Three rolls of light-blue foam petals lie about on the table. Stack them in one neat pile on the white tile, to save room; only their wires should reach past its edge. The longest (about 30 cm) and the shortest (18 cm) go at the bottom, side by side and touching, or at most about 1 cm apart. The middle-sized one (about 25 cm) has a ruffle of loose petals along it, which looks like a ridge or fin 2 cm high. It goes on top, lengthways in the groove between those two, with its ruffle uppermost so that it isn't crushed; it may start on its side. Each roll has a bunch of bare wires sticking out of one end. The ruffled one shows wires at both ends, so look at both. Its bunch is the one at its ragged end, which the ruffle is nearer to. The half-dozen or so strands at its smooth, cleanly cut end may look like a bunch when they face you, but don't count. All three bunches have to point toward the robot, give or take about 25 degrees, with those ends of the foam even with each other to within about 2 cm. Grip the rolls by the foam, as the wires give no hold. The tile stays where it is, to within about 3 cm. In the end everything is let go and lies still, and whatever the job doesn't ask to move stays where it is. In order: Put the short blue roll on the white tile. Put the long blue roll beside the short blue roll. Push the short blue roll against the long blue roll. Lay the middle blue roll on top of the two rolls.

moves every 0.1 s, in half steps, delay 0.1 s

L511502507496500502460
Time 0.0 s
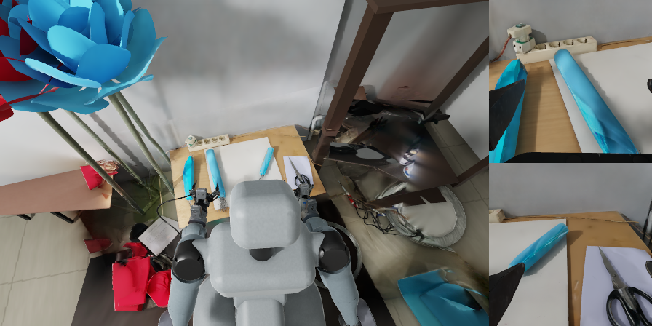C560 R557803408481528594598501519101e595775248 L450800403507525597600501493102e437777239

L525506513494502501460
L551504526490504503469e483528544
L562510534483504504488e480540564
L566502534488506503500
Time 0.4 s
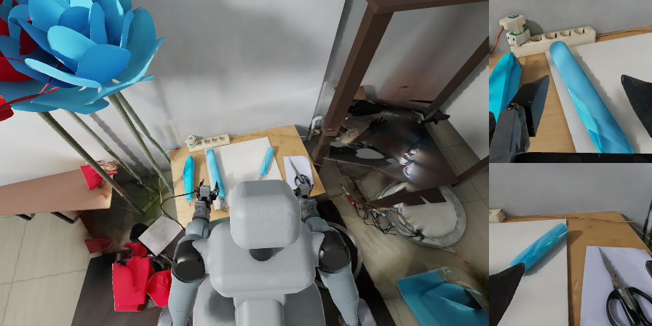C560 R557803408481528594598501519101e595775248 L455803406506532594600503493063e436781244

L566504534488506503500
L568510535485506504500e498542582
L572510539484506502500e495540594
L547506524490506501500
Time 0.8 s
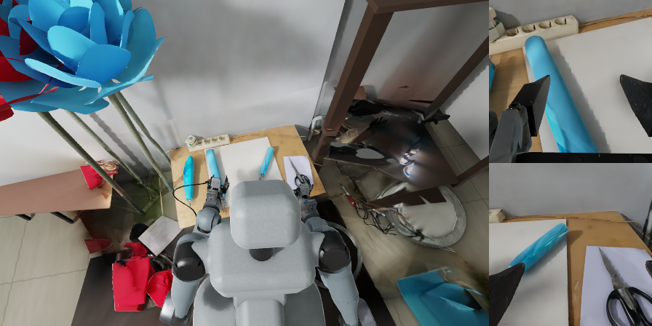C560 R557803408481528594598501519101e595775248 L467805413508543590599504490062e434789259

L547506526492506501500
L555518529485506504500
L568516537483508510500e373470686
L547506524491506507500e429474622
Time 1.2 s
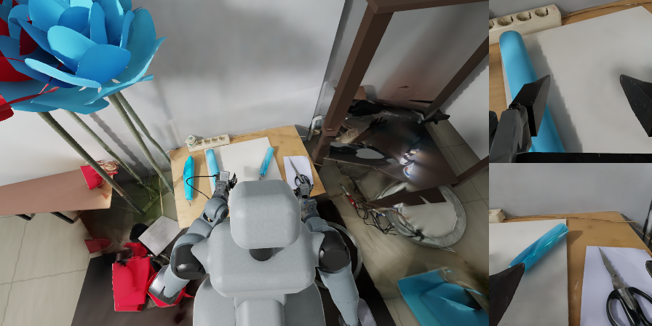C560 R557803408481528594598501519101e595775248 L477807418509551585599503487062e421790281

L545504526493508505500
L555518527485508504500
L566514538483506504500e493472642
L539508527491504505500e486470599
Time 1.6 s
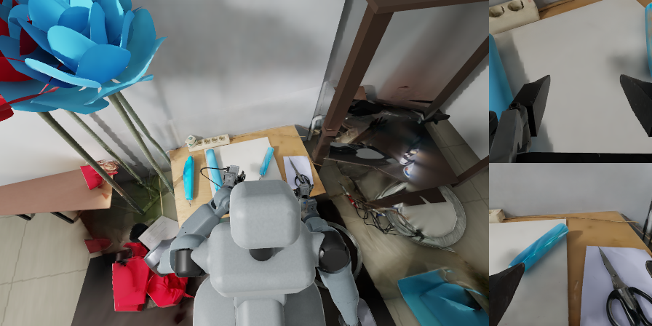C560 R557803408481528594598501519101e595775248 L488809423512559580598504482062e413786305

L537508527491506505500
L551520526483506504500
L564514538483506504500e527468612
L535508526491504505500e504462581
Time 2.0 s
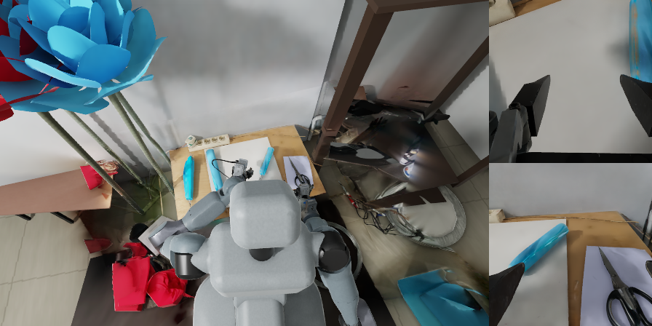C560 R557803408481528594598501519101e595775248 L498812429513567573598504478062e415782323

L533510528491504505500
L549520528485506504500
L564518536483506504500e541458592
L531512526489504505500e512454570
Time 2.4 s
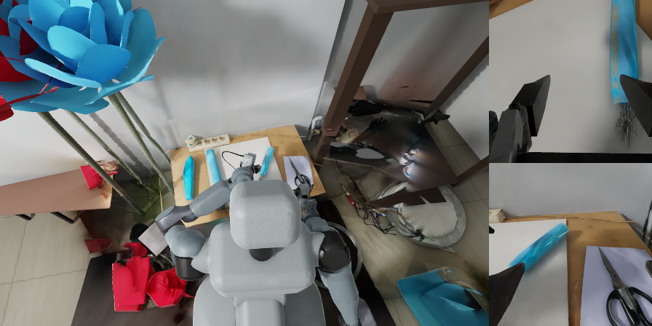C560 R557803408481528594598501519101e595775248 L508814434515573566597503474062e421777338

L529510530491504505500
L547518530485506504500
L560518534483506504500e547448576
L531512526489504505500e521448557
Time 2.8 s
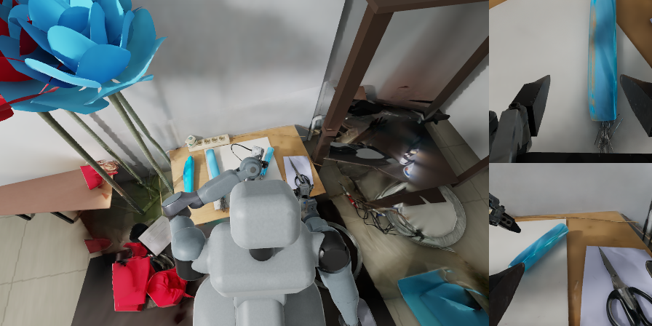C560 R557803408481528594598501519101e595775248 L518816439516579558595502470062e427769351

L519512525493502505500
L528514520492504503500
L534512518490504501500e525458541
L520510519492502501500e515450540
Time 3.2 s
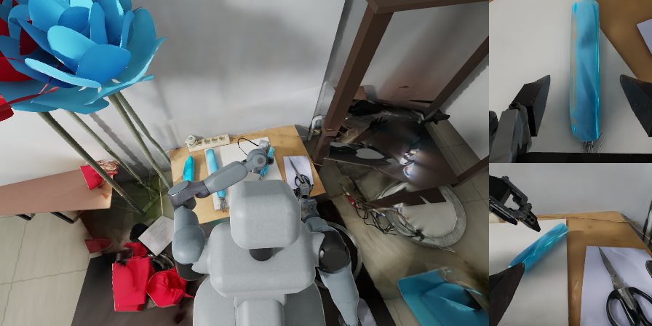C560 R557803408481528594598501519101e595775248 L525818443517583553594501467062e433762360

L508508517
L507514509498502504500
L508518503e506466521
L505518505498500502500e501458524
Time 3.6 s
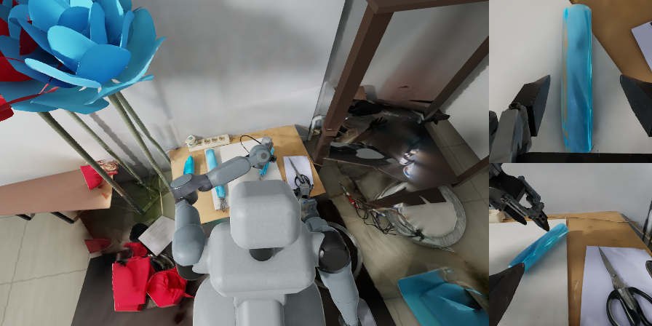C560 R557803408481528594598501519101e595775248 L528819445518585550594501466062e435756365

L497514508
L496516503
L500518498e498470514
L498516498e496458520
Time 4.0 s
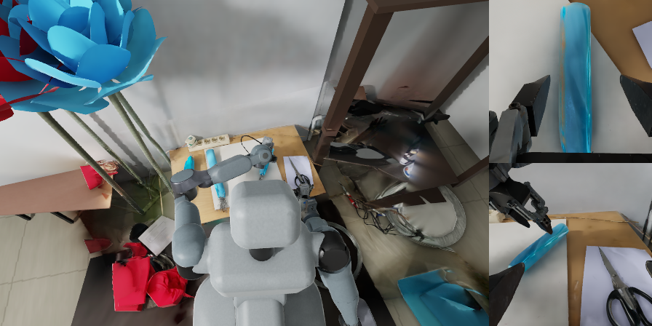C560 R557803408481528594598501519101e595775248 L529821446517585549594500466062e435751368

L492508503
L492504503
L496506500
L496504500
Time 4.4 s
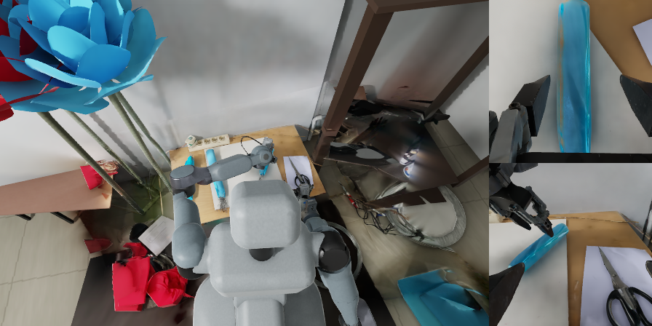C560 R557803408481528594598501519101e595775248 L528822446517585550594501466062e435746370

L496504500
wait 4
L500506502
L497512506
L497528508e505480511
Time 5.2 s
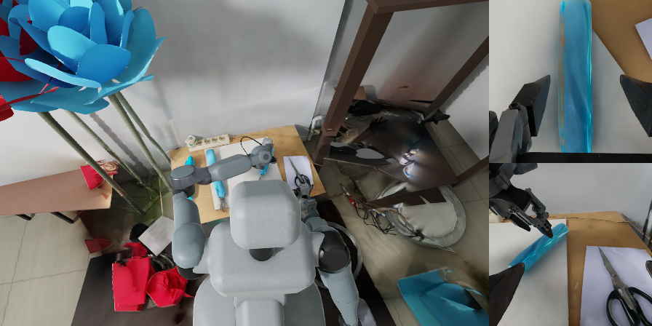C560 R557803408481528594598501519101e595775248 L528823446517585549594501466062e435746370

L497536506498498500500e509478511
L495528505
L498522504
L502522500
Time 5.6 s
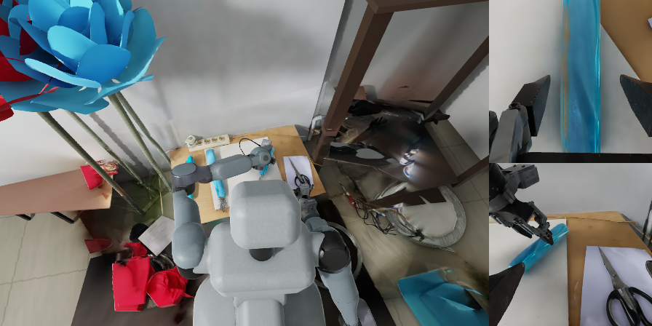C560 R557803408481528594598501519101e595775248 L527829448517586549594501467062e436744372

L502522496e507488507
L502518498e507482509
L500514502
L500510500
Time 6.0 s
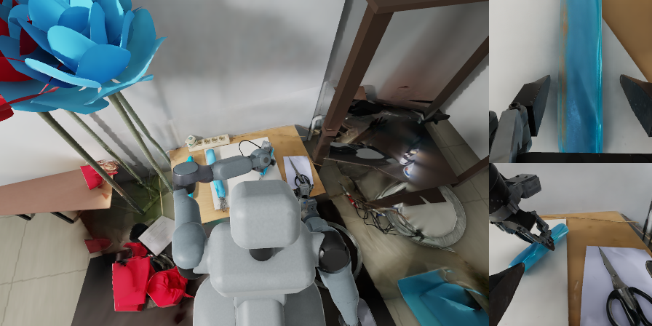C560 R557803408481528594598501519101e595775248 L527833448517586549594500467062e437742372

L502510498
L502514498
L502512498e505490505
L500506498e505486507
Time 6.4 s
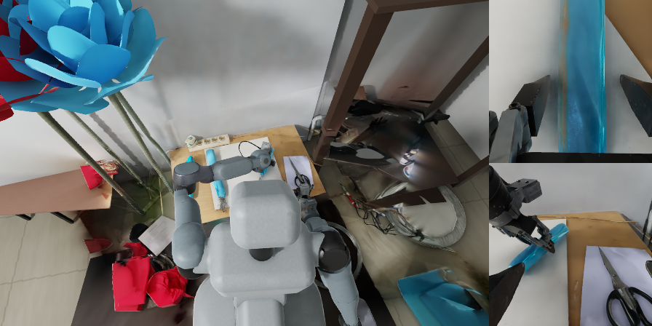C560 R557803408481528594598501519101e595775248 L527835447517586549594500467062e437743372

hold
hold
L504500498
L504500498
hold
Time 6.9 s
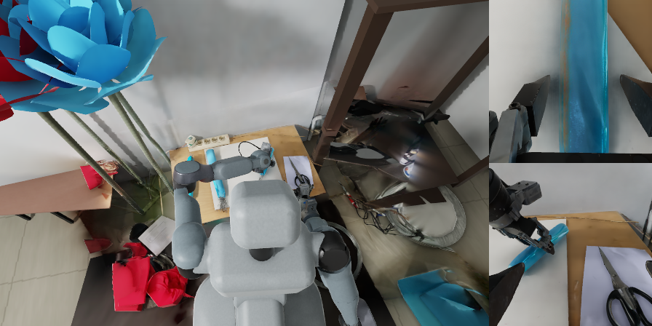C560 R557803408481528594598501519101e595775248 L527835448516586549594501467062e438741373

hold
hold
L500500500500500500460
L500500500500500500460
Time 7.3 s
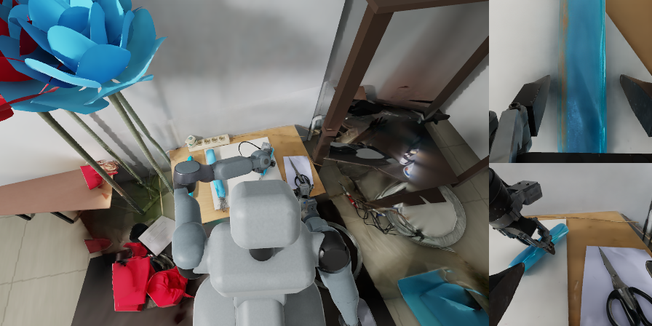C560 R557803408481528594598501519101e595775248 L527835448516586549594501467057e438741373

L500500500500500500460
L500500500500500500464
L500500500500500500465
L500500500500500500466
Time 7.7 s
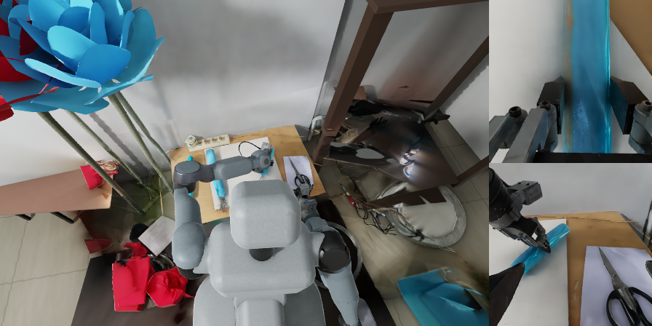C560 R557803408481528594598501519101e595775248 L527835447516586549594501467035e438741373

L500500500500500500466
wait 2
L500490500
L500480500
L498454498
L498432496500496500490
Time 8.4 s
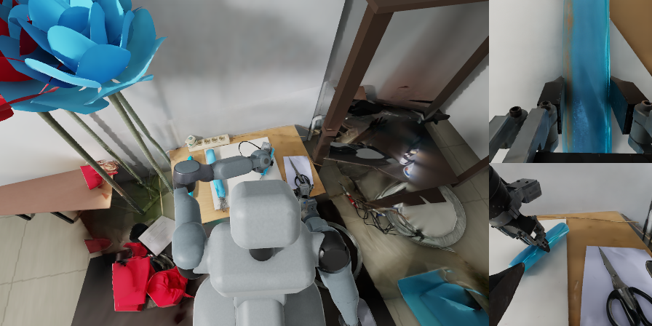C560 R557803408481528594598501519101e595775248 L527834447516586548594501467035e437740373

L490422483500486498490
L484428466500480498490
L472456450498474498490
L471472442498470498490
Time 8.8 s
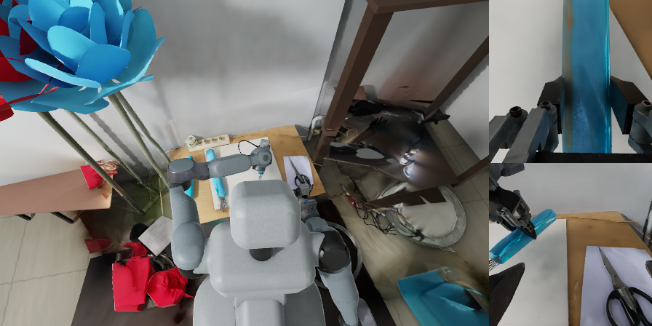C560 R557803408481528594598501519101e595775248 L521822442509587549598502479035e433737373

L481486457498480498490
L483490458500480496490
L468490452502470498490
L479496457500480498490e490490501
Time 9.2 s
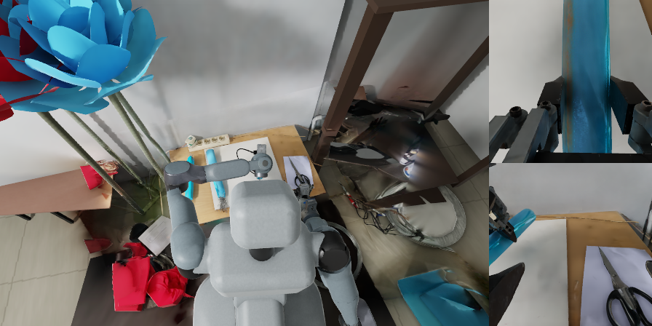C560 R557803408481528594598501519101e595775248 L514820433499587550600502498034e430738371

L485500458500480496490e494484503
L461504455504472500490
L471510456502480502490
L483524462500486500490
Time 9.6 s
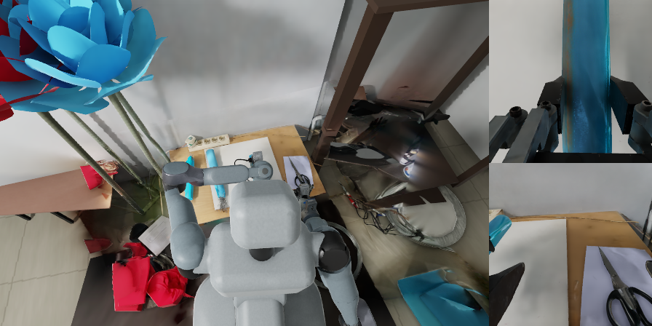C560 R557803408481528594598501519101e595775248 L509821424491586550599501516034e428738371

L480532469502484498490e503484506
L480536467502486500490e505476511
L486514486502494502490
L497516494
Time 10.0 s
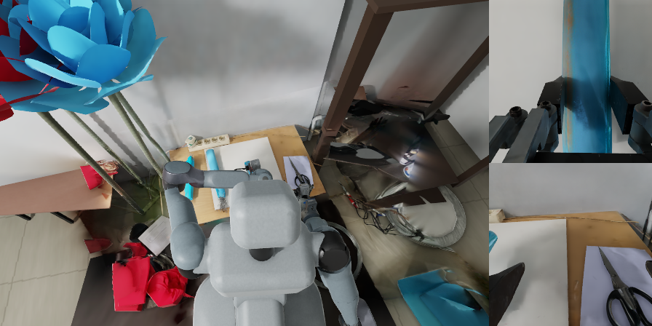C560 R557803408481528594598501519101e595775248 L505827418486586549596500526034e428736372

L498522498e511484509
L494526497502498502490e515480512
L494516501
L498514500
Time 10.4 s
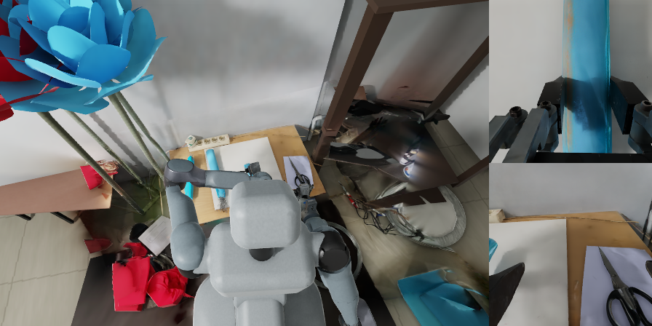C560 R557803408481528594598501519101e595775248 L504831417485586549596501527034e430735373

L498512502500498500490
L498514500e509482507
L500514502e511478509
L497510506
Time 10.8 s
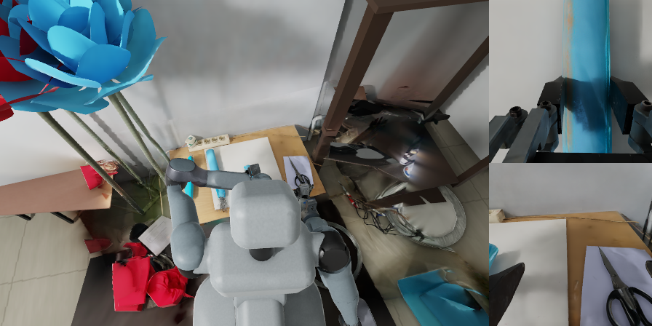C560 R557803408481528594598501519101e595775248 L504834416485586549596501528034e431734373

L498506504
hold
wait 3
L500500500500500500539
L500500500500500500539
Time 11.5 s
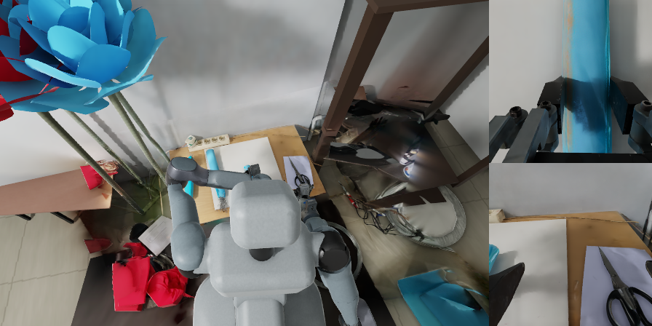C560 R557803408481528594598501519101e595775248 L504835417485586549596501528036e432733374

L500500500500500500534
L500500500500500500515
hold
hold
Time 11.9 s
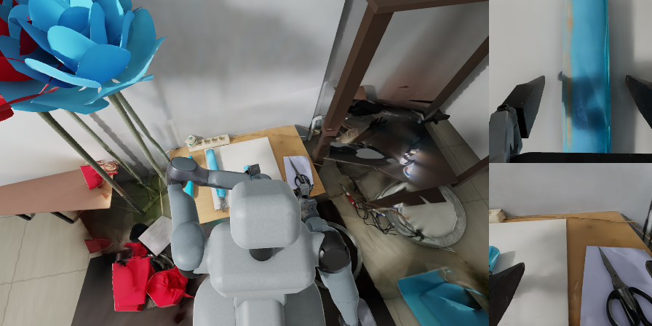C560 R557803408481528594598501519101e595775248 L504835417485586549596501528071e432733374

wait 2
L500490500
L500480500
L496454502
L493432505502500498500
L473428521505500495500e460436497
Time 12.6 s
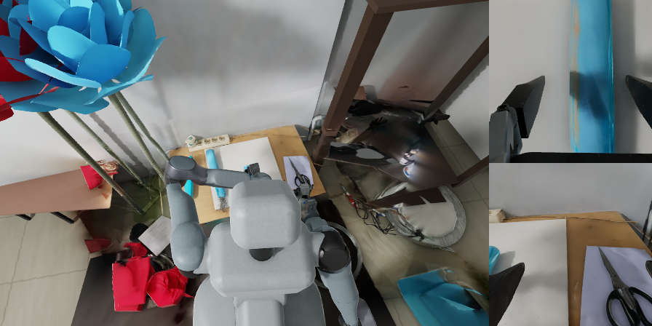C560 R557803408481528594598501519101e595775248 L502830417484585549596502528071e430730374

L452438526505500493500e441434487
L431460534506500497500
L432484526506502497500
L437494525506502497500
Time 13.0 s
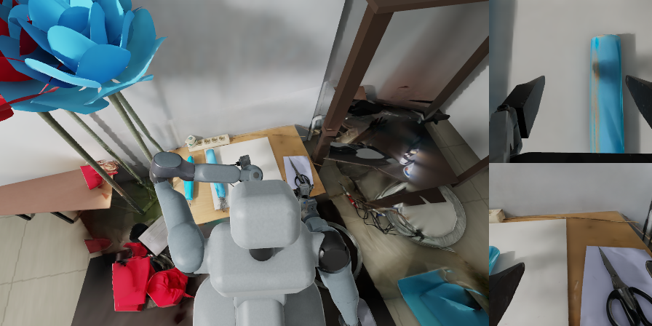C560 R557803408481528594598501519101e595775248 L493820423487584553596497528071e420720371

L434498526504500497500
L436498528504500497500
L434498528506500497500
L434498526506500497500
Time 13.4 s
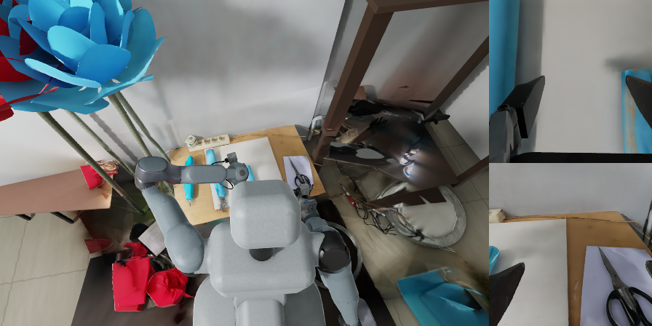C560 R557803408481528594598501519101e595775248 L480819430490582557596493528071e408718364

L434498526504500497500
L434498526504500497500
L432496530506498497500
L430498532506498497500e455508456
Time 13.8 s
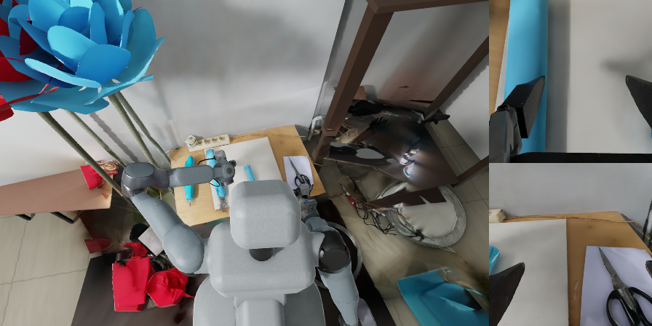C560 R557803408481528594598501519101e595775248 L467819435492580560596489527071e399717357

L436498530e461512457
L461496519502498496500
L475490521504500497500
L474492519504500497500
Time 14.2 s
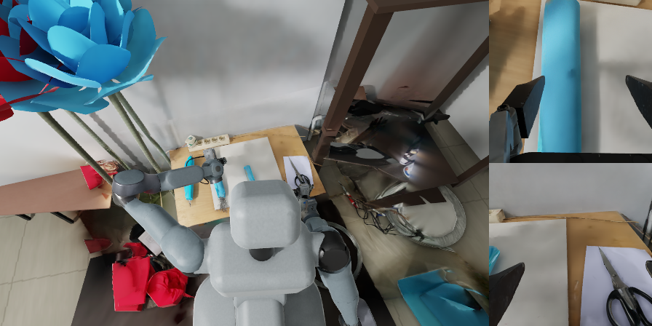C560 R557803408481528594598501519101e595775248 L457819440493578562595487527071e392718350

L465494520
L472494515502500498500
L482494512
L487500508502500498500
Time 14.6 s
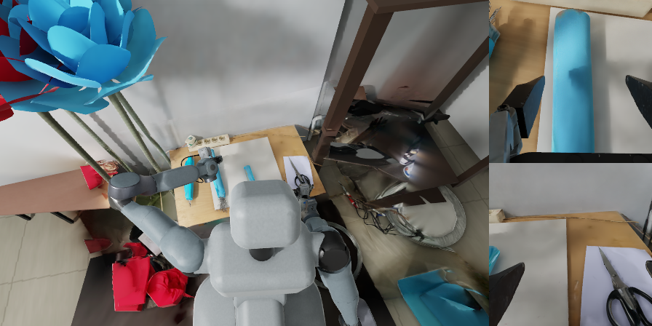C560 R557803408481528594598501519101e595775248 L451819442494577563595485527071e390718347

L491506507
L489512505
L492510503
L494510501
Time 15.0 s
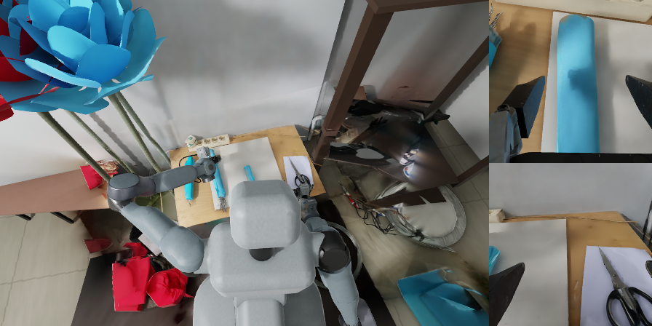C560 R557803408481528594598501519101e595775248 L450820444495577564595484527071e389719346

L498512500
L500510500
L500506498
hold
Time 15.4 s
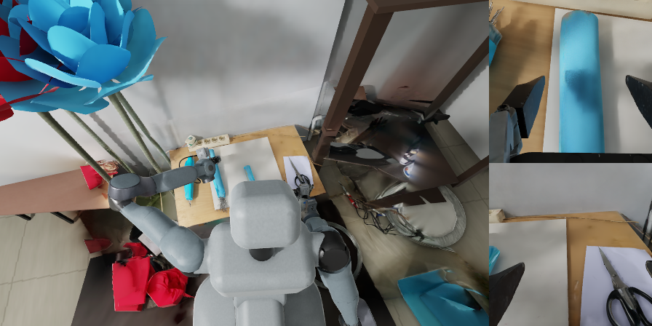C560 R557803408481528594598501519101e595775248 L449822444495577564595484527071e389719347

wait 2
L500506500
L502512500
L504528500
L504536500
L502530498
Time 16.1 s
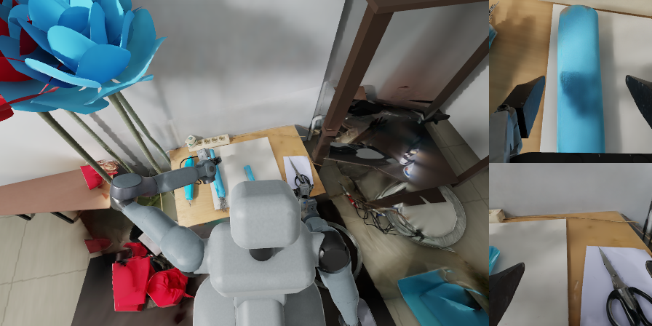C560 R557803408481528594598501519101e595775248 L450825444495577564595484527071e390721348

L500524500
L504520502
L502520500
L502518500
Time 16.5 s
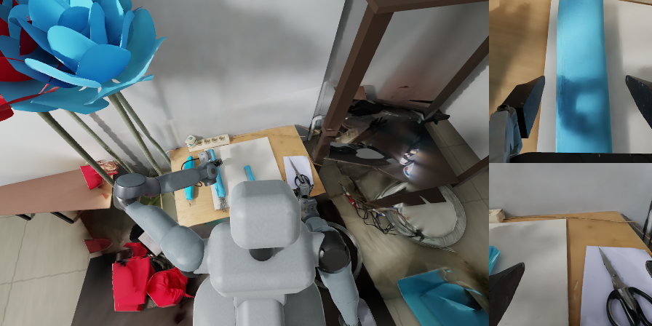C560 R557803408481528594598501519101e595775248 L451830444495577564595484527071e392723349

L500516500
L500510500e502514498
L500510502e502516498
L503508504
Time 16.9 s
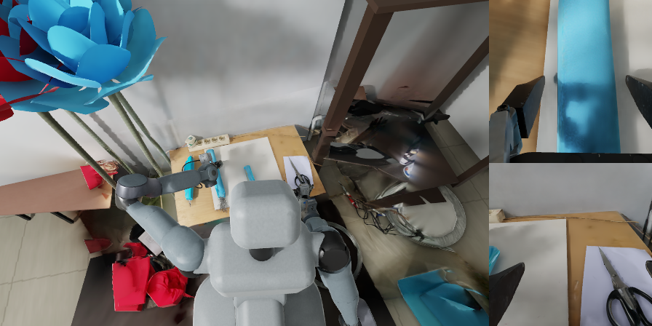C560 R557803408481528594598501519101e595775248 L451834443495577563595485527071e393725350

L503502506
L505496507
L503492508
L505492507
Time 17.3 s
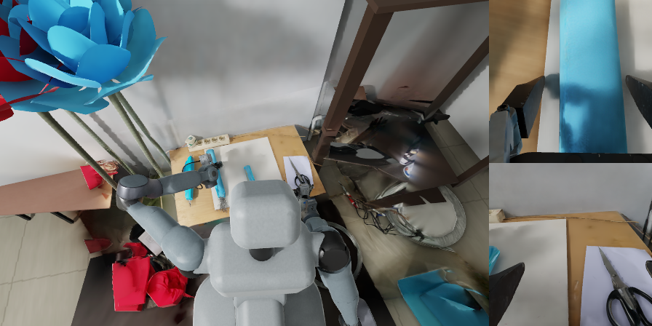C560 R557803408481528594598501519101e595775248 L451835443495577563595485527071e393727350

L503494504
L502496502
hold
hold
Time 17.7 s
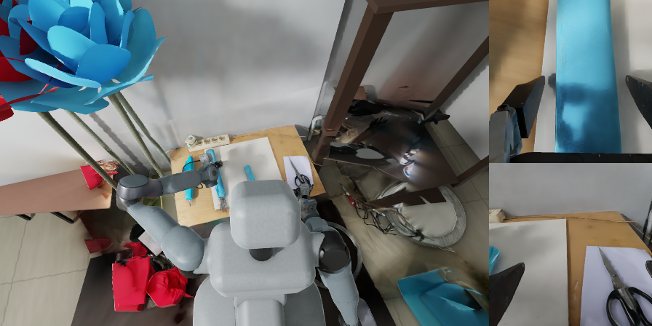C560 R557803408481528594598501519101e595775248 L451835444495577564595484527071e393727350

hold
L500500500502498500460
L500500500500498500460
L504502498500500500460
L502500498500500500460
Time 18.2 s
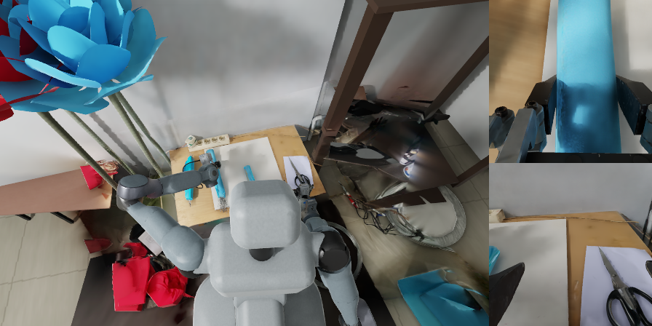C560 R557803408481528594598501519101e595775248 L451834444494577564595484528047e393727350

L500500498500500500460
L500500500500500500460
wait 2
L498490500
L498478500
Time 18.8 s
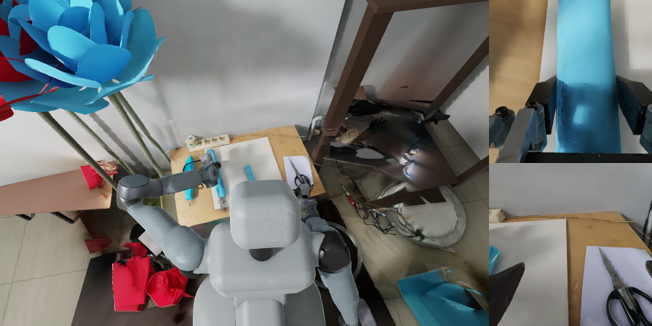C560 R557803408481528594598501519101e595775248 L451834444494577564595484527047e393726350

L508450501
L520428502
L547430510
L563448510e518504520
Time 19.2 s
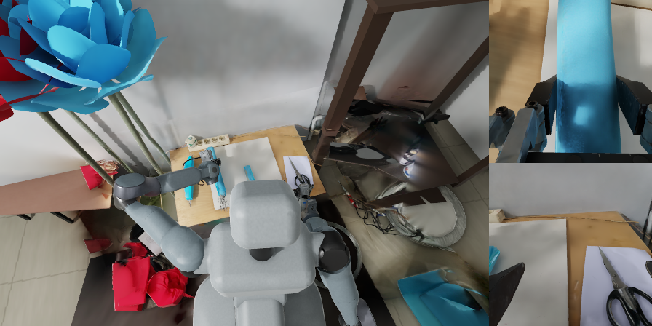C560 R557803408481528594598501519101e595775248 L453825444493577564595485528047e392723350

L570464506e523512523
L572478505
L574490505
L578496505
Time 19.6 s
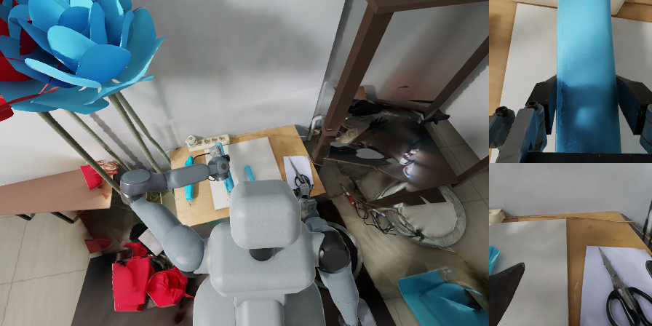C560 R557803408481528594598501519101e595775248 L466819445494577564595484527047e397724355

L547496508
L547496510e530522520
L555498509e539528525
L580498508
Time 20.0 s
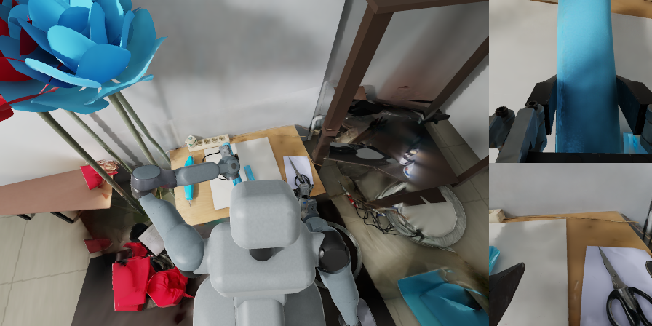C560 R557803408481528594598501519101e595775248 L478819446494577564595485528047e405727361

L549498508
L545498510
L555500511
L580498508
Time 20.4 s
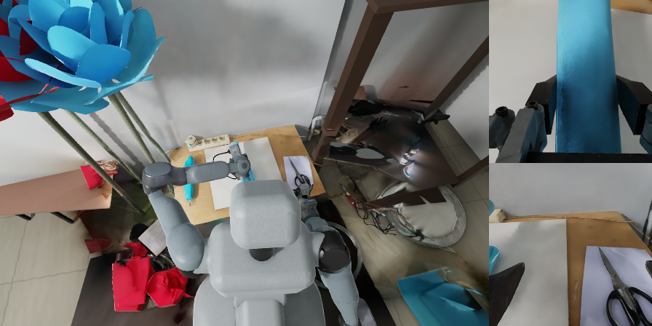C560 R557803408481528594598501519101e595775248 L489819447494577564595485527047e413731366

L547498508e538520515
L543510509e537526511
L547520510
L558520505
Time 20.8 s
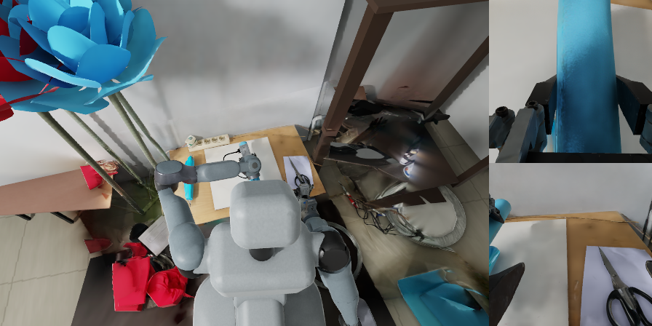C560 R557803408481528594598501519101e595775248 L501821448494577564595484527047e423734370

L531512508
L513518508
L505524507
L506528503
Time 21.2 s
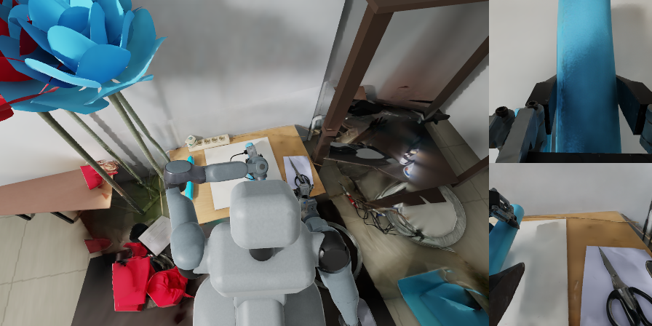C560 R557803408481528594598501519101e595775248 L508824448495577564595484527047e430737372

L504526500
L502522500
L500518500
L498518502e503518494
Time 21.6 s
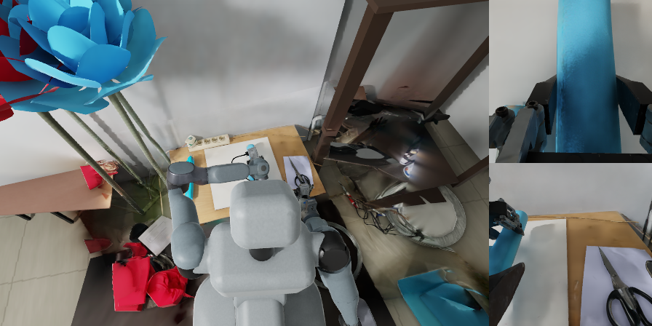C560 R557803408481528594598501519101e595775248 L509828448495577564595483527047e431740372

L498520500e503520492
L500518500
L502506504
L502500504
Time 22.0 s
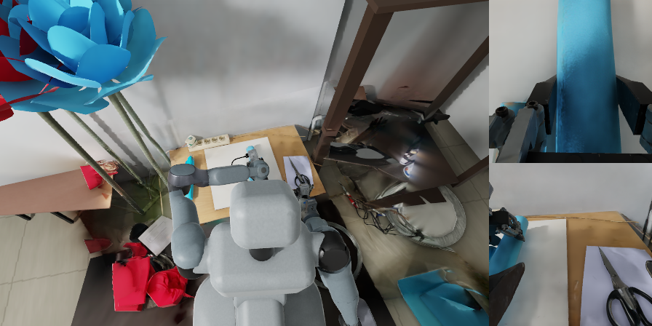C560 R557803408481528594598501519101e595775248 L509832448494577564595484527047e432743371

hold
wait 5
L496502502
L494504501
L490508503
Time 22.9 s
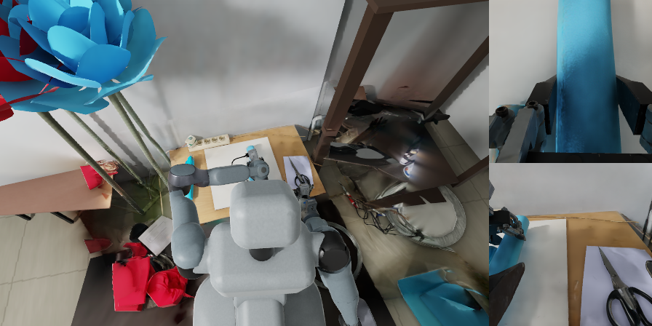C560 R557803408481528594598501519101e595775248 L509832449495577564595484527047e432743371

L488512503500496500490
L488510503
L492510501
L496508500
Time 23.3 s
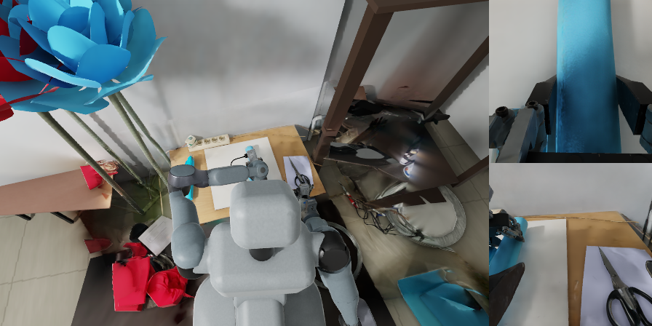C560 R557803408481528594598501519101e595775248 L508833449494577564594484528047e432744370

L496506500
L498504500
L498504500e498510496
hold
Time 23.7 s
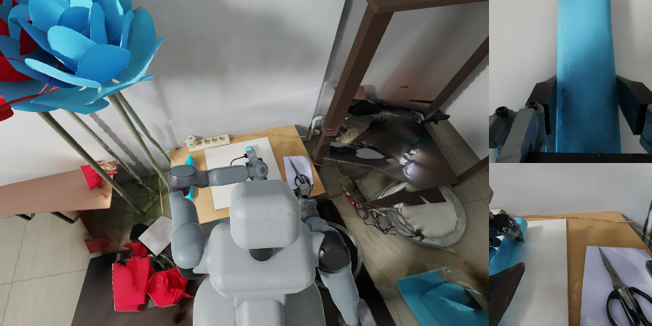C560 R557803408481528594598501519101e595775248 L507834449494576564594484529047e432744370

L498502498
hold
hold
hold
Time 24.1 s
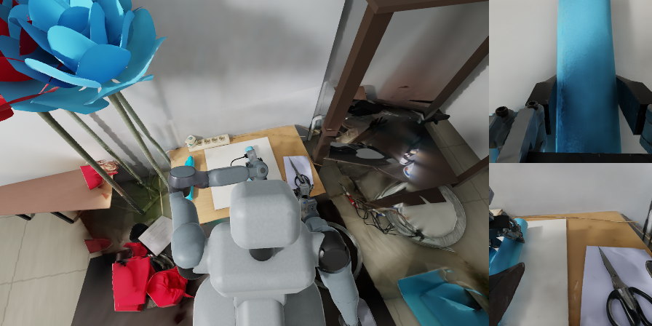C560 R557803408481528594598501519101e595775248 L507834449494577564594484529047e432745370

hold
hold
hold
L500500500500500500520
L500500500500500500520
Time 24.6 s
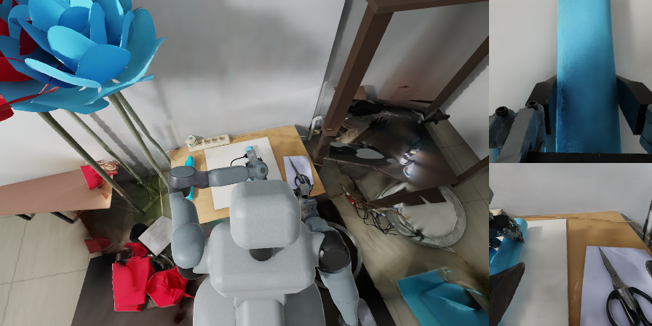C560 R557803408481528594598501519101e595775248 L507834449494577564594484529047e432745370

L500500500500500500517
L498502498500500500506
hold
hold
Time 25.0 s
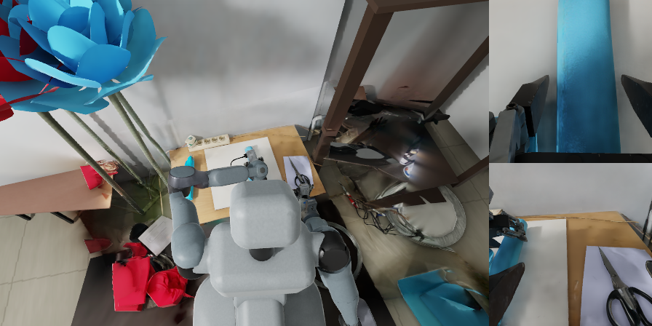C560 R557803408481528594598501519101e595775248 L507834449494577564594484529064e432745370

hold
L500490498
L498480498
L488454497
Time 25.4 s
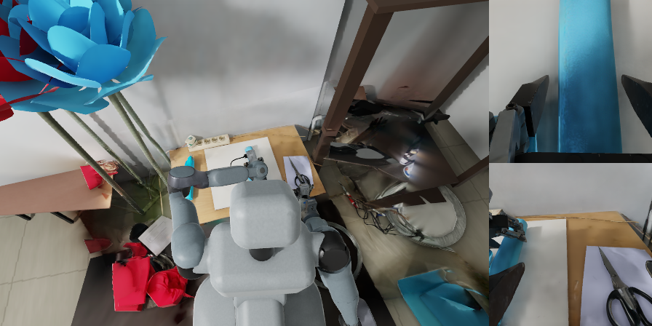C560 R557803408481528594598501519101e595775248 L507833449494577564594484529064e431744370

L481434492498502500500
L466438482494504501500
L455452472490504501500
L455466472488504501500
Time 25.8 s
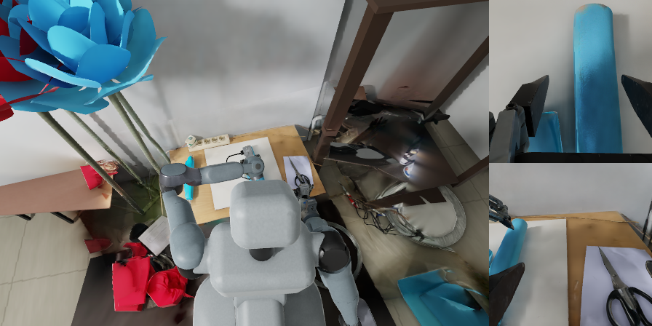C560 R557803408481528594598501519101e595775248 L501823446493579561595486528064e424739369

L455478470488506501500
L448488465486506500500
L438494462484506500500
L440492464486506500500
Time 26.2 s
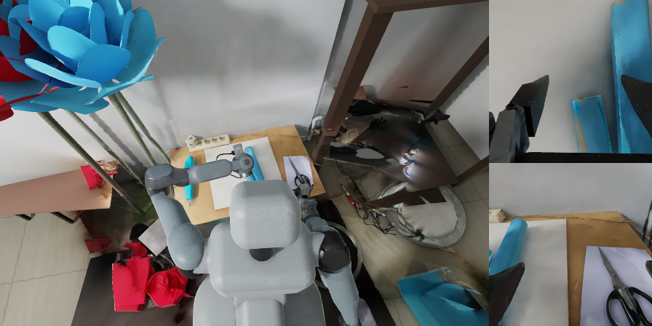C560 R557803408481528594598501519101e595775248 L490821439495585553596490526064e413734364

L442494463486506500500
L444496461484506498500
L442496465486506498500
L440496466486506500500
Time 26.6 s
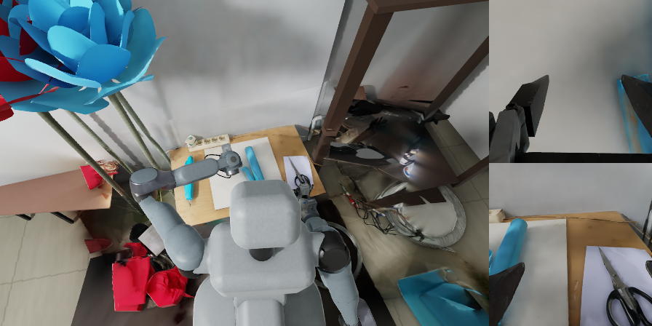C560 R557803408481528594598501519101e595775248 L477821431497590543597493523064e402730357

L442498463484506500500
L440496462484506498500e457490456
L438496464486506498500e457492454
L440498464486506498500
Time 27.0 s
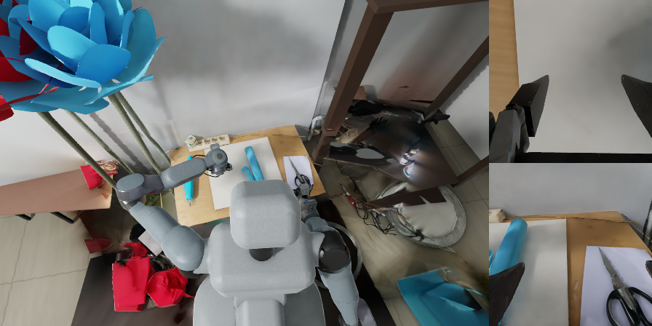C560 R557803408481528594598501519101e595775248 L464820423498595533598495519064e393727349

L442498461484508498500
L438496464484506498500
L438498464486506500500
L436500464486506500500
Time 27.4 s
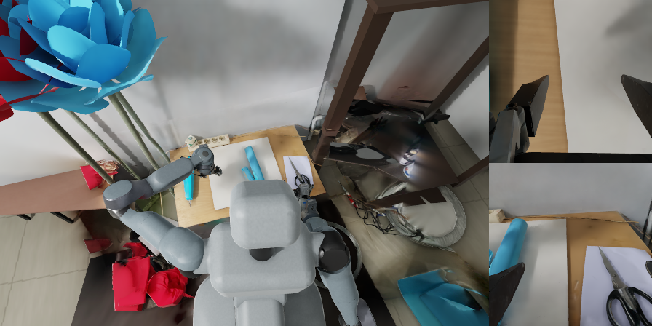C560 R557803408481528594598501519101e595775248 L452820414501598522599496514064e386724341

L436502460484506498500
L432504460482504498500
L432504460482504500500
L432504462484506500500
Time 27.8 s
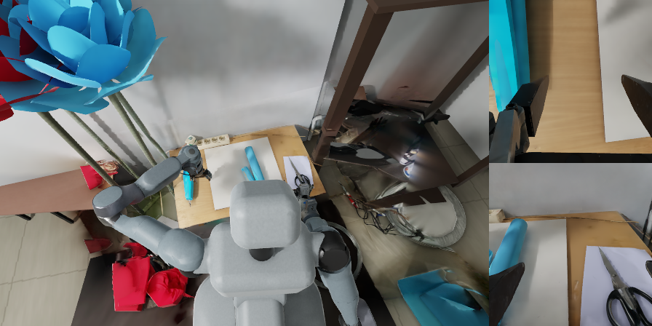C560 R557803408481528594598501519101e595775248 L440819406503599511599496510064e381719334

L436506462486506498500
L443502473490502503500e520360521
L435502472489502505500e537360529
L438500476490502503500
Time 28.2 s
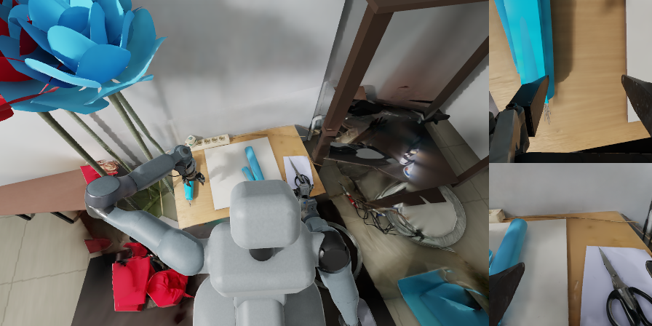C560 R557803408481528594598501519101e595775248 L433820401506600503600494506064e383701335

L442502479491502505500
L450502482493500505500
L466502484494500503500e538446521
L473506489e534462522
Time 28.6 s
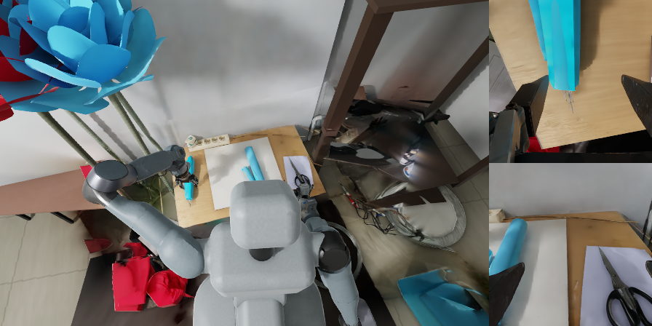C560 R557803408481528594598501519101e595775248 L426820397506600497600494504064e390683340

L475512493498500504500
L479516491
L487512494
L491512495e528482521
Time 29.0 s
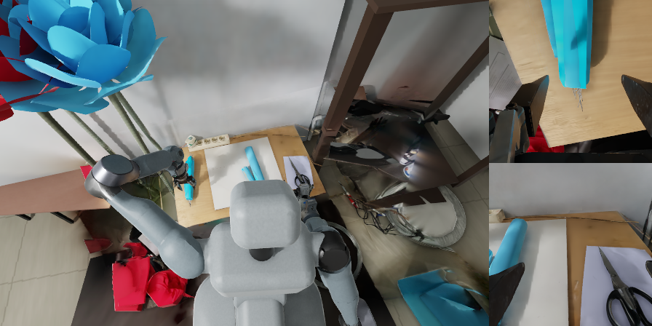C560 R557803408481528594598501519101e595775248 L423821396505600496600495504064e394679343

L490516497e535480528
L486512496
L486506496
L492502497
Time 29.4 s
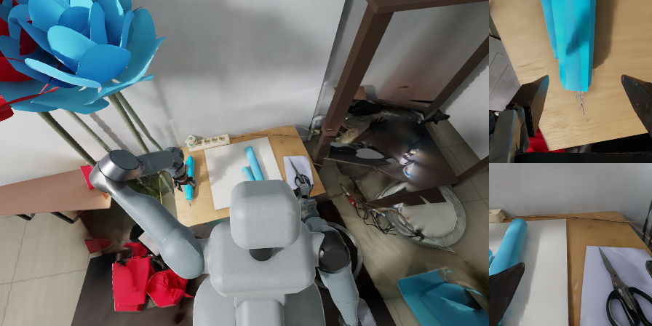C560 R557803408481528594598501519101e595775248 L423823395505600496600495504064e398677346

L492502499e507496505
L492502499
L492502499
L494500499
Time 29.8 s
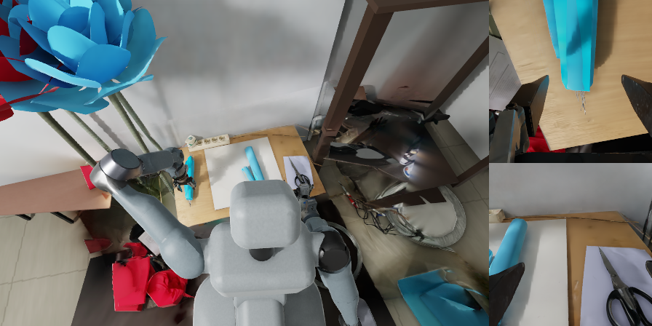C560 R557803408481528594598501519101e595775248 L423824395505600496600496504064e398677346

hold
hold
hold
hold
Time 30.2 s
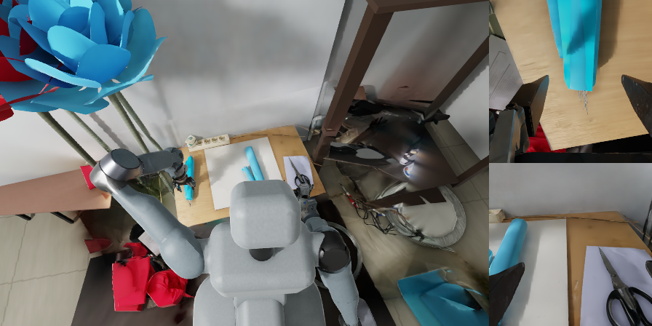C560 R557803408481528594598501519101e595775248 L422824395504600496600496504064e398677346

hold
R488504503496500500460
R475508507492500497460
R450508514488498497460
R433510518484496496460e497540554 Le528484518
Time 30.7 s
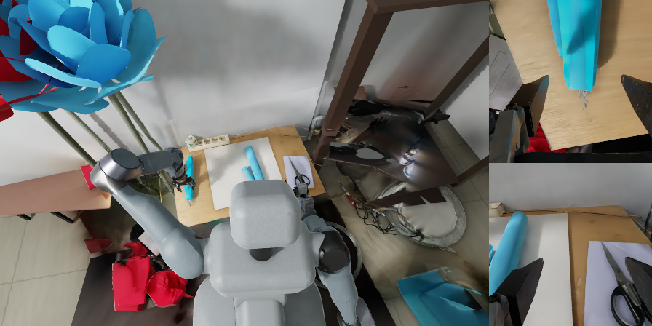C560 R554805409482533592598500519067e594777250 L422824395504600496600496504064e399676347

R437504519486496496460e503536557 Le534480522
R435504518486496496460 L496500500
R429510520484496496466
R425510521484496498480e480544578
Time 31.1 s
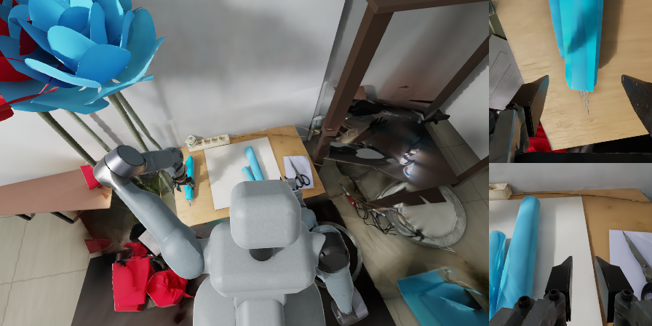C560 R542809411481545587598499521013e594784263 L422824395504600496600496504064e402674349

R429512522484496496494e570520633 L504500502e532482520
R427514519483496494500 Le538480521
R431516520483494490500 L494498499
R425514521485492492500
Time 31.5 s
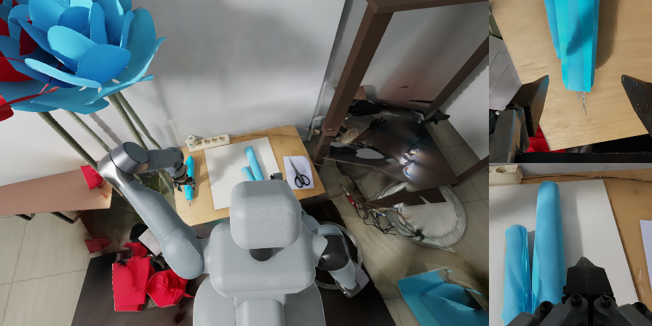C560 R528812415481557580598501522000e602788288 L422824395504600496600496504064e406672351

R429514524485492492500e513486657
R431516522483494494500e492484644 Le528488516
R435514524485496492500 Le530488518
R433514524485496494500
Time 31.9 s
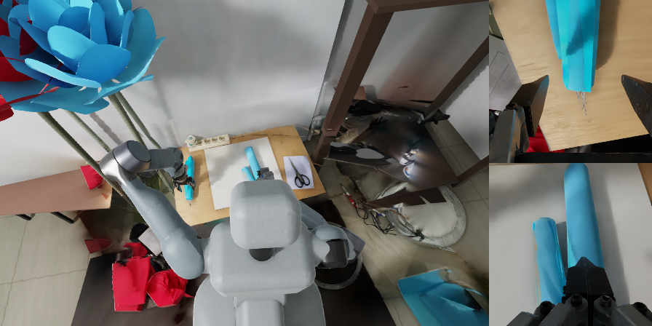C560 R514816418481567571597500526000e604786318 L422824395505600496600496504064e407671351

R431516522482494496500e457480608
R437520525483496494500e455476603 L498502498500500496500
R436522526485496494500
R447518520487496494500 L496500500500500496500e506496503
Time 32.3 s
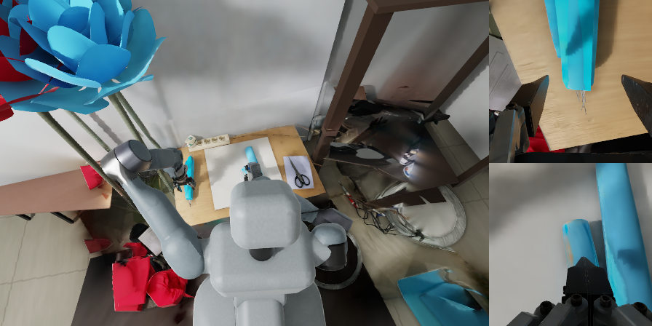C560 R500820421480577561596501529000e595783337 L422824395506600496600494504064e408671352

R470532512490498497500e482476550 L496506502505502493500
R480546512494500497500e497476540 L490512501507502491500
R493562505 L496528498503498494500
R500560502 L502538498500500498500
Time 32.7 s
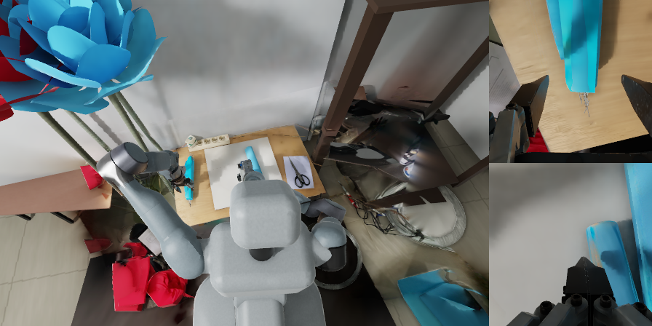C560 R493826423481580556595501530000e590780347 L421826395511599498599489504064e405672350

R502540498e516480520 L504528502
R506526499e520470531 L509524509
R509512507 L512526514
R506514503 L513528508
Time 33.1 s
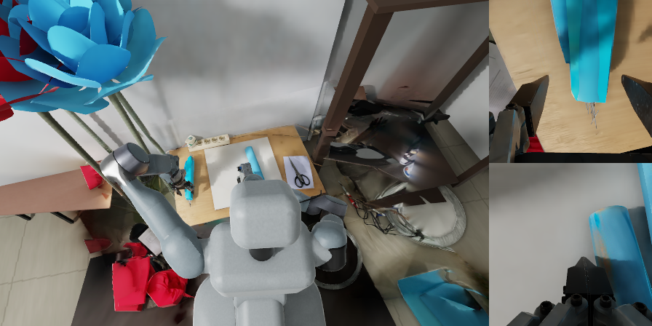C560 R493833423481581556595501530000e592777350 L421832393511599498599489504064e405676353

R504510500e513474524 L511514509
R512506503e520464531 L511508509
R519500508 L511506511
R515500506 L511506509
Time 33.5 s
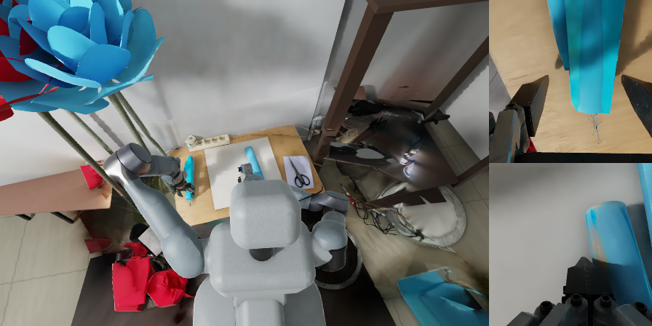C560 R494835424481581556595501530000e595773353 L421836393511599498599489504064e405679355

R510500501 L509502511
R512500503e518470520 L509500511
R512500503e517466524 L509498511
R511496507 L511496509
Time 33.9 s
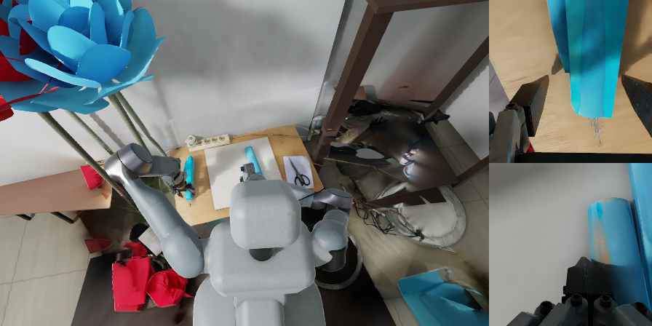C560 R497835425481581556595501530000e597770355 L421837393511599498599490504064e405680355

R508500501 L511496509
R508500501 L509496509
R504500500e505490507 L507498507
Re503490506 L503498504
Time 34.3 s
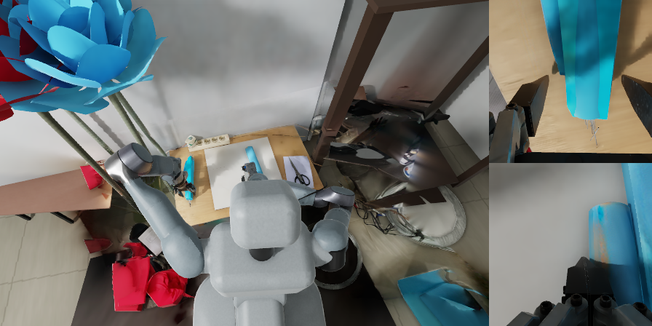C560 R498835425482581556595501530000e599767356 L422837394511599498599489503064e406680355

L502500504
hold
hold
hold
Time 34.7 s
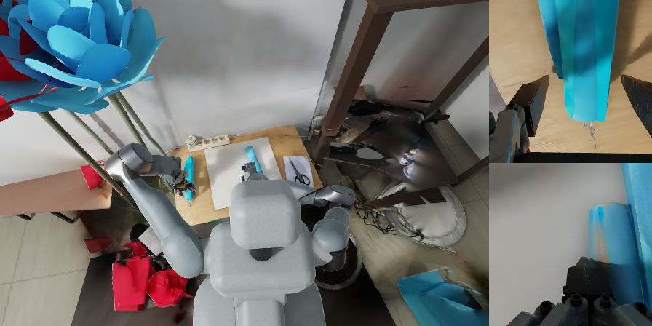C560 R498835425482581556595501530000e599766357 L422837395511599498599489503064e406680356

hold
R496500498 L500500500500500498460
R492500497 L500500500500500498460
R490490497 L498500500500500500460
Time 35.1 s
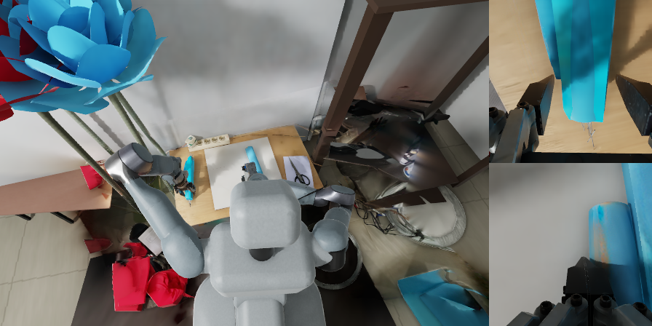C560 R498835425482581556595501530000e599766357 L423837395512599499599488503045e406680355

R492478497 L498500498500500500464
R492452499e501474524 L500500498500500500467
R490430501e500464530 L500500498500500500467
R502430502 L502488496500500500467
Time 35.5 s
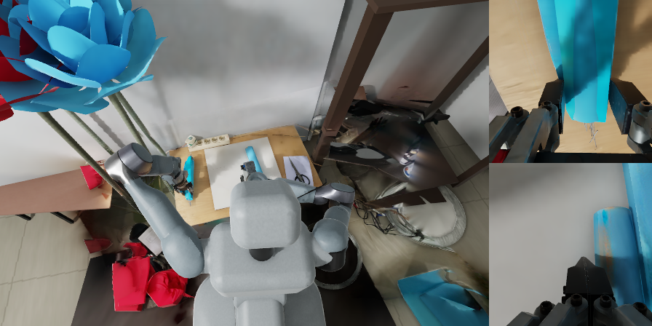C560 R497829424482581555595501530000e599764359 L423837395512599499599488503033e406679355

R515442496504498500500 L503478494
R542464489506500501500 L505460495
R558478483506500501500e563466481 L507448491500502500490
R557490483e558466483 L505452491
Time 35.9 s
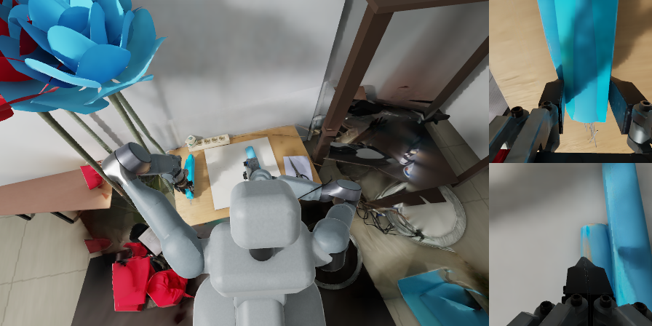C560 R502820423481580557595501530000e605759359 L425831395512599499599488502033e406676353

R557488483504500500500 L513454495502508496490
R561490481506500501500 L520452500505514495490
R571494478506500499500 L527448507507516493490
R538496483 L518468502503510494490e519472494
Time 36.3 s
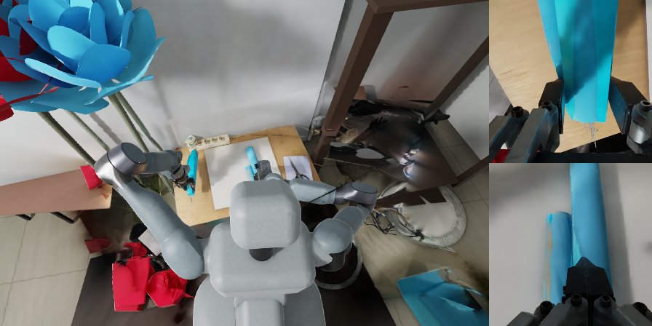C560 R515818420482578560596499530000e617753354 L428821395515599501599485494033e405669348

R538494485504500500500 L523480509505512495490e524480505
R553492482 L522482515507518495490
R575496479504500500500 L530478520509522491490
R542494485 L522484517507512493490
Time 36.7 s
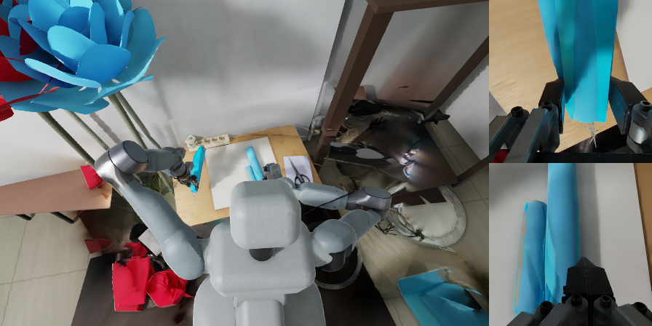C560 R526816417481576562596499530000e627748346 L434816398520598503596481482033e408665348

R542496483504500500500 L523492523507512495490e523492513
R553492482 L531496528509518493490e528496521
R575496479504502498500 L529500528511522493490
R542496487 L510502515507510495490
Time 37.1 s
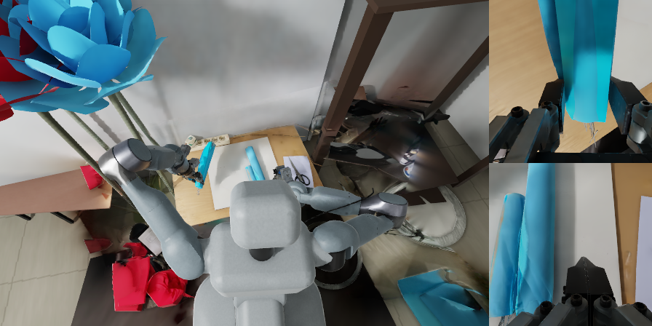C560 R537815414481574565596499529000e636741337 L441814402526596506592477469033e410665349

R540498483502500498500 L524500521509512493490
R555492482506498501500 L535498530513520492490e510508515
R567496482 L539498531511522491490e514508518
R548500484 L540500535513524492490
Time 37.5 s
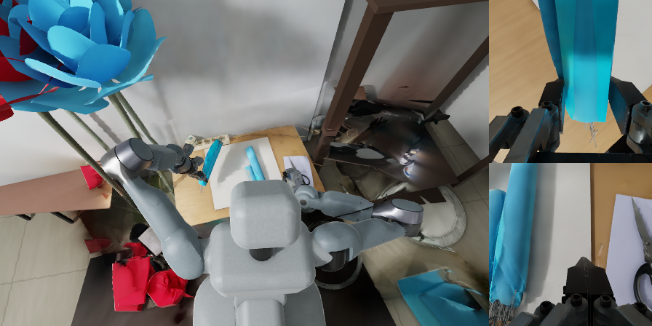C560 R547814412481572567596498530000e642734327 L446815407532594509587475457033e411667351

R534496488502500500500 L547500544519528490490
R519498494 L557498547522532489490
R506502497 L557498545522532489490
L555498547522530489490e494530515
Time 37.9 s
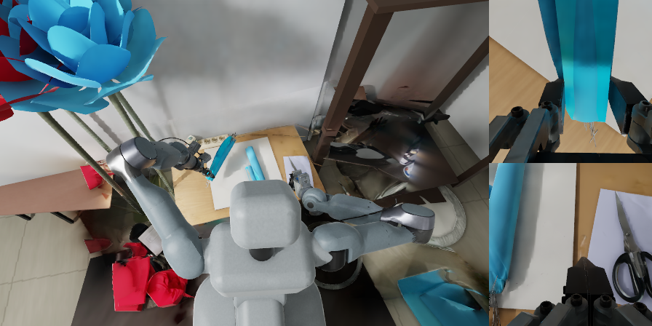C560 R553813410481571568596498529000e646728321 L456815415541590513573476436033e412671355

L555498547523528491490e494532515
L556496549526528489490
L557496545526528489490
L555498545525528491490
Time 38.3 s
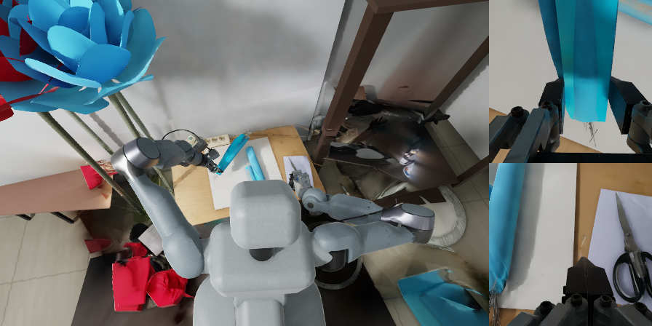C560 R553813410481571568596498529000e646728321 L467814424551584518556484419033e412676358

L557498545525528491490
L557498547527528491490
L555500547527526493490e506538519
L555500547529524493490e504540519
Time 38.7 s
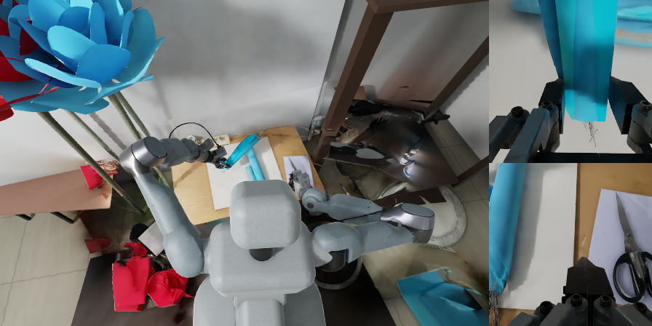C560 R553813410481571568596498530000e646728321 L479814433560577522537498407033e415682363

L557496547529524491490
L555498547529524493490
L554496549531524494490
L555496547533522494490
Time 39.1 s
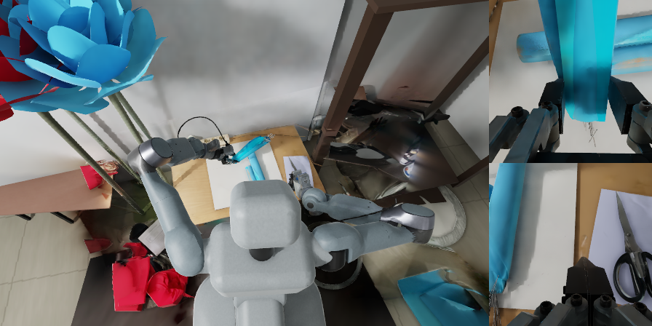C560 R553813410481571568596498530000e646728321 L491814442568569526520516403033e418689367

L551498546531520494490
L533500528519512496490e503532508
L523498525521512496490e495532505
L527494529529516495490
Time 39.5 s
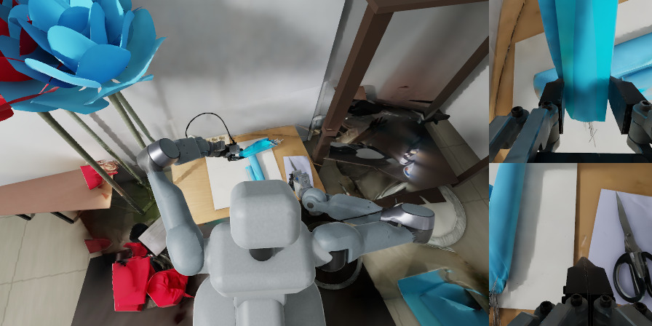C560 R553813410481571568596498530000e646728321 L500814448573562529508534406033e421696371

L522498521519512496490
L511498509520512498490e486528498
L505496509531516498490e473534493
L505496507533516492490
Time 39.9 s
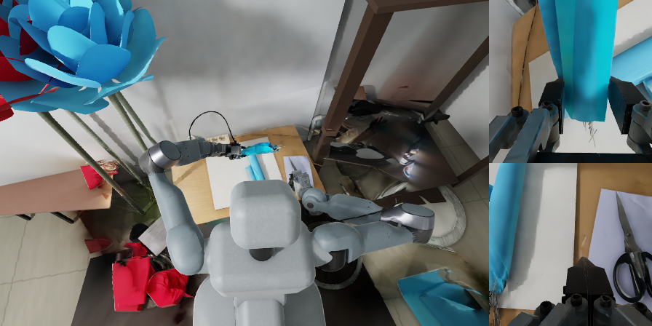C560 R553813410481571568596498529000e646728321 L503813452577556531498550413033e421701371

L504498502533516494490
L498498504535514496490
L492502501534514498490e468546484
L490510499532514498490e460556481
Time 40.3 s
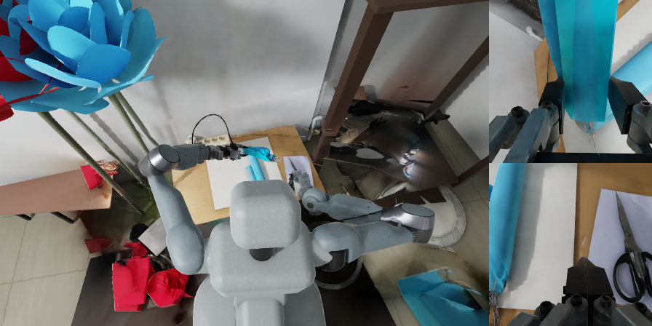C560 R553813410481571568596498529000e646728321 L505811452583544533490571430033e418707371

L497498510535510494490
L503492508537510494490
L498496504537510496490
L496500503536508498490e487544488
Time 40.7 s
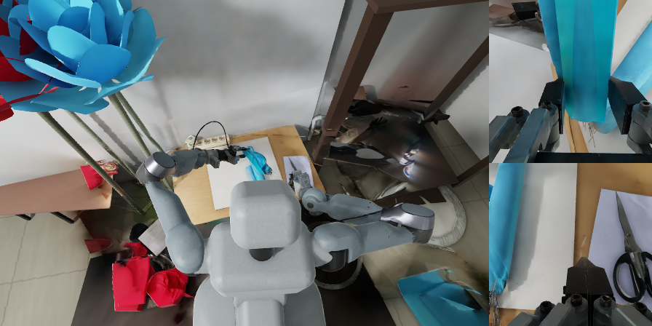C560 R553813410481571568596498529000e646728321 L505811452587534535486586452033e414717368

L497498506536508498490e489544489
L497494508537506496490
L497496508539506497490
L500502504534506498490
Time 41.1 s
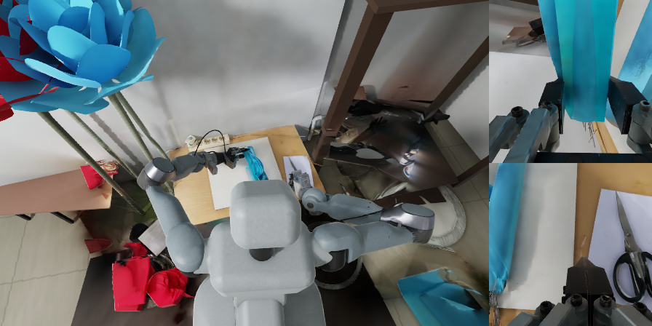C560 R553813410481571568596498529000e646728321 L504810452590523537485596478033e412724367

L500508504530504500490
L499514506518502498490
L500520504508500499490
L500520504
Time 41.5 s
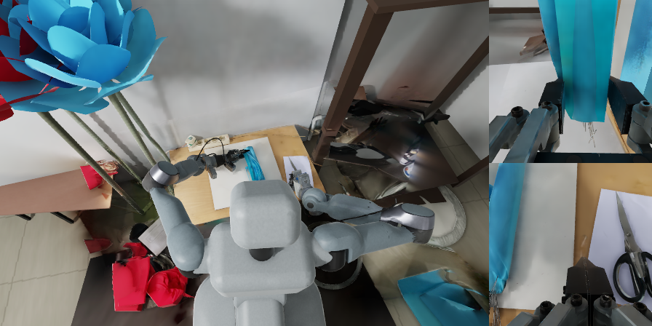C560 R553813410481571568596498529000e646728321 L504813452591516538485599495033e415730367

L500514504
L500510504504500500490
L500510502
L500512502
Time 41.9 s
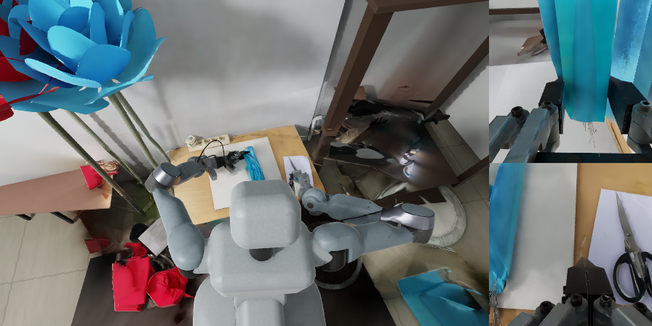C560 R553813410481571568596498530000e646728321 L504816452591515538485599497033e416734367

L500512502
L500508502
hold
hold
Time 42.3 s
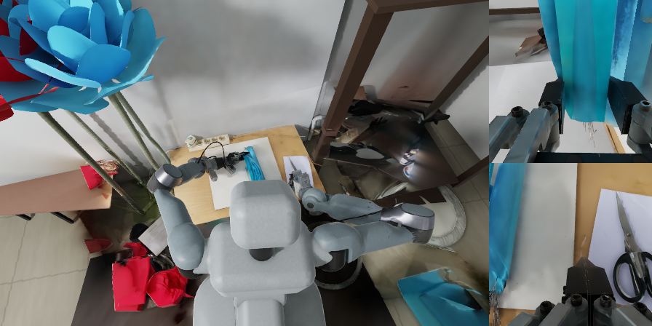C560 R553813410481571568596498530000e646728321 L504818452591515538485599497033e418736367

L502496502
L502496502
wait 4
L500502502
L500506502498502498490
L500514502
L498520502
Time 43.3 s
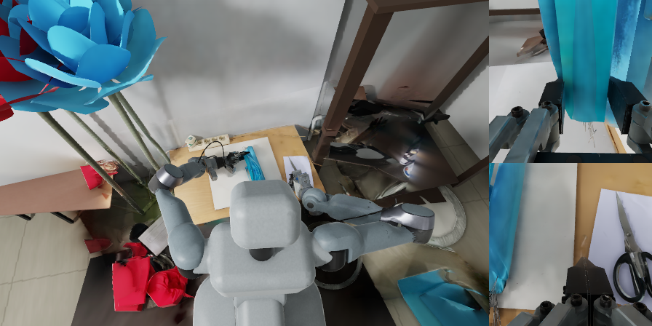C560 R553813410481571568596498530000e646728321 L505818452592514537486599497033e419737367

L498518502500502500490
L498514500
L498512502
L498508500
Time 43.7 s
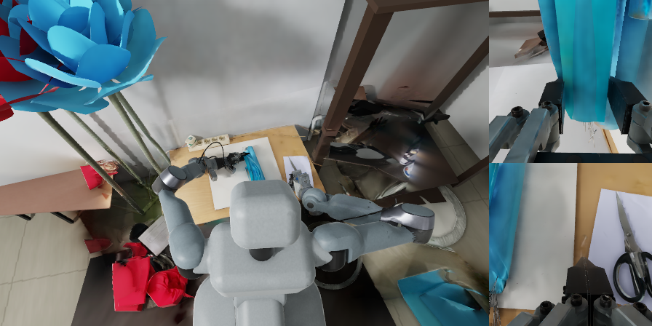C560 R553813410481571568596498530000e646728321 L504821453592514536486599497033e421740367

L500506498
hold
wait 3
L500502500500500500525
L500502500500500500525
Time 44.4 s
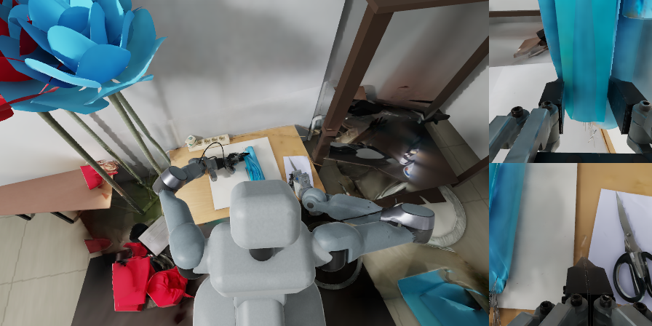C560 R553813410481571568596498530000e646728321 L504821453592514536486599497034e421741367

L500500500500500500521
L498502498500500500506
hold
hold
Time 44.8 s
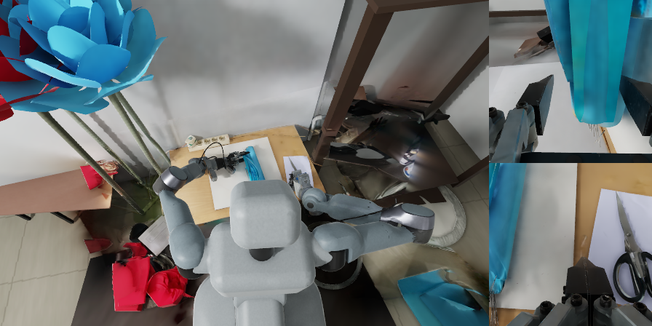C560 R553813410481571568596498530000e646728321 L504821453592514536486599497056e421741367

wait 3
L490498497
L483498494
L463494487
L450492480
L450492482
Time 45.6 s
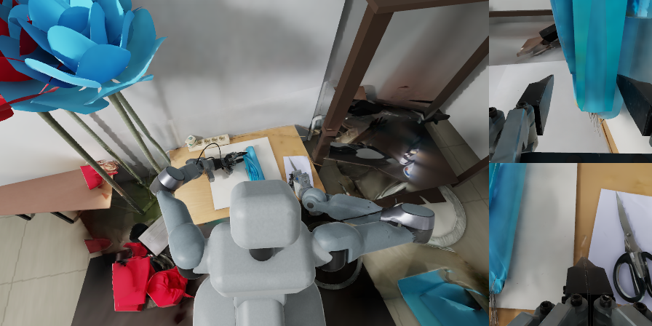C560 R553813410481571568596498530000e646728321 L500820451592513536487599497056e418739366

L462492485498500504500
L481470494495502509500
L490452503494502515500
L497446508497500512500
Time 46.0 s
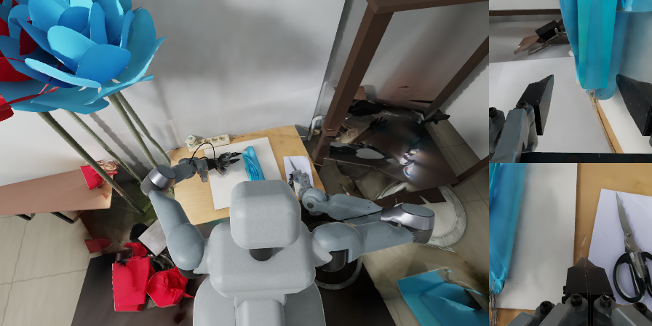C560 R553813410481571568596498530000e646728321 L492816450591518536482598495056e412732364

L500462500495500507500
L499490492
L498498496
L498506496
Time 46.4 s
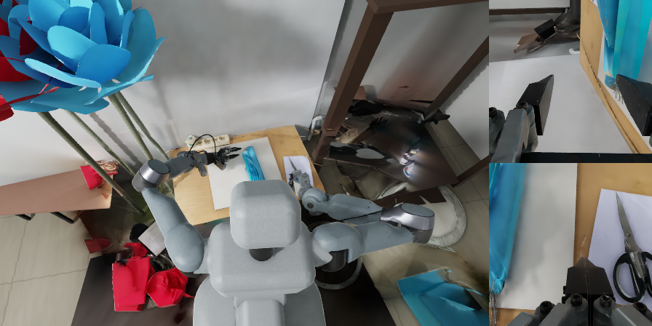C560 R553813410481571568596498530000e646728321 L492809451590523536478597494056e408723364

L498508496
L498508496
L498506496
L498504498
hold
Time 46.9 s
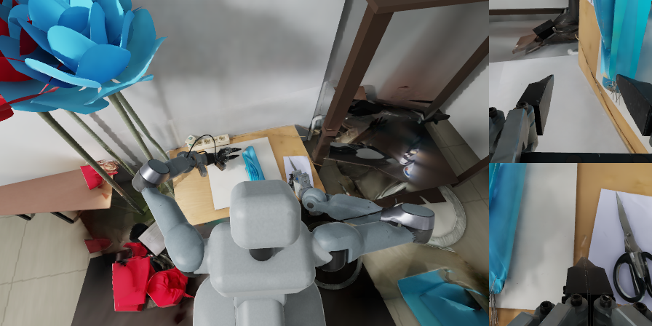C560 R553813410481571568596498530000e646728321 L492810450590523536478597493056e408723364

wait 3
R500500500500500500540
R500500500500500500540
R500500500500500500540
R500500500500500500533
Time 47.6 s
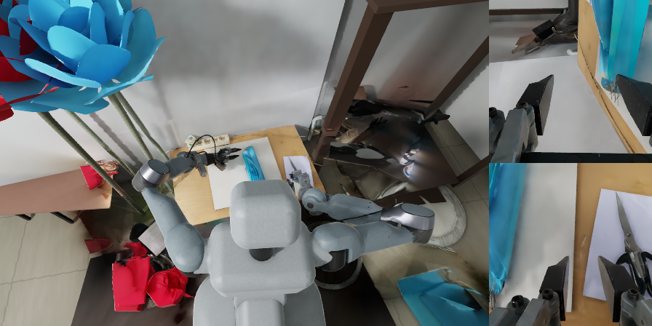C560 R553813410481571568596498530033e646728321 L492810450590524536477597493056e408723364

R500500500500500500521
R500500500500500500511
hold
hold
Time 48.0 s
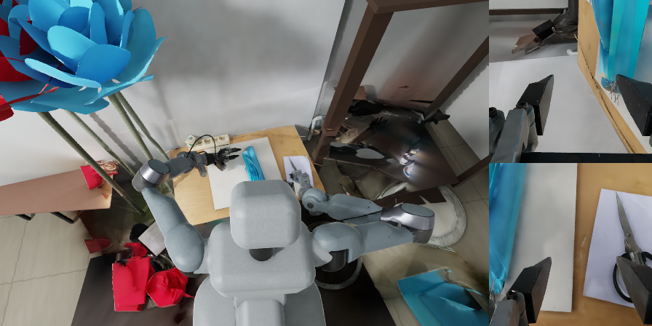C560 R553813410481571568596498530059e646728321 L492810450590524536477597493056e408723364

hold
hold
hold
hold
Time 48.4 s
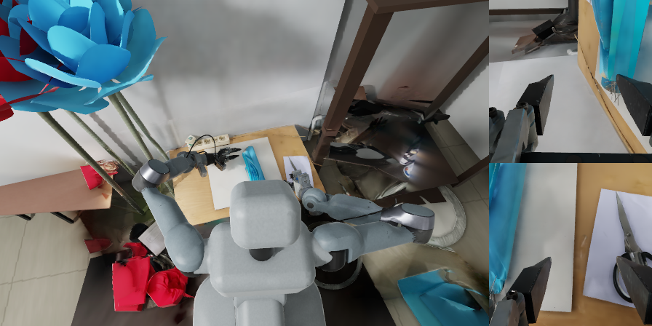C560 R553813410481571568596498530059e646728321 L492810450590524536477597493056e408723364

hold
hold
hold
hold
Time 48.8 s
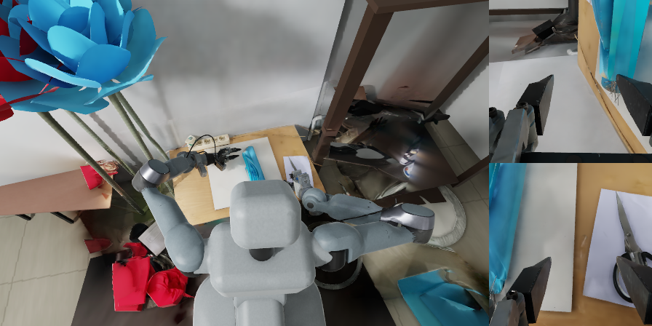C560 R553813410481571568596498530059e646728321 L492810450590524536477597493056e408723364

hold
hold
hold
hold
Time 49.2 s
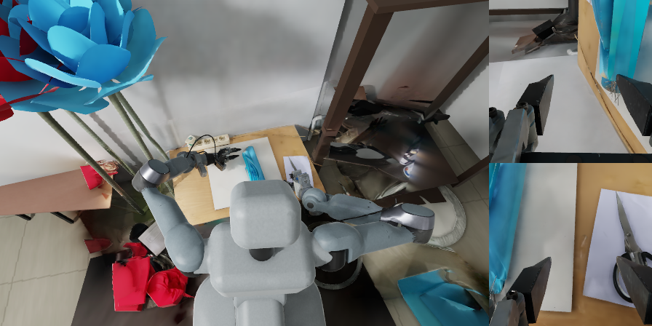C560 R553813410481571568596498530059e646728321 L492810450590524536477597493056e408723364

done
